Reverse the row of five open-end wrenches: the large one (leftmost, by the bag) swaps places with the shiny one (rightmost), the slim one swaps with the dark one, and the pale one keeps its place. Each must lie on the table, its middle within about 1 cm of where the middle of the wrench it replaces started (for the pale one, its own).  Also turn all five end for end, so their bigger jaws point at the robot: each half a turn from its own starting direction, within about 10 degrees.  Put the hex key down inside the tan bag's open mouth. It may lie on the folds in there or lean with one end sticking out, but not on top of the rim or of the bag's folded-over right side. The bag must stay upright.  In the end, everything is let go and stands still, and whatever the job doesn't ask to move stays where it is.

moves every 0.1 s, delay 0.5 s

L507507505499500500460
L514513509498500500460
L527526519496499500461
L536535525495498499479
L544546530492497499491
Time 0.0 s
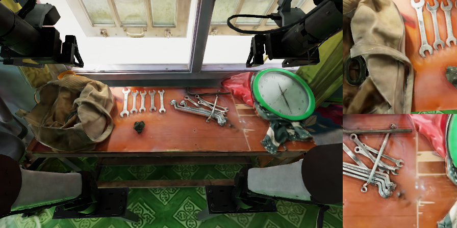C552 R563560343497587550600501503098 L429559337500587549600499502098

L546550532490495500500
L548551533489494500500
L548551533489493500500
L549551534489493500500
L550549535489494500500
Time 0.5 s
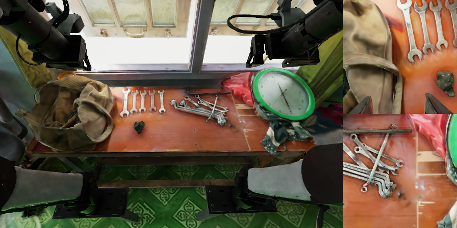C552 R563560343497587550600501503098 L439568344502589546600498498038

L552544538491494499500
L553540540494495499500
L553542540495495498500
L553546539495496498500
L543549531495497498500
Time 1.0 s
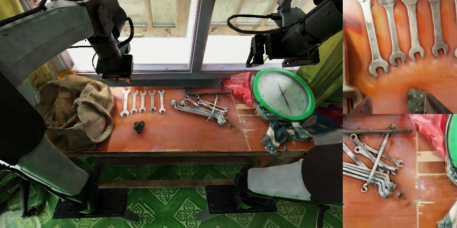C552 R563560343497587550600501503098 L461592357501596528600499500038

L536551523496498498500
L523539514498498498500
L515529508
L510512504
L507506500
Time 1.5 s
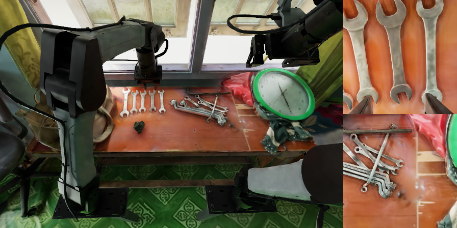C552 R563560343497587550600501503098 L481614372499599514600500504038

L506505497
L506504497
L506504497
L506504497
L506504497
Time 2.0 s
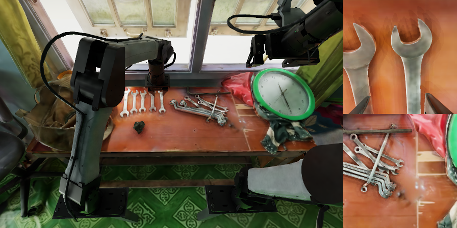C552 R563560343497587550600501503098 L486628378499599512600500507038

L506505497
L506505497
L505504497
L505504498
L505504498
L504504498
L505504498
L505504498
L505504498
L504504498
L504504498
L504504498
L503504498
L503504498
L503504498
L502504498
L502504499
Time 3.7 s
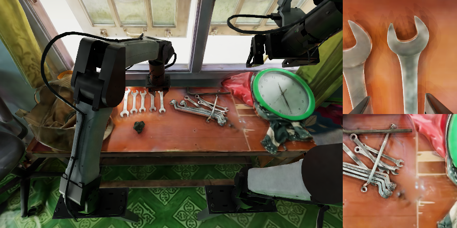C552 R563560343497587550600501503098 L487628377500599512600499507038

L502503499
L502503499
L502502499
L502502499
L501502499
L504502498498499498500
L506502496497498496500
L509502495497497495500
L508501495497498496500
L505504496497499498500
L503507496
L502507497
L501508497497500500500
L501509497
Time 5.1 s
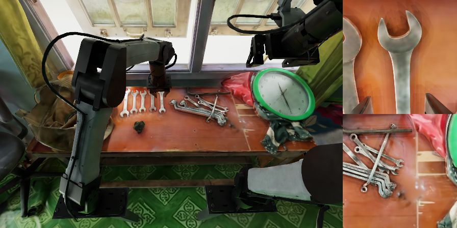C552 R563560343497587550600501503098 L489628376503599510600496508038

L501508498
L500507498498500501500
L500509498
L500509498498500501500
L500509498497500501500
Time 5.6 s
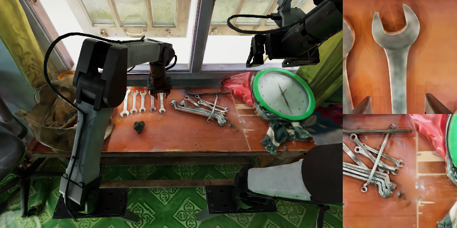C552 R563560343497587550600501503098 L489630375504600508599495509038

L500509498497500501500
L500509498
L500500500500500500500
L500500500
L500500500
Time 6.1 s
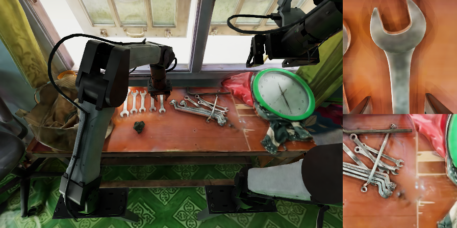C552 R563560343497587550600501503098 L489633375503600506599496510038

L500499500
hold
L500499501500500500461
L500498501500500500461
L500498501500500500487
L500498501501500500489
L500498501501500500489
L499499500500500500489
L499489500
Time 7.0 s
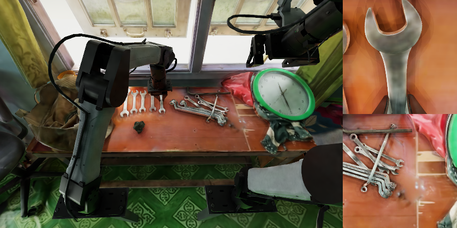C552 R563560343497587550600501503098 L489633375503600506599496510012

L500480500
L501460499501506500490
L504443502504512499490
L511444489506533497490
L516450474508551496490
L518461459507565496490
L518470454506571496490
L516479456505574496490
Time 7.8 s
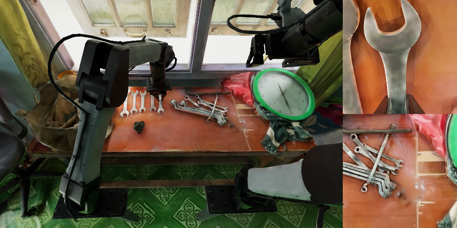C552 R563560343497587550600501503098 L488629372501600500600499508011

L514484457505575497490
L515487458505576497490
L516488458506576496490
L515500460506575495490
L513512463505574495490
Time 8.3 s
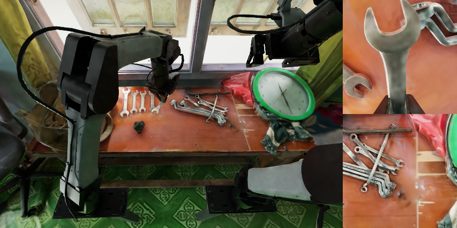C552 R563560343497587550600501503098 L492618360504600501589497455011

L508523475503560496490
L505528486503548497490
L503521495502530497490
L501517496501518498490
L502510497500510499490
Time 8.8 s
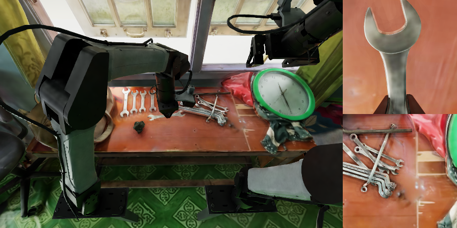C552 R563560343497587550600501503098 L496621340505600496510496401011

L502504497499506499490
L502500498499504499490
L502499499500503499490
L502499499500503499490
L502499498
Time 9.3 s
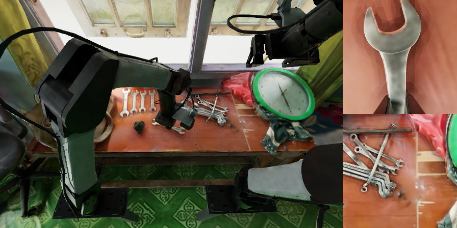C552 R563560343497587550600501503098 L497632336506600496464498407011

L502499498
L502499498
L502499499
L502499499
L502499499
L502499499
L502499499
L502499499
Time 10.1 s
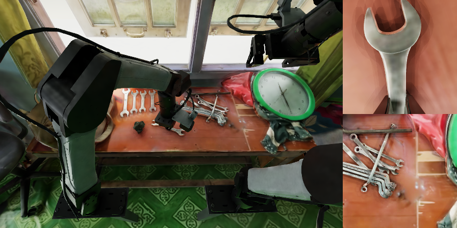C552 R563560343497587550600501503098 L497633335505600496462498408011

L502499499
L502499499
L502499500
L502499500
L502499500
L501499500
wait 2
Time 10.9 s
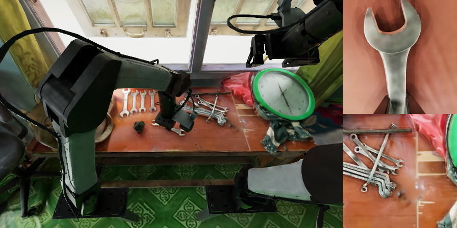C552 R563560343497587550600501503098 L497633335505600496461498408011

hold
L502499500
hold
L501499500499499499527
L501499500499499499527
L501499500500499499518
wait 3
L499490500
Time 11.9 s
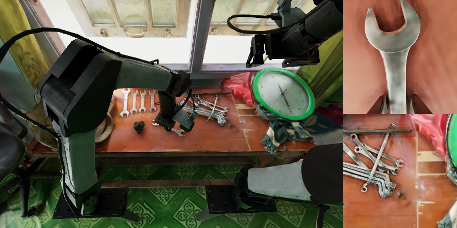C552 R563560343497587550600501503098 L497633335506600495460498409028

L499481500
L497462505501495499500
L498445512503490497500
L482447531506472495500
L464459545507455495500
L448476550505440497500
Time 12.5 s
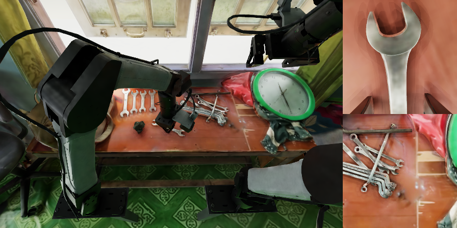C552 R563560343497587550600501503098 L497633334506600494460497409037

L445485547503433498500
L449487544503431498500
L449487544504429499500
L449487545504428499500
L448487547504427500500
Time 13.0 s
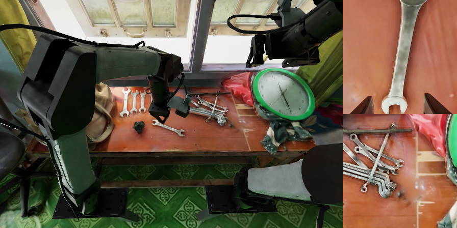C552 R563560343497587550600501503098 L489620340508600496486497401037

L444493549503427500500
L440500548502427500500
L445514541501435501500
L453523536501443501500
L469525523501459502500
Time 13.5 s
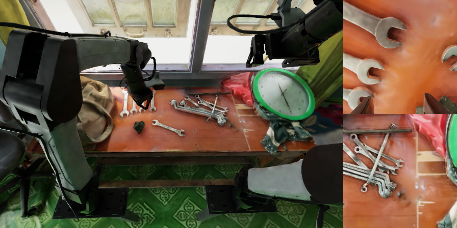C552 R563560343497587550600501503098 L470618355509600504566497425037

L481523513501473502500
L487512507501484503500
L488508500499490503500
L489507499498493503500
L489506500498494503500
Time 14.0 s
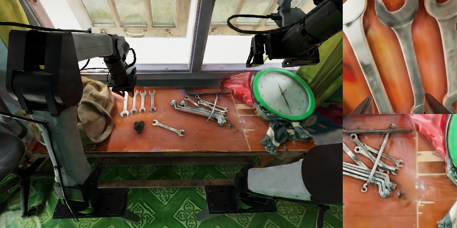C552 R563560343497587550600501503098 L453623371504599510600496494037

L489505500499495504500
L490505500499496504500
L489504500499496504500
L489504500499496504500
L489505500499496503500
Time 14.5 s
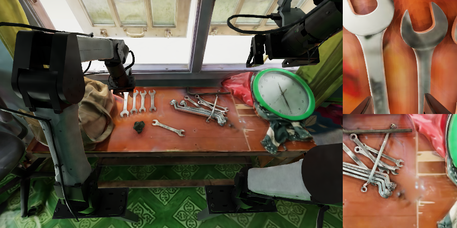C552 R563560343497587550600501503098 L452626373503599512599496509037

L489505500499496503500
L490504500499497503500
L490504500499497503500
L490504500499497503500
L490504500499497503500
L490504500499497503500
L490504500499497503500
L491504500499497503500
L492503500499497503500
L496502500
L497501501
L498501500
L498500501
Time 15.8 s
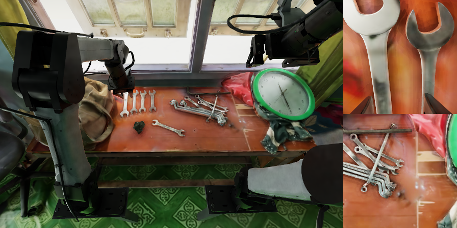C552 R563560343497587550600501503098 L451627373502599512599497511037

hold
hold
L496499501500499502500
L493499501500499504500
L494502500500499504500
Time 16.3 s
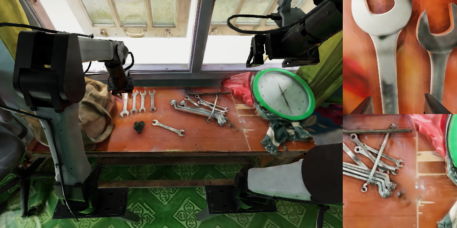C552 R563560343497587550600501503098 L449628373500599511599499513037

L495505500499499503500
L497506499
L498507499498499501500
L499507498498499500500
L499506499
L499507498498500500500
L499508498497500500500
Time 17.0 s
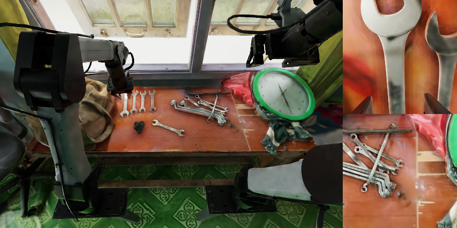C552 R563560343497587550600501503098 L448629373497599511599502513037

L499507498
L499507498
L499506499498500500500
L499506499
L499508498498500500500
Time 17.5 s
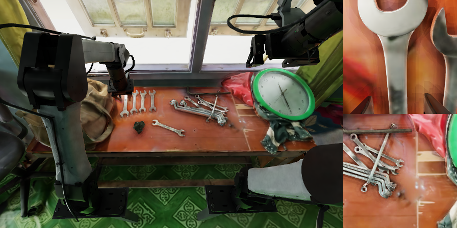C552 R563560343497587550600501503098 L448631373496600508599503513037

L500500500500500500500
hold
L500499500
L500498500
L500498499
L500496500
L500495500
L500495501
L500495501501500500462
L500495501501500500462
L500495501501500500487
L500496501501500500487
L500496501501500500487
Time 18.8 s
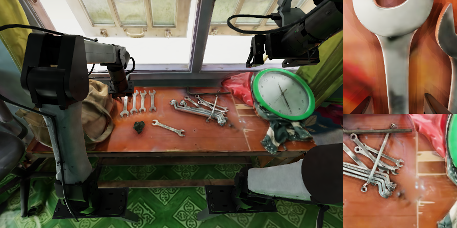C552 R563560343497587550600501503098 L448633372496600506599503513037

L500486501
L500476501
L504455501501498500490
L509437505504496500490
L533440503509490499490
L555449495511484499490
L576464483509479499490
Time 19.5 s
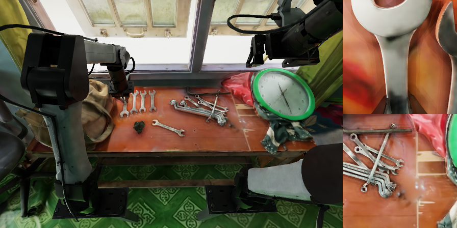C552 R563560343497587550600501503098 L448633371496600505599503513013

L580474478508473498490
L576479477508467498490
L572480475507464498490
L573480476507462498490
L575482479508462498490
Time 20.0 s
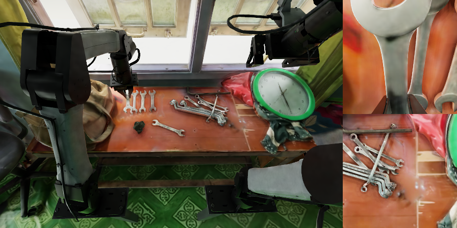C552 R563560343497587550600501503098 L458620367494600501597506522013

L576489478506462498490
L574496475504463499490
L570509477504465499490
L567518479505468498490
L545530486504474498490
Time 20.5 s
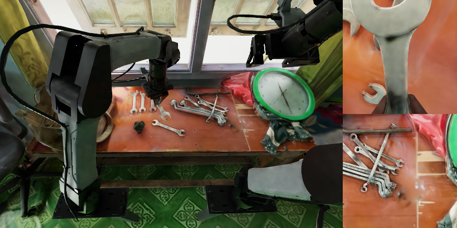C552 R563560343497587550600501503098 L490616355493600502585505552014

L525538493503480499490
L509531499502487499490
L500526497500492501490
L498515498500496501490
L499506499
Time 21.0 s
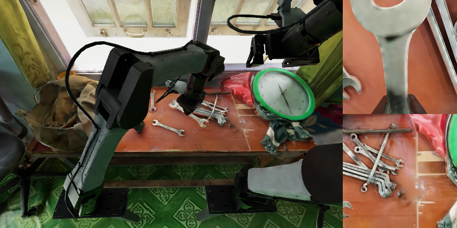C552 R563560343497587550600501503098 L519621345491600502560504580014

hold
hold
hold
hold
hold
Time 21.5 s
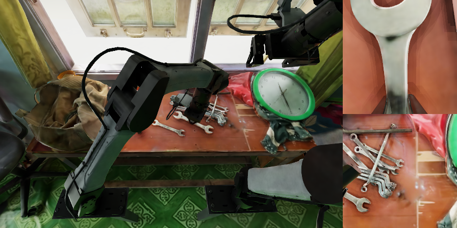C552 R563560343497587550600501503098 L523632344491600503549502587014

hold
L500499500500500500531
L500499500500500500531
L501499500500500500521
hold
hold
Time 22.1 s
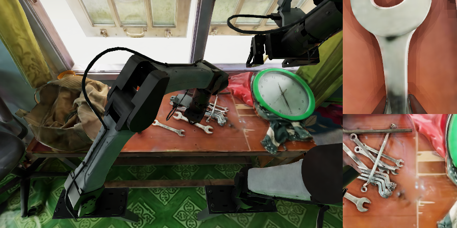C552 R563560343497587550600501503098 L523632344491600503548502588014

hold
L502490501
L502481501
L498463500
L495451500501499498500
L474455496502497497500
L455459492504496495500
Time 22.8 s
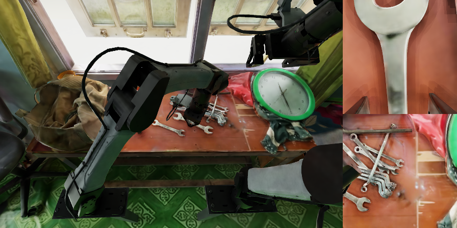C552 R563560343497587550600501503098 L523632344491600503548502588043

L440481488504495496500
L438503488502495497500
L458525490
L476534492
L492527495
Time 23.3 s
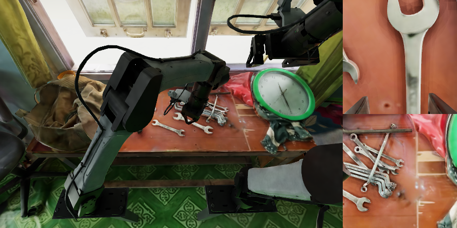C552 R563560343497587550600501503098 L517622341488599501546505588043

L496520495
L498511497
L497507496
L498504497
L498504497
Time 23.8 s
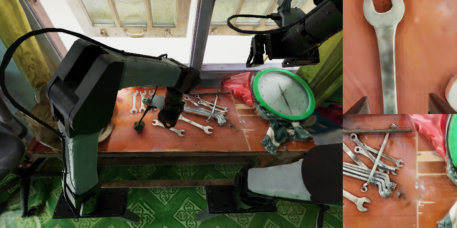C552 R563560343497587550600501503098 L499628338491600503539501592043

L498504497
L498504497
L498504497
L498504497
L498504497
L499503497
L500503498
L500502498
hold
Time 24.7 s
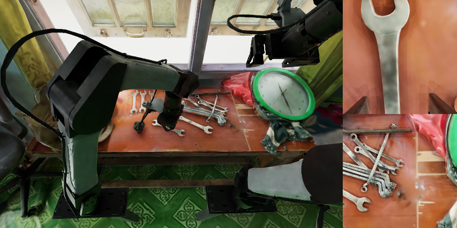C552 R563560343497587550600501503098 L499631338492600504540500592043

hold
hold
hold
L500503499499500501500
L499506498
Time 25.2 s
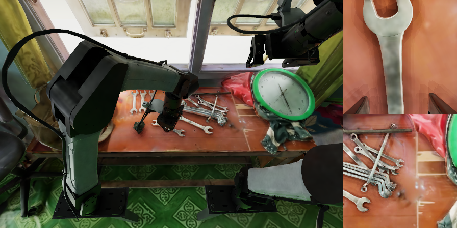C552 R563560343497587550600501503098 L498632337491600503541501591043

L499505499
L499506499498500501500
L499507499498500502500
L500500500500500500500
L500500500
L499499499
L499498499
L499497499
L500497499
L500496500
L500495500
L500494500
L500493499
L500493499
L500493500500500500460
L500493500500500500460
L501493501501500499480
L502493502501500499489
L501493502501500499489
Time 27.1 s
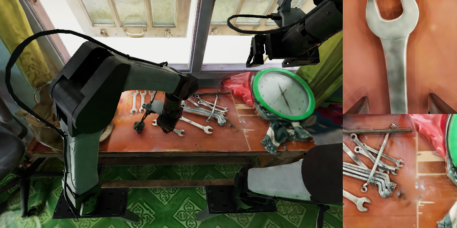C552 R563560343497587550600501503098 L498633337490599502541502591043

L502493502501500499489
L502483502
L502473502
L499455508503503498490
L498439515505507496490
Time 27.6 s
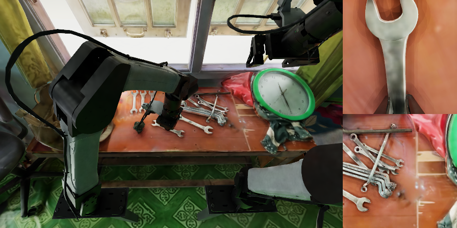C552 R563560343497587550600501503098 L497633336489599501541503591011

L480442531506518494490
L462452547508526493490
L445469553506535496490
L441478552506543498490
L442481551506549499490
L441481550506552499490
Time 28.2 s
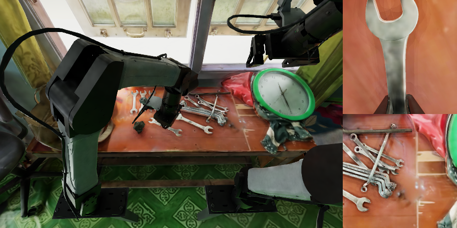C552 R563560343497587550600501503098 L494624336486599497545509589011

L442483550506552499490
L444486554507551498490
L455505545505546499490
L465520536503540500490
L483523521502530500490
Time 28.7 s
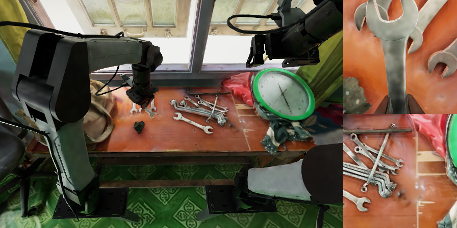C552 R563560343497587550600501503098 L470619354492600502575505566011

L497519512502521499490
L503508505502512498490
L503503501500506498490
L503500501500503499490
L503498502
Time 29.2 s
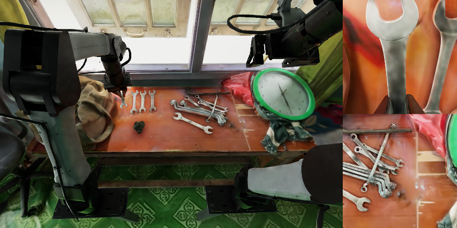C552 R563560343497587550600501503098 L447623370496599509597501522011

L502497502
L501497502
L501497502
L502497502
L502497502
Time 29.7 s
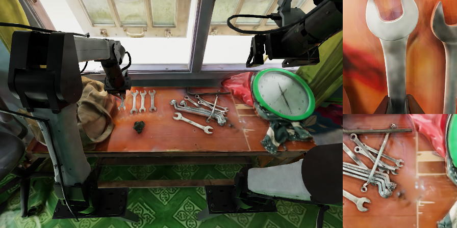C552 R563560343497587550600501503098 L446627372498599510600501509011

L502497502
L501497502
L501497502
L501497502
L501497502
L501497502
L501497502
L500497502
L500497502
L500497502
L501497502
L500497502
L500497502
L500497502
L500497502
L500497502
L502500502501499499490
L503503502500498498490
L503505502500498498490
L502508501499498498490
L502510500498498499490
L501510500498498499490
L500510500498498500490
L500510499498498500490
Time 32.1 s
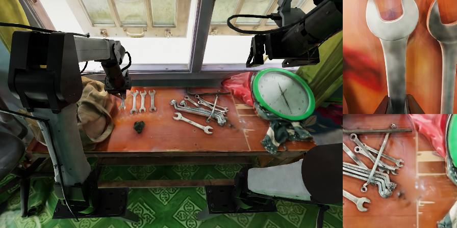C552 R563560343497587550600501503098 L447627372500599510600499508011

L500510500
L500510499498498500490
L500511499497498500490
L500511498497498500490
L500511498497498500490
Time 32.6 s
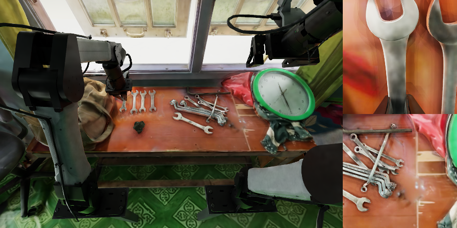C552 R563560343497587550600501503098 L448629371501600508600499508011

L500511498497498500490
L500512497497498500490
L500500500500500500490
hold
hold
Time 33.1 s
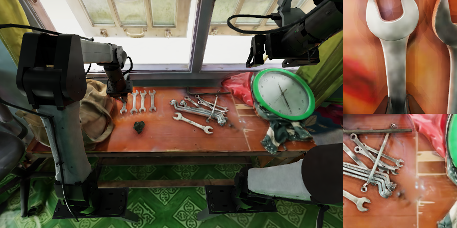C552 R563560343497587550600501503098 L448632371501600506600499508011

hold
L500501500500500500523
L500501500500500500523
L500500500500500500516
hold
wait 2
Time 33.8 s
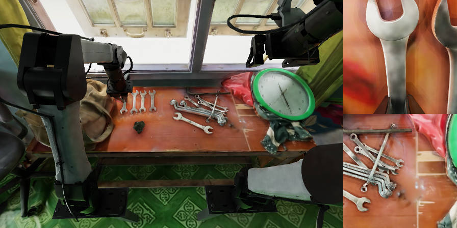C552 R563560343497587550600501503098 L448632371501600506600499508014

L500492500
L500483500
L503465502
L506450504502499500500
L523467509505497501500
L540489512507496501500
L535515505503496502500
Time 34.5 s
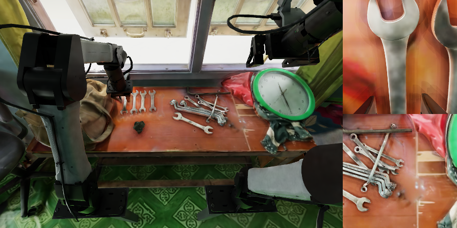C552 R563560343497587550600501503098 L448631371501600505600499508033

L519531502502496502500
L502537497499495503500
L495537489495496503500
L494525491495497503500
L494515493497497503500
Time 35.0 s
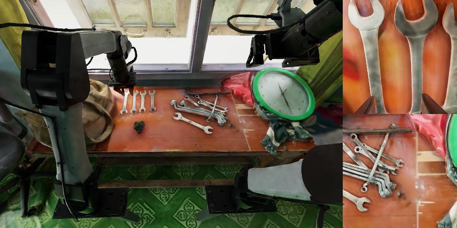C552 R563560343497587550600501503098 L455622373501600506600498508033

L495511495498498503500
L495510494498498503500
L495510494497498503500
L495510494497498503500
L495510494498498502500
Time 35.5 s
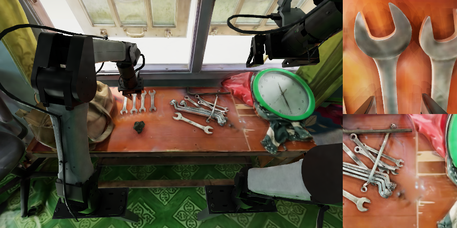C552 R563560343497587550600501503098 L459630374501600508599498510033

L495510494498498502500
L495510494497498503500
L496509494497498503500
L495509495498498502500
L495509495498498502500
L495509494497498503500
L496509494497498503500
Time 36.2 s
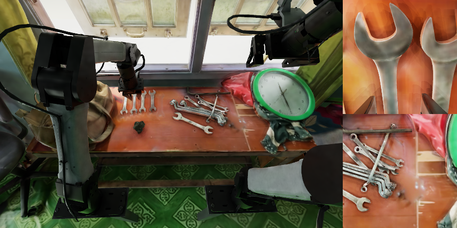C552 R563560343497587550600501503098 L459631374501600509599498510033

L496508494498498502500
L495509495498498502500
L495509494497498503500
L496509494497498503500
L496508494498498502500
L495508495498498502500
L495509494497498503500
L496509494498499503500
L496508494498498502500
L495509494497498502500
L495509494497498502500
L494508495498498503500
L493508495498498504500
L493512494497498504500
L494514494496498504500
L494515493496498504500
L494516493496498504500
L494515493496498504500
L494514493496498503500
L495516493496498503500
L500500500500500500500
hold
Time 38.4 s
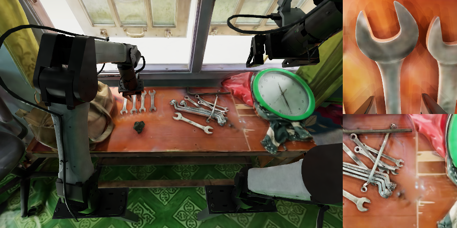C552 R563560343497587550600501503098 L459632374500600507599499511033

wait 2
L499501500500500501466
L499501500500500501466
L499501500500500500490
L499501500500500500490
L499501500500500500490
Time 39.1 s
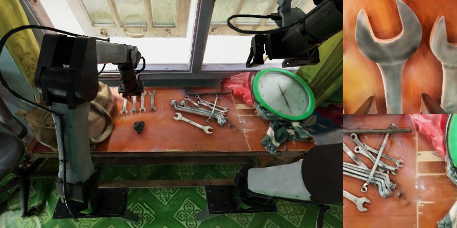C552 R563560343497587550600501503098 L458633374499600506599500511033

L500491500
L500481500
L504461499501506500490
L507445500503511500490
L525447486505531499490
L542453473507549497490
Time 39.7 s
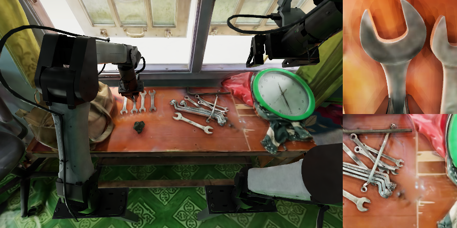C552 R563560343497587550600501503098 L458633374499600506599500511010

L555468459505564497490
L556485450501571499490
L550496450500574500490
L546498451500575500490
L547495453501575499490
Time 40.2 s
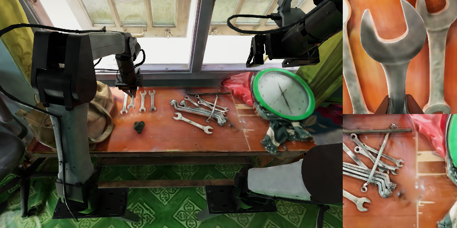C552 R563560343497587550600501503098 L460621370499600504600501496011

L549493454502575497490
L548506453501574497490
L545520452500573498490
L530534465500558498490
L515542477499544499490
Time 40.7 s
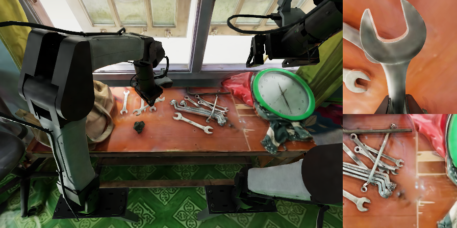C552 R563560343497587550600501503098 L479617353503600501567499425011

L502539487498526501490
L497534489497514502490
L497520491497508501490
L498511492497504501490
L499507492498503500490
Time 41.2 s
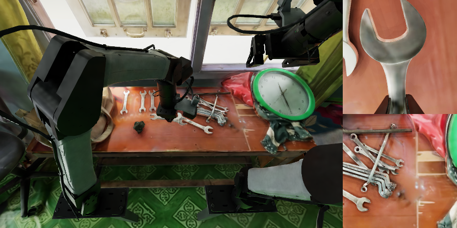C552 R563560343497587550600501503098 L498623338507600499477500403011

L499507493
L499506492
L499505492
L499505493
L499505493
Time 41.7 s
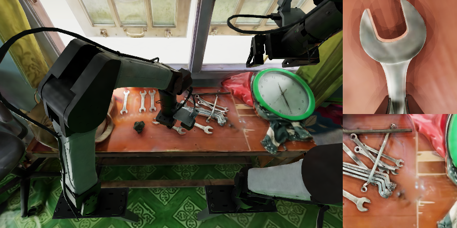C552 R563560343497587550600501503098 L498631337506600497462500408011

L499505493
L499505493
L499505493
L499505493
L499505493
L500504494
L501502496
L501502497
L501501498
L501501498
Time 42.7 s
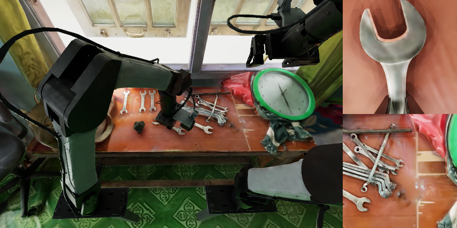C552 R563560343497587550600501503098 L498632336506600497461499408011

L501501498
L501501498
L501501498
L501501498
L501501498
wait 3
L500491499499500500534
L500481499499500500534
L506463502500500500522
L514445510503500498500
L542450520506502496500
L562463524506502496500
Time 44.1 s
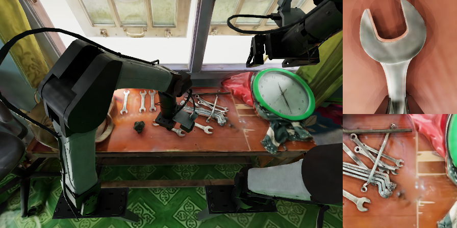C552 R563560343497587550600501503098 L498633335506600496460498408016

L570492522504503498500
L565516518501501500500
L541530514
L521535511502498500500
L506526510502497500500
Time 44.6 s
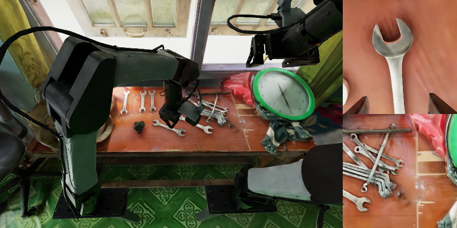C552 R563560343497587550600501503098 L505620335505600493456496410043

L498521506501497501500
L495514504500497502500
L495508503500497503500
L496504504500497502500
L497503505501498502500
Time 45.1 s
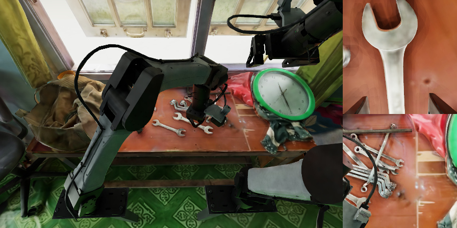C552 R563560343497587550600501503098 L526629340507600494451498413043

L497503505501498502500
L497502505501498502500
L497502505501498502500
L497502505501498502500
L497502505501498502500
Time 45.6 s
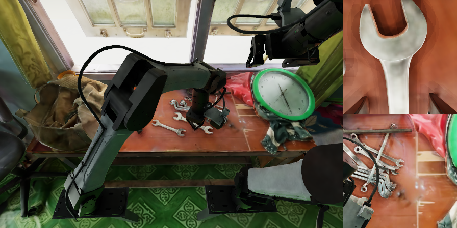C552 R563560343497587550600501503098 L526633340507600494452498413043

L497502505501498502500
L498501506
L498501506
L498501506
L498501505
L498501505501498501460
L498501505501498501460
L498501504501499501480
L498501504501499501487
L498501504501499501487
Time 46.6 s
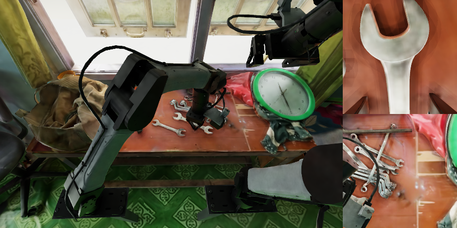C552 R563560343497587550600501503098 L526633340506600494452497412043

L498501504501499501487
L498492504
L498483504
L496465507501493500490
L497448513503486498490
L485449530505467496490
L472456544506450495490
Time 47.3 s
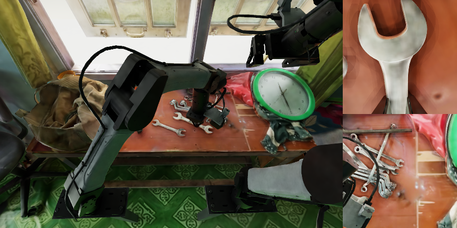C552 R563560343497587550600501503098 L526633340506600494453498412013

L459466551506437496490
L457467552506431496490
L460470545506430497490
L462475540505429497490
L463477540506429497490
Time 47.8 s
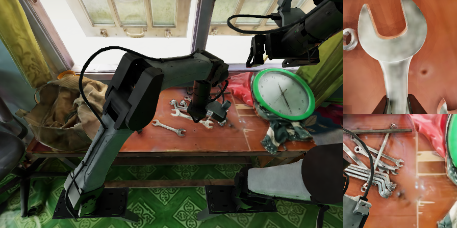C552 R563560343497587550600501503098 L523625342503600492468493405013

L462477541506428497490
L458479545506427498490
L457482550507427498490
L462500544506434498490
L466520534503440500490
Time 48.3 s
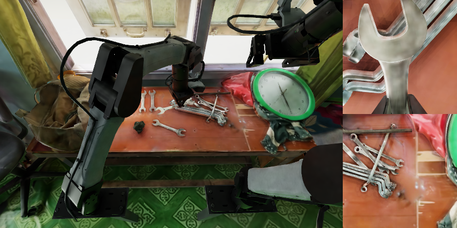C552 R563560343497587550600501503098 L508622359505600499551496414013

L478525520502457500490
L487522510501471501490
L492509503502484501490
L493501502502491501490
L494497502502495501490
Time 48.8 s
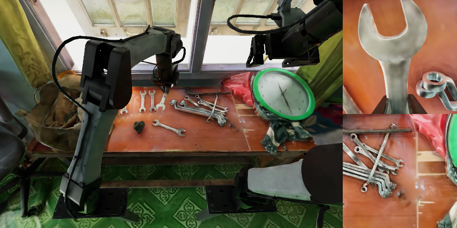C552 R563560343497587550600501503098 L494621376503600508599498483013

L495494503502497501490
L495494503
L495494503
L494494503
L495494503
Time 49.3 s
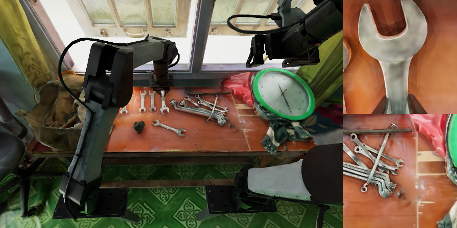C552 R563560343497587550600501503098 L491630379500600508599499514014

L495494503
L495494503
L495494503
L495494503
L495494503
L495494503
L495494503
L495494503
L495494503
L496494502
L497494502
L497494502
L497494502
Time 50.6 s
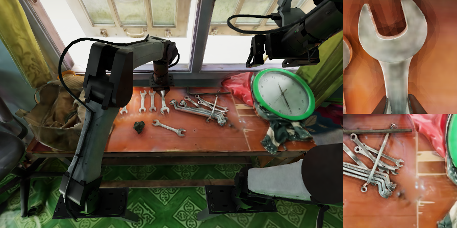C552 R563560343497587550600501503098 L491630379500600508599499515014

L497494502
L497494502
L498494501
L499494501
L500495500
L499497499500502500490
L498500498499503501490
L498502498499503501490
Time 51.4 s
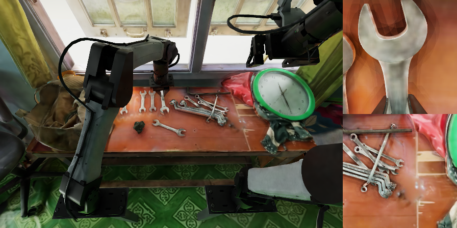C552 R563560343497587550600501503098 L490630379499600509599500515014

L498504498499503502490
L497507497498502502490
L497509497497502502490
L497511496497502502490
L498514496496502502490
L498515495496502502490
L498517495496502502490
L498516495496502502490
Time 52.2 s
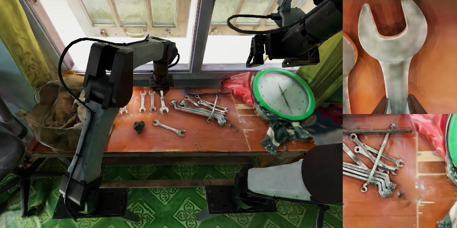C552 R563560343497587550600501503098 L490630379498600509599500514014

L497516495496502502490
L497517495495502502490
L497518495495502502490
L497519495495502502490
L500500500500500500490
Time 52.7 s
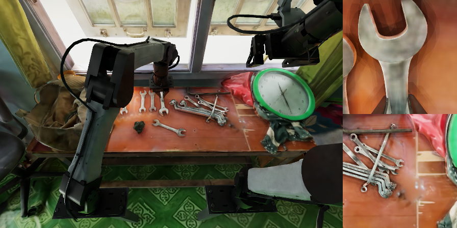C552 R563560343497587550600501503098 L490632379497600507599501514014

hold
hold
hold
L500501499500500500521
L500501499500500500521
L499501499499500500515
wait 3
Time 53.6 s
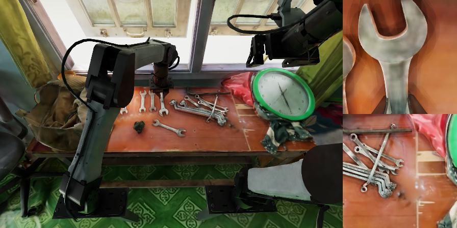C552 R563560343497587550600501503098 L489633379497600507599502514015

L500491501
L500482501
L499464503
L498451504503501499500
L482469498503503498500
L467491493504505497500
L468515490502505498500
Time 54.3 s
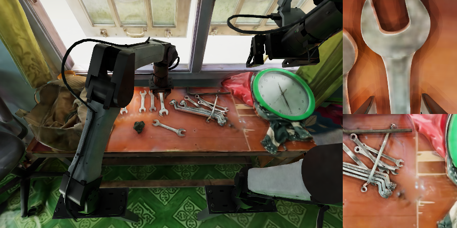C552 R563560343497587550600501503098 L489632378496600505599503514033

L481527492500505499500
L496526494499505499500
L503520494499505499500
L504511497500504498500
L504506496499503499500
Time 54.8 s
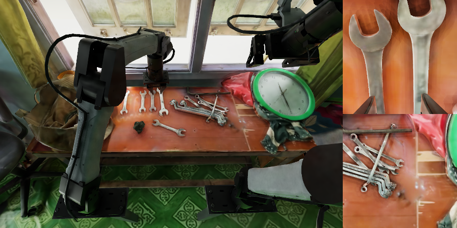C552 R563560343497587550600501503098 L482624376497600506599502514033

L504502496499502499500
L504501497
L504501497
L504501497
L504501497
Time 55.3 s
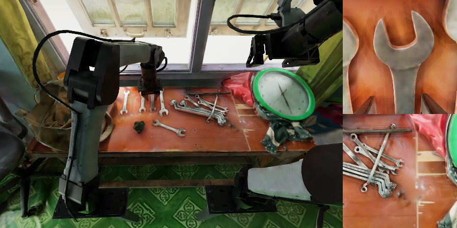C552 R563560343497587550600501503098 L478633375497600507599502512033

L504501497
L504500498
L504500498
L504500498
L504500498
L504500498
L504500499
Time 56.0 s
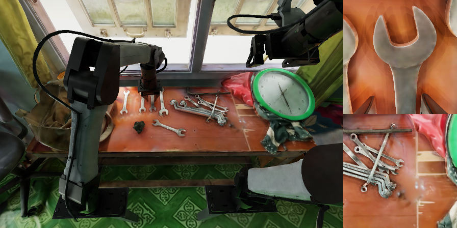C552 R563560343497587550600501503098 L478633375497600506599502512033

L504500498
L503500499
L503500499
L503500499
L503500498
L504500498
L503500498
L503500499
L503500498
L504500498
L503500498
L506500499499501497466
L509500499499501496466
L506500499499501497487
L503500500500500498487
L501490500500500500487
L497480499500500502490
L502460499501497501490
L507441501503494500490
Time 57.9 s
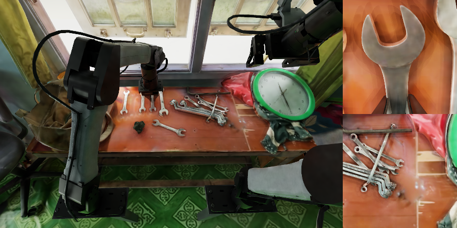C552 R563560343497587550600501503098 L479633375499600506599500511013

L530442494507483499490
L549451481509473499490
L561468467507463500490
L563478462506455500490
L559483464506448501490
L556484466507445501490
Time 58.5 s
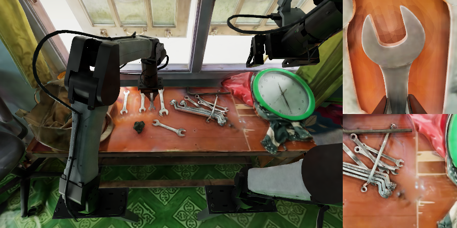C552 R563560343497587550600501503098 L480625371497600500599503512013

L554501470507446501490
L550523470504449502490
L530542482502458503490
L514549495502467503490
L499540502502478503490
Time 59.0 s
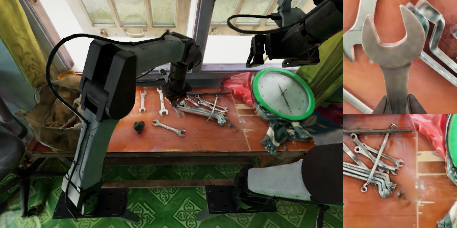C552 R563560343497587550600501503098 L507617353495600501587504548013

L491533503500485504490
L491521505500491504490
L492512506501494504490
L493508506501495503490
L493508506501496503490
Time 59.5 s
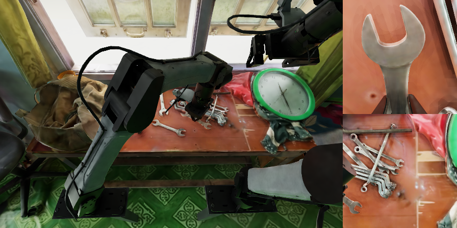C552 R563560343497587550600501503098 L525626342494600502557501582013

L492507506501496503490
L492506506501496503490
L493506506501496503490
L493505507501497503490
L493505507501497503490
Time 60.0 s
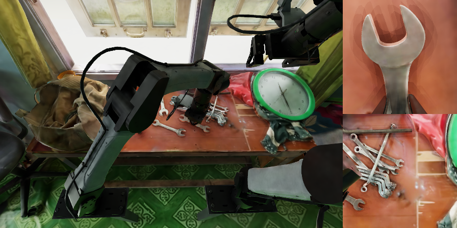C552 R563560343497587550600501503098 L524631342493600502551502586013

L494505507501497503490
L494505507501497503490
L494505507501497503490
L494505508501497503490
L495505508502497502490
L495505508502497502490
L494505507501497503490
L493504506501497503490
L494504507501497503490
L494504508501497503490
L494504508501497503490
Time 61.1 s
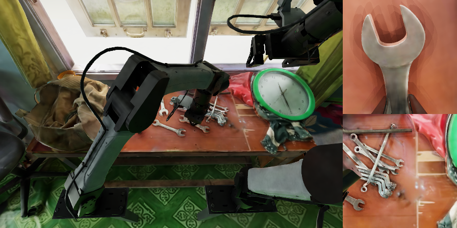C552 R563560343497587550600501503098 L524632342493600502550502586014

L495504508501497503490
L495504508501497503490
L495504508501497503490
L495504508502497502490
L495503508502497502490
L496503507502497502490
L496502506501498502490
L497502506501498502531
L497503506501498502531
L497502506501498502521
L497502506502498502500
L497503506502498502500
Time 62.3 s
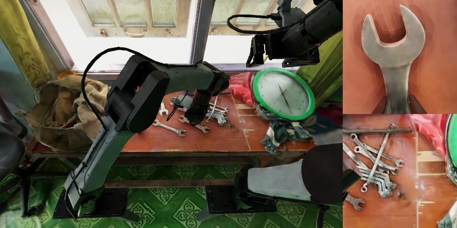C552 R563560343497587550600501503098 L524632342493600502550502587014

L497503506501498502500
L496494507
L497484507
L495468506502498501500
L491456506503497500500
L468461501503496499500
L449464499505494497500
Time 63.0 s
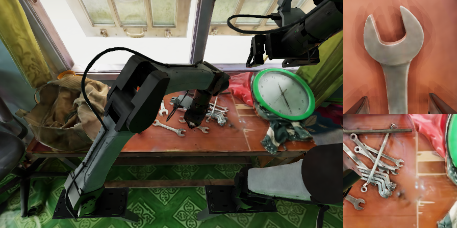C552 R563560343497587550600501503098 L523632342492600501550503587043

L435483496505493498500
L435505494504494499500
L455527494501497501500
L472536495500499503500
L487529499
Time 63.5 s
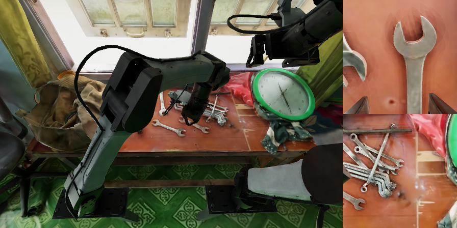C552 R563560343497587550600501503098 L518623340489599499548506588043

L491522500
L493513502
L493508501
L493506501
L493506501
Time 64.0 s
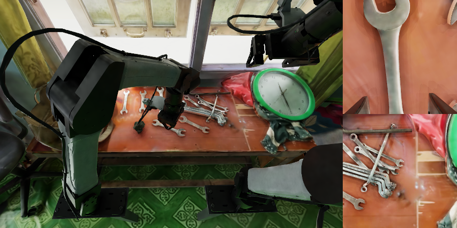C552 R563560343497587550600501503098 L499628337492600501541502591043

L493506502
L493506502
L494506502
L494506502
L494506502
L494506502
L494506502
L494505501
L496503500
L497501501
L498501501
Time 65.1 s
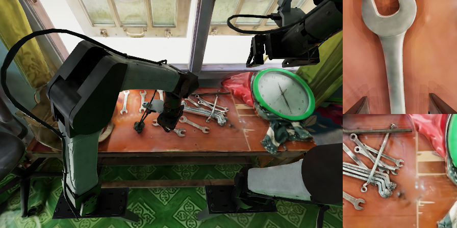C552 R563560343497587550600501503098 L499631337493600502542501591043

L498501501
L498501501
L498501501
hold
hold
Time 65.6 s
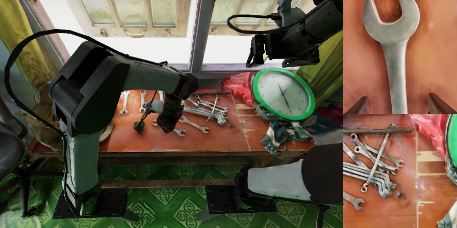C552 R563560343497587550600501503098 L498633337491600502542502591043

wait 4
L500500500500499500460
L500500500500499500460
L500500500500500500481
L500500500500500500490
L500500500500500500490
L500500500500500500490
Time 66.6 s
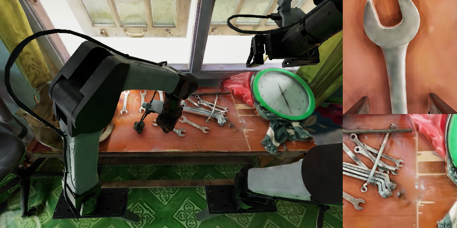C552 R563560343497587550600501503098 L497633337490600502542502591043

L500491500
L500483500
L501465504500503499490
L503448510502506497490
L498447536505520495490
L488453554507532493490
L478466567506545494490
L473478568505554497490
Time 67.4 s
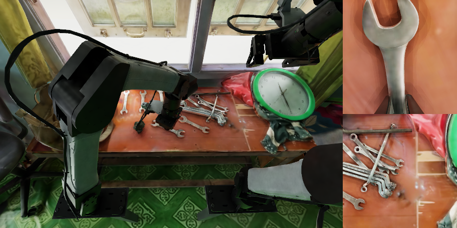C552 R563560343497587550600501503098 L496632336488599499542506591010

L474492566504559500490
L475500563503561501490
L482510551502554500490
L490518542503547498490
L500518523502534498490
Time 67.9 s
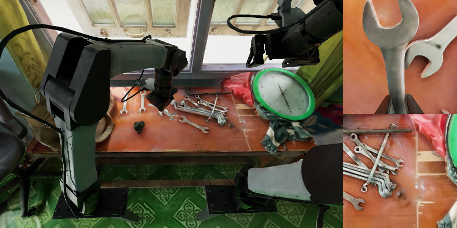C552 R563560343497587550600501503098 L490618353493600505565501576010

L507515511502523498490
L510504504501514497490
L509500499500508497490
L508498499500504497490
L507498499500502497490
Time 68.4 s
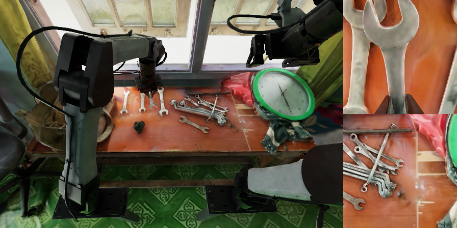C552 R563560343497587550600501503098 L477626373495600509596502526010

L507497499500502497490
L507497499500502497490
L507497499500501497490
L507496500
L507496500
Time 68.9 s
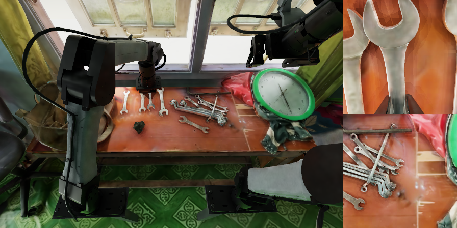C552 R563560343497587550600501503098 L477629375497599510599502512010

L508496500
L508496500
L507496500
L507496500
L507496500
L507496500
L507496500
L506496500
L505496501
L504496501
L504496501
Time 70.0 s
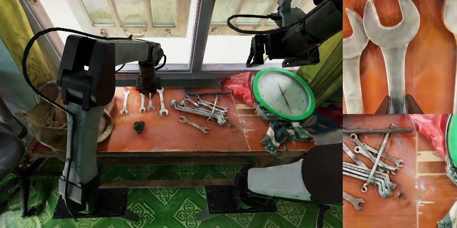C552 R563560343497587550600501503098 L477629375497599510599502511010

L503496501
L503496501
L503496501
L503496501
L503496501
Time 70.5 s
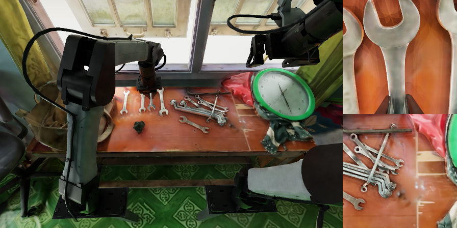C552 R563560343497587550600501503098 L478629375499600509599500511010

L505496502501501498490
L507496502501501497490
L506499502
L504502501500500499490
L503504501
L502507500499500500490
L502509499498500500490
L502510499
L501511499498500501490
L501511499498500501490
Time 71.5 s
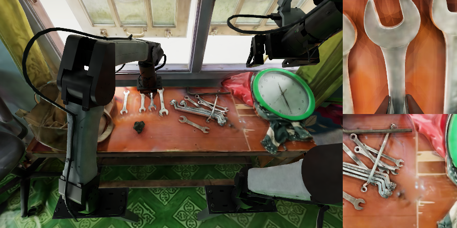C552 R563560343497587550600501503098 L478629375501600509599498511010

L501510499
L501510499498500501490
L501512498
L501513498497500501490
L500500500500500500490
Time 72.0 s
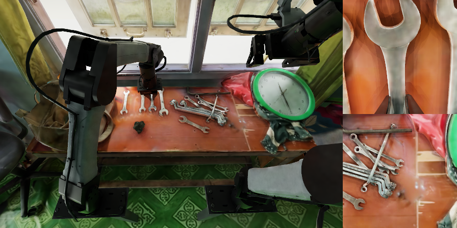C552 R563560343497587550600501503098 L478631374501600507599499511010

hold
hold
hold
L500501500500500500524
L500501500500500500524
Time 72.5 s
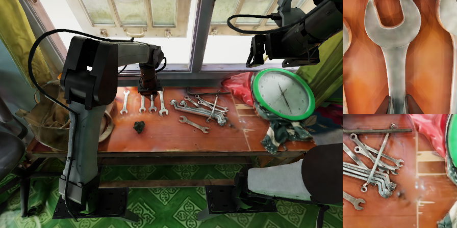C552 R563560343497587550600501503098 L479632374501600507599499511010

L500501500500500500516
hold
hold
hold
L500492499
L500482499
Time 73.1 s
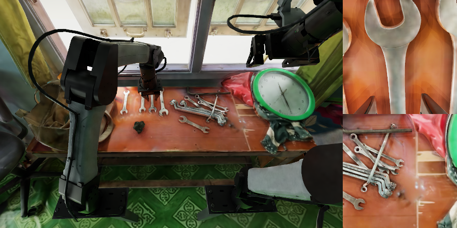C552 R563560343497587550600501503098 L479632374501600507599499511033

L497464501
L495446506
L479462508505502500500
L463484507506503500500
L463510502503503501500
L474527498501502502500
L489525497500503502500
L496519496500503501500
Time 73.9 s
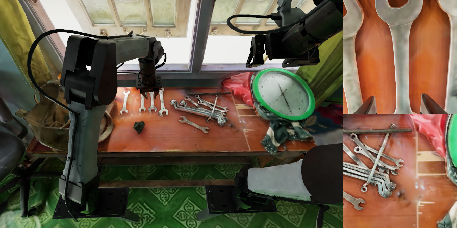C552 R563560343497587550600501503098 L478625373499600503599501511033

L498510498
L497506496
L497503497
L497502498
L497502498
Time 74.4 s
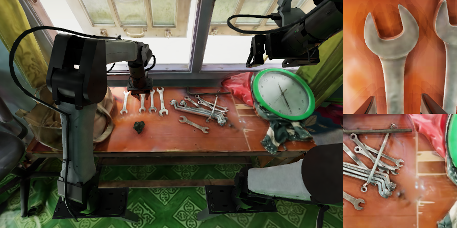C552 R563560343497587550600501503098 L468631374500600507600499510033

L497502498
L497502498
L497502498
L497502498
L498501499
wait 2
L498500500500500501466
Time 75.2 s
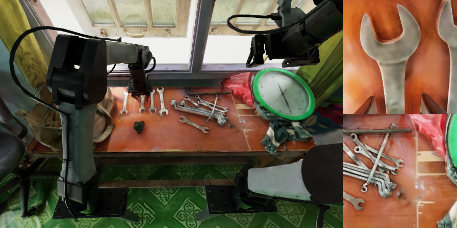C552 R563560343497587550600501503098 L468633374500600507600500509033

L498500500500500501466
L498499500500500501488
L498500500500500501487
L499500500500500501487
L498490500
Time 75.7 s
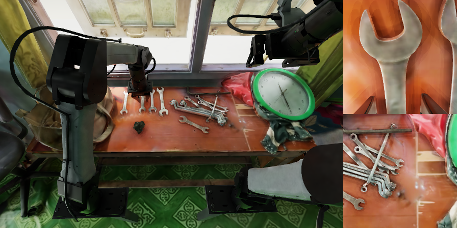C552 R563560343497587550600501503098 L468633373500600506600500508022

L498481500
L501461500501506501490
L505442502503511500490
L520443492507531498490
L535449477508550496490
L543463462506564497490
L543479455503570497490
L538489455501572498490
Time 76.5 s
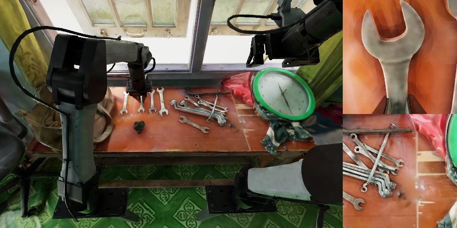C552 R563560343497587550600501503098 L467631370498600501600502507013

L536491458501573498490
L538490459502574497490
L539490458503574496490
L538503458502573495490
L536515460502572495490
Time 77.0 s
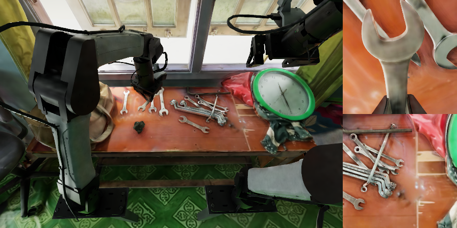C552 R563560343497587550600501503098 L479618358502600503583500445013

L524527471501558496490
L513533482500544497490
L505528492500526498490
L502525494498515499490
L502515494497508500490
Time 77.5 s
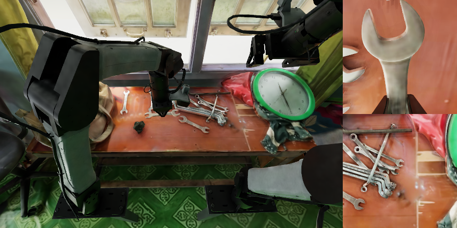C552 R563560343497587550600501503098 L492620341504600497506497400013

L503507495498505499490
L504503496498503499490
L503502495
L503501495
L504501496
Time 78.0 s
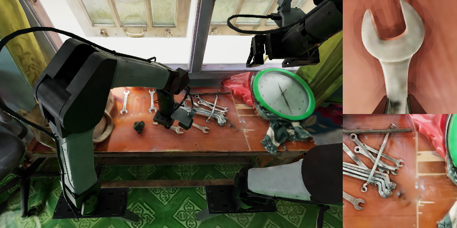C552 R563560343497587550600501503098 L496632336505600496462499408013

L503501495
L503501496
L503501496
L503501495
L504501496
L503501495
L503501495
L503501496
L503501496
L504501495
L504501496
L503501495
L503501496
L503501496
L503501496
L504501496
L504501496
L503501496
L504501497
L503501497
L503501496499501499531
L503501497499501499531
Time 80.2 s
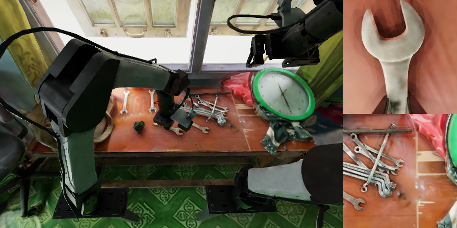C552 R563560343497587550600501503098 L496633336505600496459498409013

L503501496499500499521
L503501496
L503501496
L503500497
L503491497
L502482497
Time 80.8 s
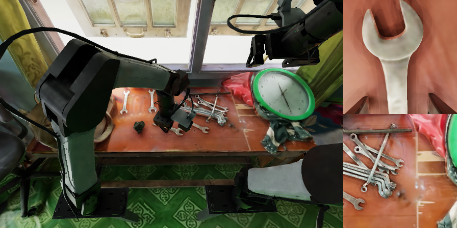C552 R563560343497587550600501503098 L496633336506600496459498409042

L507463500500501499500
L516445506502501497500
L543449515505503495500
L564462517505504494500
L572492515503504496500
L567518510499503499500
L542534506
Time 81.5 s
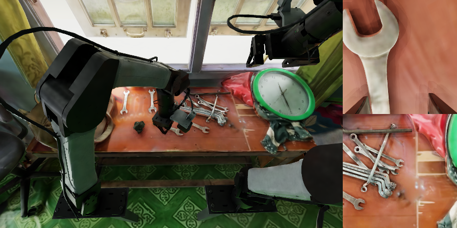C552 R563560343497587550600501503098 L495629333502600491459492409043

L523537504499500500500
L509528503
L502523500
L499516497
L499510497
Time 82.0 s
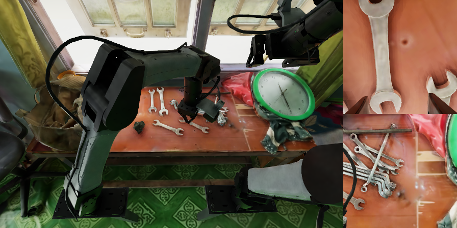C552 R563560343497587550600501503098 L519622339505600494450498413043

L499506498
L500505498
L500505498
L500505498
L500505498
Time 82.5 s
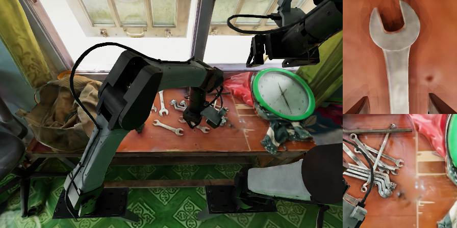C552 R563560343497587550600501503098 L523632340506600495450499413043

L500505498
L500505498
L500503498
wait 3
L500500500500500500460
L500500500500500500460
L500500500500500500482
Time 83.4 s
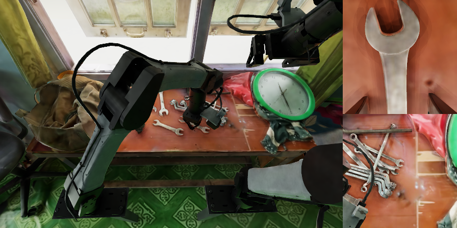C552 R563560343497587550600501503098 L523633340505600494451497413043

L500500500500500500487
L500500500500500500487
L500500500500500500487
L500490500
L500480500
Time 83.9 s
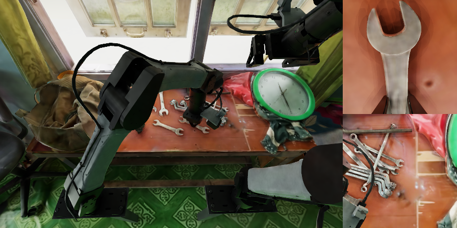C552 R563560343497587550600501503098 L523633340505600494451497413013

L496461504501493499490
L494443512503487497490
L474445526505470495490
L455450539508456494490
L435461547508441495490
L427473546506433496490
L427481540505429498490
L429483538504427499490
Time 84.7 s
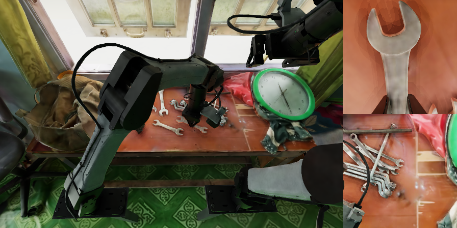C552 R563560343497587550600501503098 L520627338501599490457491410013

L429482539505426499490
L428481540506425499490
L425483540506426500490
L424484540506428500490
L434498535506438501490
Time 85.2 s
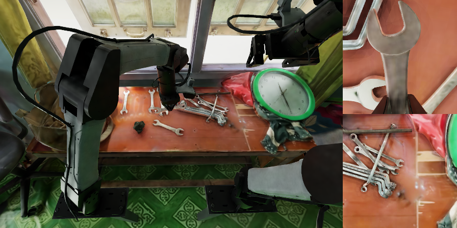C552 R563560343497587550600501503098 L495621352508600498531495405013

L446511532506447501490
L465520520504464502490
L479526506500476502490
L488516500499487503490
L490503502501492503490
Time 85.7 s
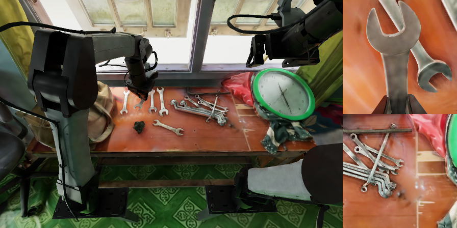C552 R563560343497587550600501503098 L469621366505600505595496469013

L490496504502495503490
L490495504502497503490
L490495504502498503490
L490495504502498503490
L491495504502498503490
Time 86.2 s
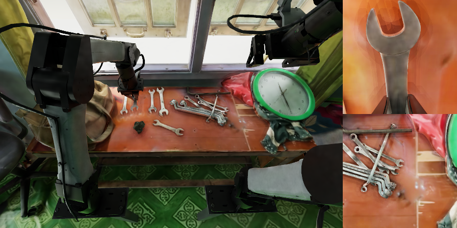C552 R563560343497587550600501503098 L460629372503600509600497507013

L491495504502498503490
L490495504502499503490
L490495504502499503490
L490495504502499503490
L491495504502499503490
L491495504502499503490
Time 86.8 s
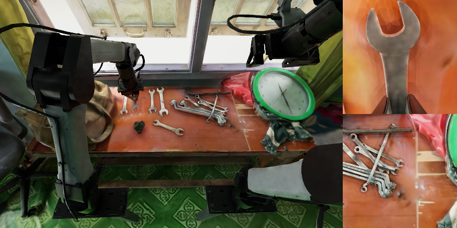C552 R563560343497587550600501503098 L460629372503600509600496509013

L491495504502499503490
L490495504502498503490
L490495504502498503490
L492495504502499503490
L493495503502499503490
L493495503502499503490
L493495503502499502490
L493495503502499502490
L494495503502499502490
L494495503502499502490
L494495503502499502490
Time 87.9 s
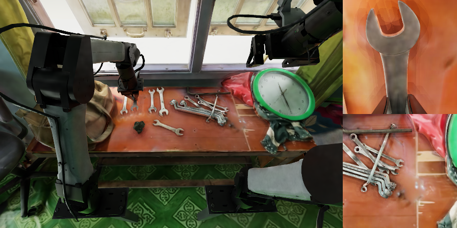C552 R563560343497587550600501503098 L459629372502600509600497509013

L494495503502499502490
L492495503502498504490
L491495503502498505490
L492498502501498504490
L494501501500498503490
L496502501
L497505500499499502490
L497508499
L497509499498500502490
L497510498497500502490
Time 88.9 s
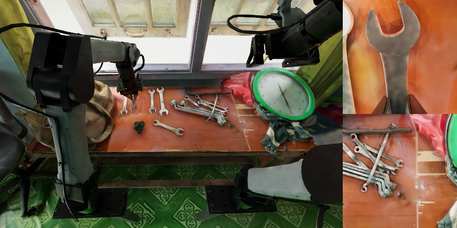C552 R563560343497587550600501503098 L458629373498600509599501510013

L497511498497500502490
L497509498497499501490
L496508498
L497510498497499501490
L497511497497500501490
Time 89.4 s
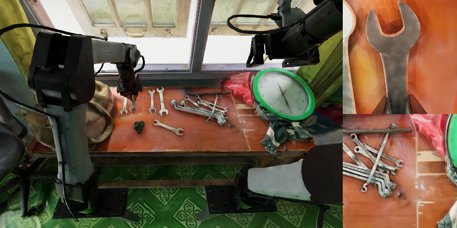C552 R563560343497587550600501503098 L457631373497600509599502511013

L497514496496500501490
L500500500500500500490
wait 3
L498501500500500500531
L499501500500500500531
L500501500500500500521
hold
hold
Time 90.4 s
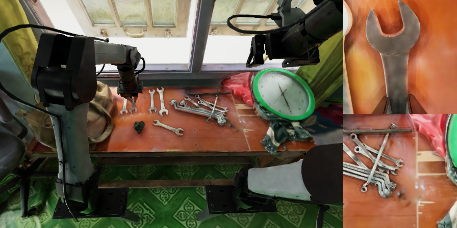C552 R563560343497587550600501503098 L457633372497600507599503511013

hold
L499491499
L499482499
L504464498500497500500
L510446500503493499500
L527448490507481499500
L546456475509472499500
L559470459507462499500
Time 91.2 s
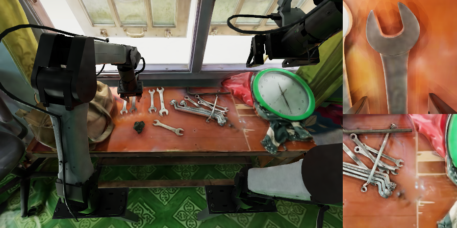C552 R563560343497587550600501503098 L457633372496600506599503511043

L559483449503455499500
L554491448502448499500
L552492449503445499500
L549500452504447499500
L546510455504450499500
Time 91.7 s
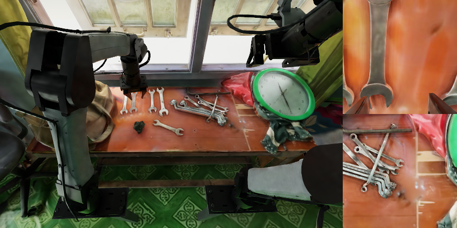C552 R563560343497587550600501503098 L466620365495600505596503527043

L529523470503460500500
L515531484503469500500
L502530493501480501500
L497527495499488502500
L498515496499495502500
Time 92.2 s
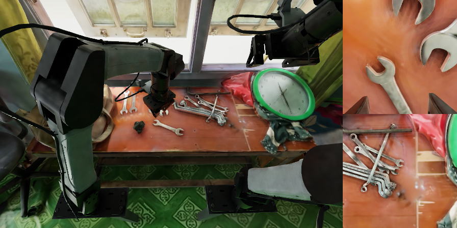C552 R563560343497587550600501503098 L491621344492600501568505573043

L499507497
L499503497
L499503497
L500502498
L500502498
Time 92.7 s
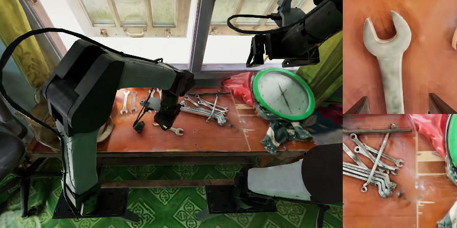C552 R563560343497587550600501503098 L496632339492600502543501590043

L500502498
L500502498
L500502498
L500502498
L500502498
L500501498
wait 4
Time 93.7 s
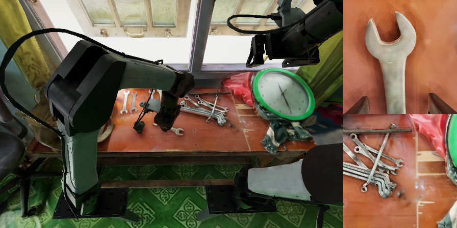C552 R563560343497587550600501503098 L496633339492600502541502591043

L500501500500500500460
L500501500500500500460
L500500499500500500481
L499500499500500500487
L499500499500500500487
L499500499500500501487
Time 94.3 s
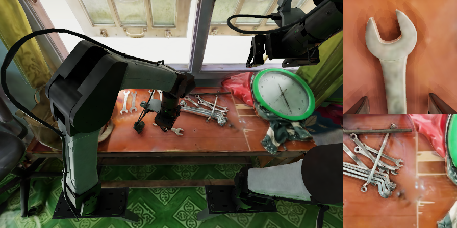C552 R563560343497587550600501503098 L496633338491600502542502591031

L499491499
L500481500
L498463506501505500490
L499445515503509497490
L487447539506522495490
L474455558507534494490
L458469569506545495490
L453478569505554498490
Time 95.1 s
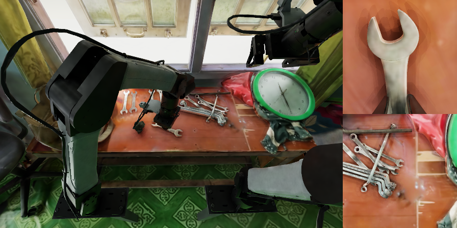C552 R563560343497587550600501503098 L494632336488599499541506591013

L454489567504560499490
L456496566504562500490
L465510556503556500490
L474519545503549499490
L487521527502536499490
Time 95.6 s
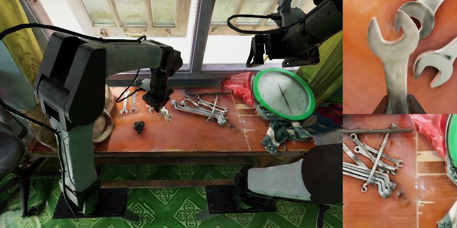C552 R563560343497587550600501503098 L485619352492600504565502576013

L497518514501525498490
L502507507501515497490
L501502502500508497490
L500500502500504497490
L500499502500503498490
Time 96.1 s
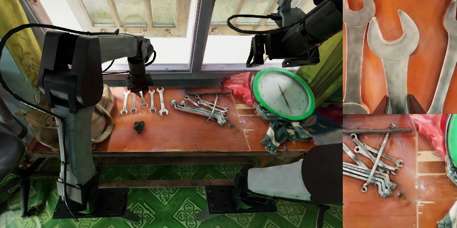C552 R563560343497587550600501503098 L467625373495599509597502525013

L500498502501502498490
L500498502501502498490
L499498502
L499497503
L499497503
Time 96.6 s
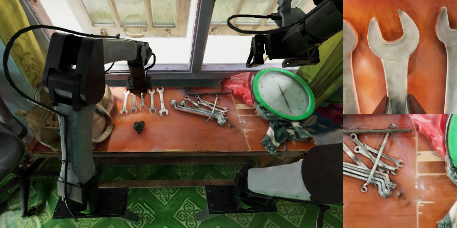C552 R563560343497587550600501503098 L467629375497599510599502510013

L499497503
L499497503
L499497503
L499497502
L500497502
L501497501
L500497501
L500497501
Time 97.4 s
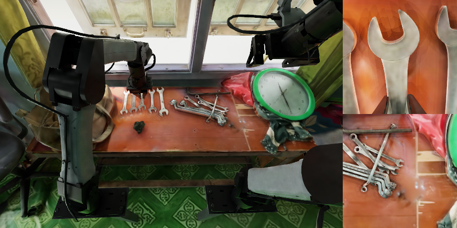C552 R563560343497587550600501503098 L467629375497599510600502509013

L500497501
L500497501
L500497501
L500497501
L499497501
L499497501
L499497501
L500497501
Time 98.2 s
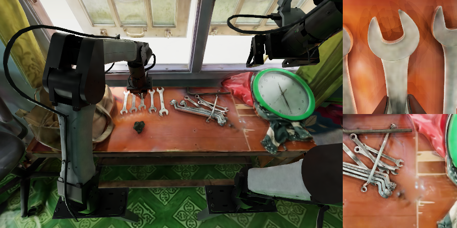C552 R563560343497587550600501503098 L468629375498599510600501508013

L500497501
L500500500499499499490
L500503499
L500504499498499500490
L499507499
L499509498497499501490
L499511498497499501490
L499513497496499501490
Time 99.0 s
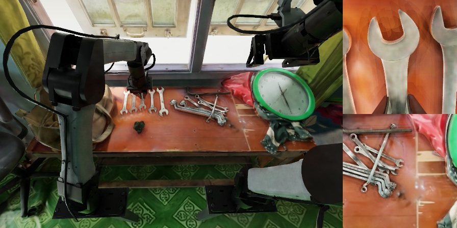C552 R563560343497587550600501503098 L468629375500599510600500507013

L499513497496499501490
L499512497496499501490
L499512497496499501490
L499512497496499501490
L500500500500500500490
hold
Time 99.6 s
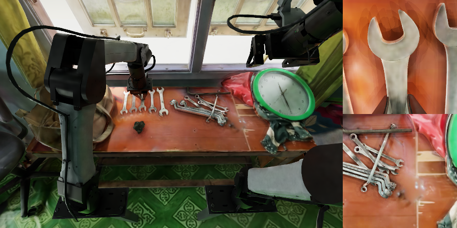C552 R563560343497587550600501503098 L468631374499600508600500508013

hold
hold
L500501499500500500515
L500501499500500500515
L500500499499500500512
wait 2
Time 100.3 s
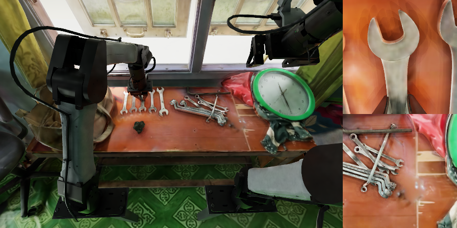C552 R563560343497587550600501503098 L468632374499600507600500508013

hold
L500489501
L500479502
L504459506504504499500
L507442509507508499500
L531440512511520498500
L554443517517531496500
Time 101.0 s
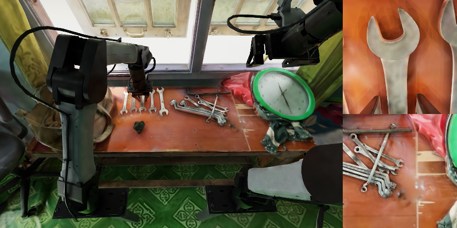C552 R563560343497587550600501503098 L468633373499600506600501507026

L575461515519543496500
L585477509518550497500
L585485509518554498500
L584489510518556498500
L584497510518558499500
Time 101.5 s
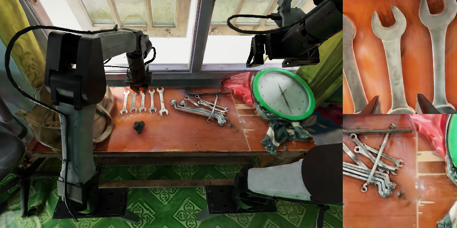C552 R563560343497587550600501503098 L470620375500600508600500498026

L584504507517559501500
L585508505516557501500
L586507506517556500500
L574518504515548499500
L560531500512541499500
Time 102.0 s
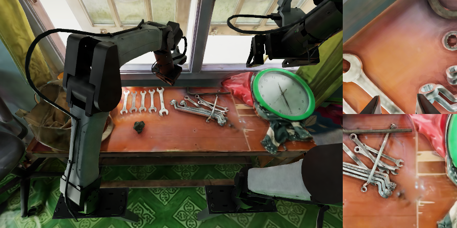C552 R563560343497587550600501503098 L502611380517594528579504438026

L537534497508529500500
L522531496505519500500
L512517494502511500500
L508513491499507500500
L507510492499505500500
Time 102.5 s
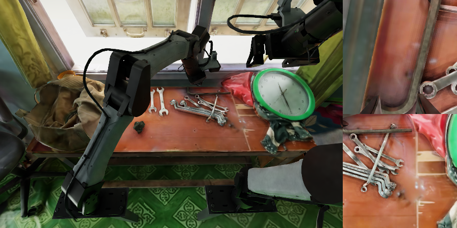C552 R563560343497587550600501503098 L532616385538588528524520405026

L506510492498503500500
L506509493498503500500
L506508493
L506508493
L506508494
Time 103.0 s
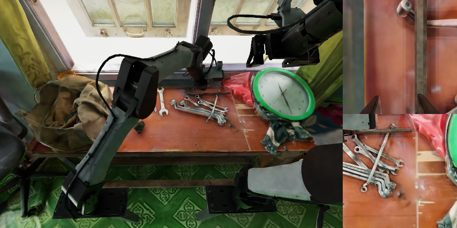C552 R563560343497587550600501503098 L538623386543586526506526404026

L506508494
L506508494
L506508494
L506508494
L506508494
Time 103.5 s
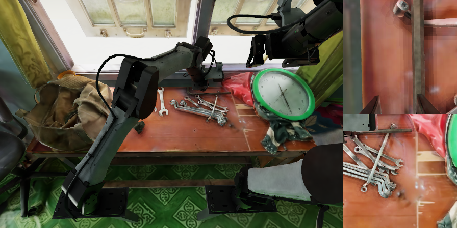C552 R563560343497587550600501503098 L538624386544586526504526404026

L506508494
L505508494
L505506495
L504503496
L502502498
L502502498
L502502498
L501502498
L501502498
L501502498
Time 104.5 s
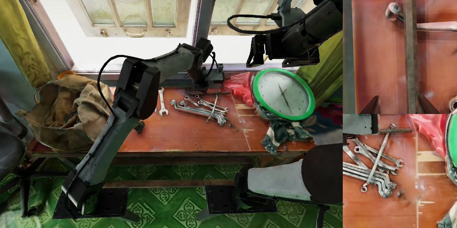C552 R563560343497587550600501503098 L539625385544586524503525403026

L501502498
L501502498
L502505497499499500500
L502508496498498500500
L502509495497498500500
L501510495497498500500
L501512496497498500500
L500512496497498501500
L500512497497499501500
L500513497497499501500
L501511497497499501500
L500510497497499501500
L501508498
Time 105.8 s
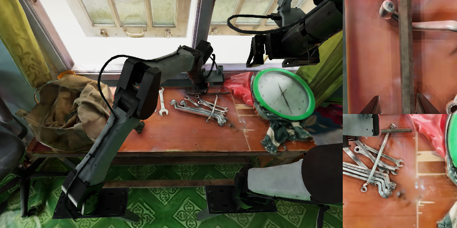C552 R563560343497587550600501503098 L539627384544587523504524403026

L502505499
L502505499499499500500
L501508498
L501509498498499500500
L500512497497499501500
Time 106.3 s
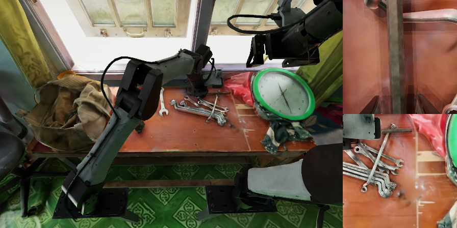C552 R563560343497587550600501503098 L539632383542588520503521402026

L499515496496499502500
L499516496496499502500
L500500500500500500500
hold
hold
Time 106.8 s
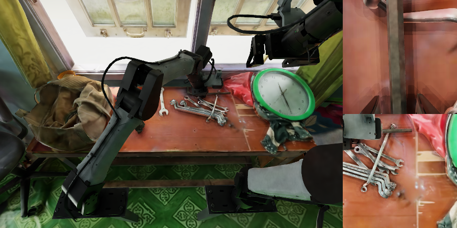C552 R563560343497587550600501503098 L539632383542588521503521402026

hold
L500501500500500500473
L500501500500500500473
L500501500500500500490
L500501500500500500490
L500501500500500500490
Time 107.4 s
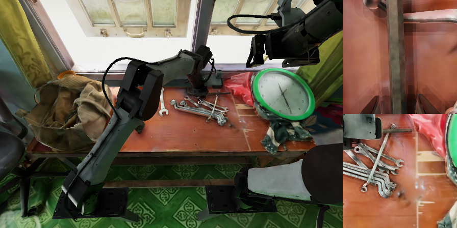C552 R563560343497587550600501503098 L539632383542588520503521402026

L499496502501499501490
L497491503503499501490
L498481505504499500490
L499471505505500498490
L501457506508500496490
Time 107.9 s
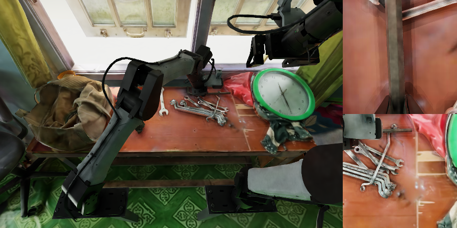C552 R563560343497587550600501503098 L539632383542588520503521402010

L502443507510499495490
L502429507512499493490
L503416508514499491490
L488411495512499492490
L473413482509498494490
L451421474506493495490
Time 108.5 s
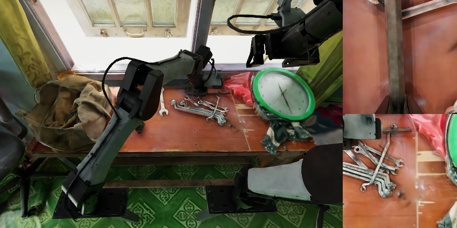C552 R563560343497587550600501503098 L539632383542588521503521402010

L437427474504488494490
L422441480501483494490
L415452487499479494490
L413462488498476494490
L415467486496475494490
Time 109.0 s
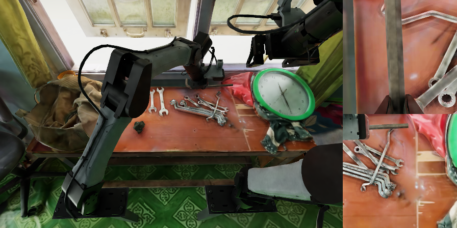C552 R563560343497587550600501503098 L534615378545586525504526404010

L416468483496474493490
L417468483496474493490
L417470482495474493490
L418472482495474494490
L419475482496474494490
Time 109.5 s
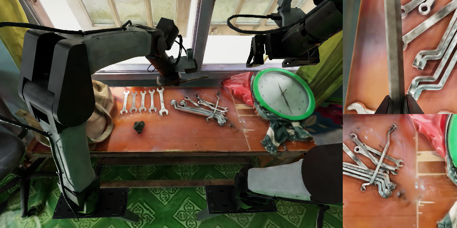C552 R563560343497587550600501503098 L502602368539587530526521406010

L419477482496475494490
L419479481497476495490
L420481481497478496490
L421481482499481497490
L421479484500483498490
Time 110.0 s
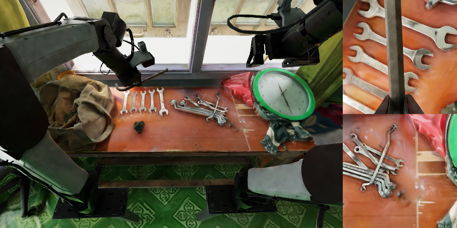C552 R563560343497587550600501503098 L466596361531590532559508420010

L419478488503487499490
L418483489503490500490
L420496488503496500490
L422505488505501501490
L445522493506505502490
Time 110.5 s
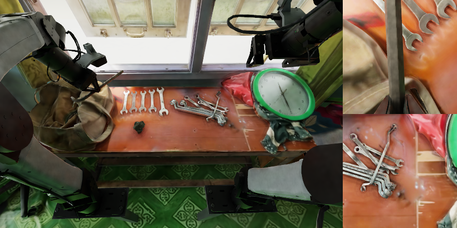C552 R563560343497587550600501503098 L430595351524593528585494447010

L468534496506506503490
L490531500505506502490
L502527498502504499490
L502512499502502499490
hold
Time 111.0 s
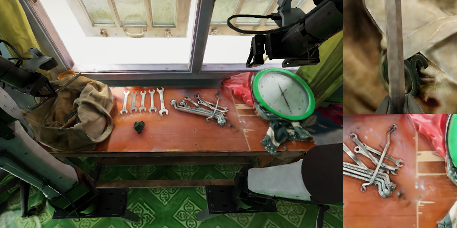C552 R563560343497587550600501503098 L396597344521593529592491463010

L500495501503501499490
L500494501503501500490
L500494501
L500495501
L499494501
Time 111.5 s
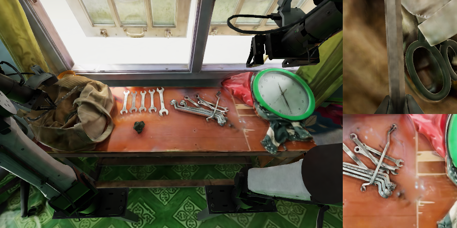C552 R563560343497587550600501503098 L391610343521593530591493458010

L499494501
L499494501
L499494501
L499494501
L500495501
L499495501
L499495500
L499495500
L498496500
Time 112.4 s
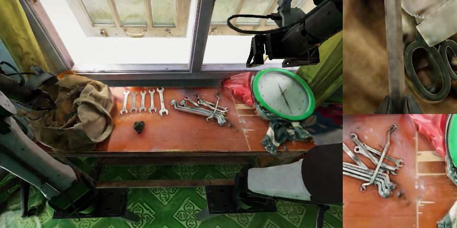C552 R563560343497587550600501503098 L391610343522593530590493457010

L498496500
L498496500
L498496500
L498496500
L499496500
L499496500
L499496500
L499496501
L500496501
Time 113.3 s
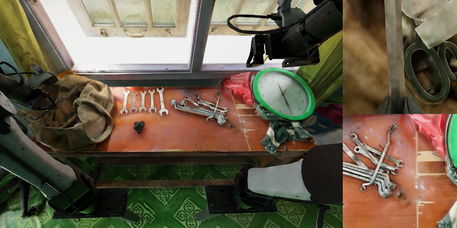C552 R563560343497587550600501503098 L391610343522592531590493457011

L499499500500500500490
L498502500499499500490
L498503500
L498506500498499499490
L498509499497499499490
L498511499497499498490
L498512499497499498490
L499512499496500498490
L499511499497500498490
L500512499497500498490
L500511499497500498490
L500511499496500498490
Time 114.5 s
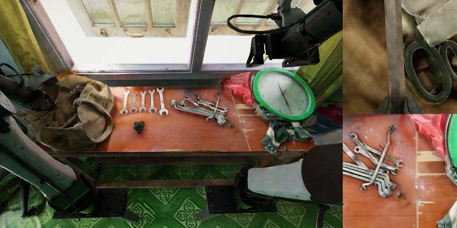C552 R563560343497587550600501503098 L391611343523592530590491457011

L500513499496500498490
L500512499496500498490
L500511499497500498490
L500511499497500498490
L500512499496500498490
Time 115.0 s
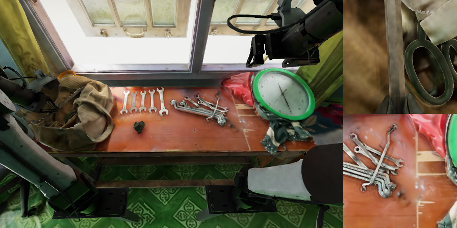C552 R563560343497587550600501503098 L391614343525593528590488457011

L500512499496500498490
L500515498495500498490
L500500500500500500490
hold
hold
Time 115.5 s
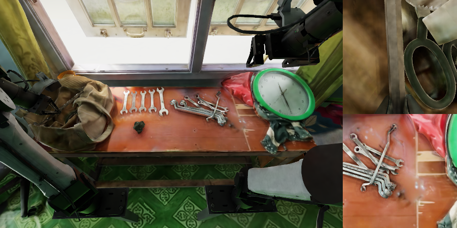C552 R563560343497587550600501503098 L391617343528592526589485458011

hold
L500501500500500500514
L500501500500500500513
L500501500500500500510
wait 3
L500490499
L500479499
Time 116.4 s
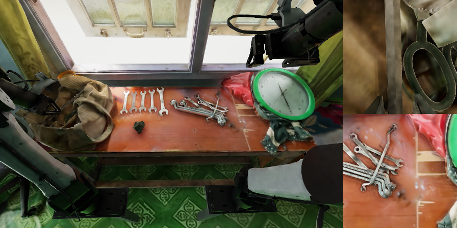C552 R563560343497587550600501503098 L391617343529592527589484458022

L499456499
L498436499501500503500
L501428494503500504500
L503426490504500505500
L504442488504500505500
L502457491504500505500
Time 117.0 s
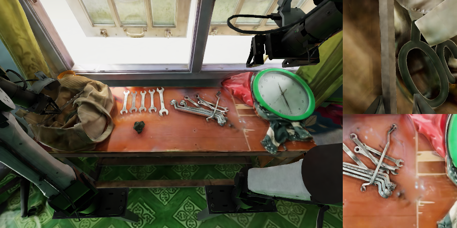C552 R563560343497587550600501503098 L392614342531592525589482458022

L501476494502500503500
L500487497
L499492498
L499493498
L499493498
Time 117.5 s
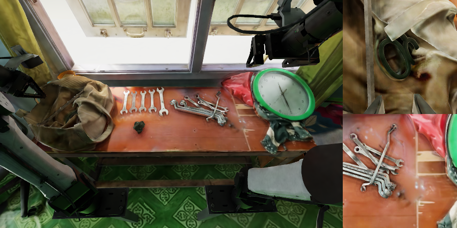C552 R563560343497587550600501503098 L394589339530592526589482458022

L500493498
L500493498
L500493499
L499493499
L499493499
L500494499
L500494498
L500494498
L500494498
L500494499
L500494499
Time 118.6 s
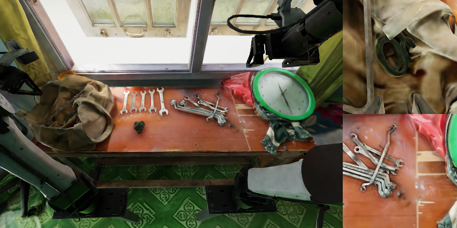C552 R563560343497587550600501503098 L395586338530592527589484458022

L499495499
L499496499
L499496499
L500496499
L500496499
L500496499
L500496499
L499496499
L500497499
L499498499
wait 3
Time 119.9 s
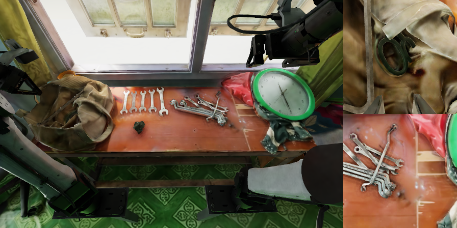C552 R563560343497587550600501503098 L395585338529592527589484458022

hold
hold
hold
hold
hold
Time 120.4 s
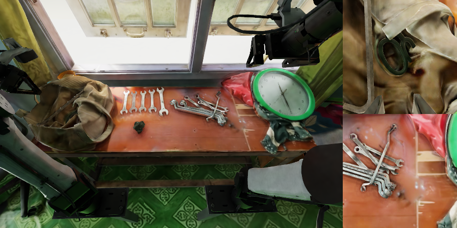C552 R563560343497587550600501503098 L395585338529592527589485458022

hold
hold
hold
hold
hold
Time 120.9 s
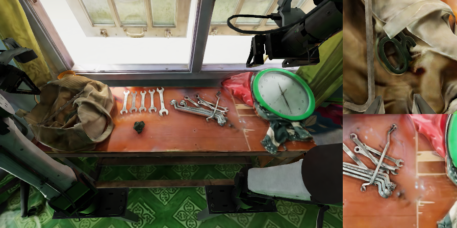C552 R563560343497587550600501503098 L394585338528592527589485458022

done
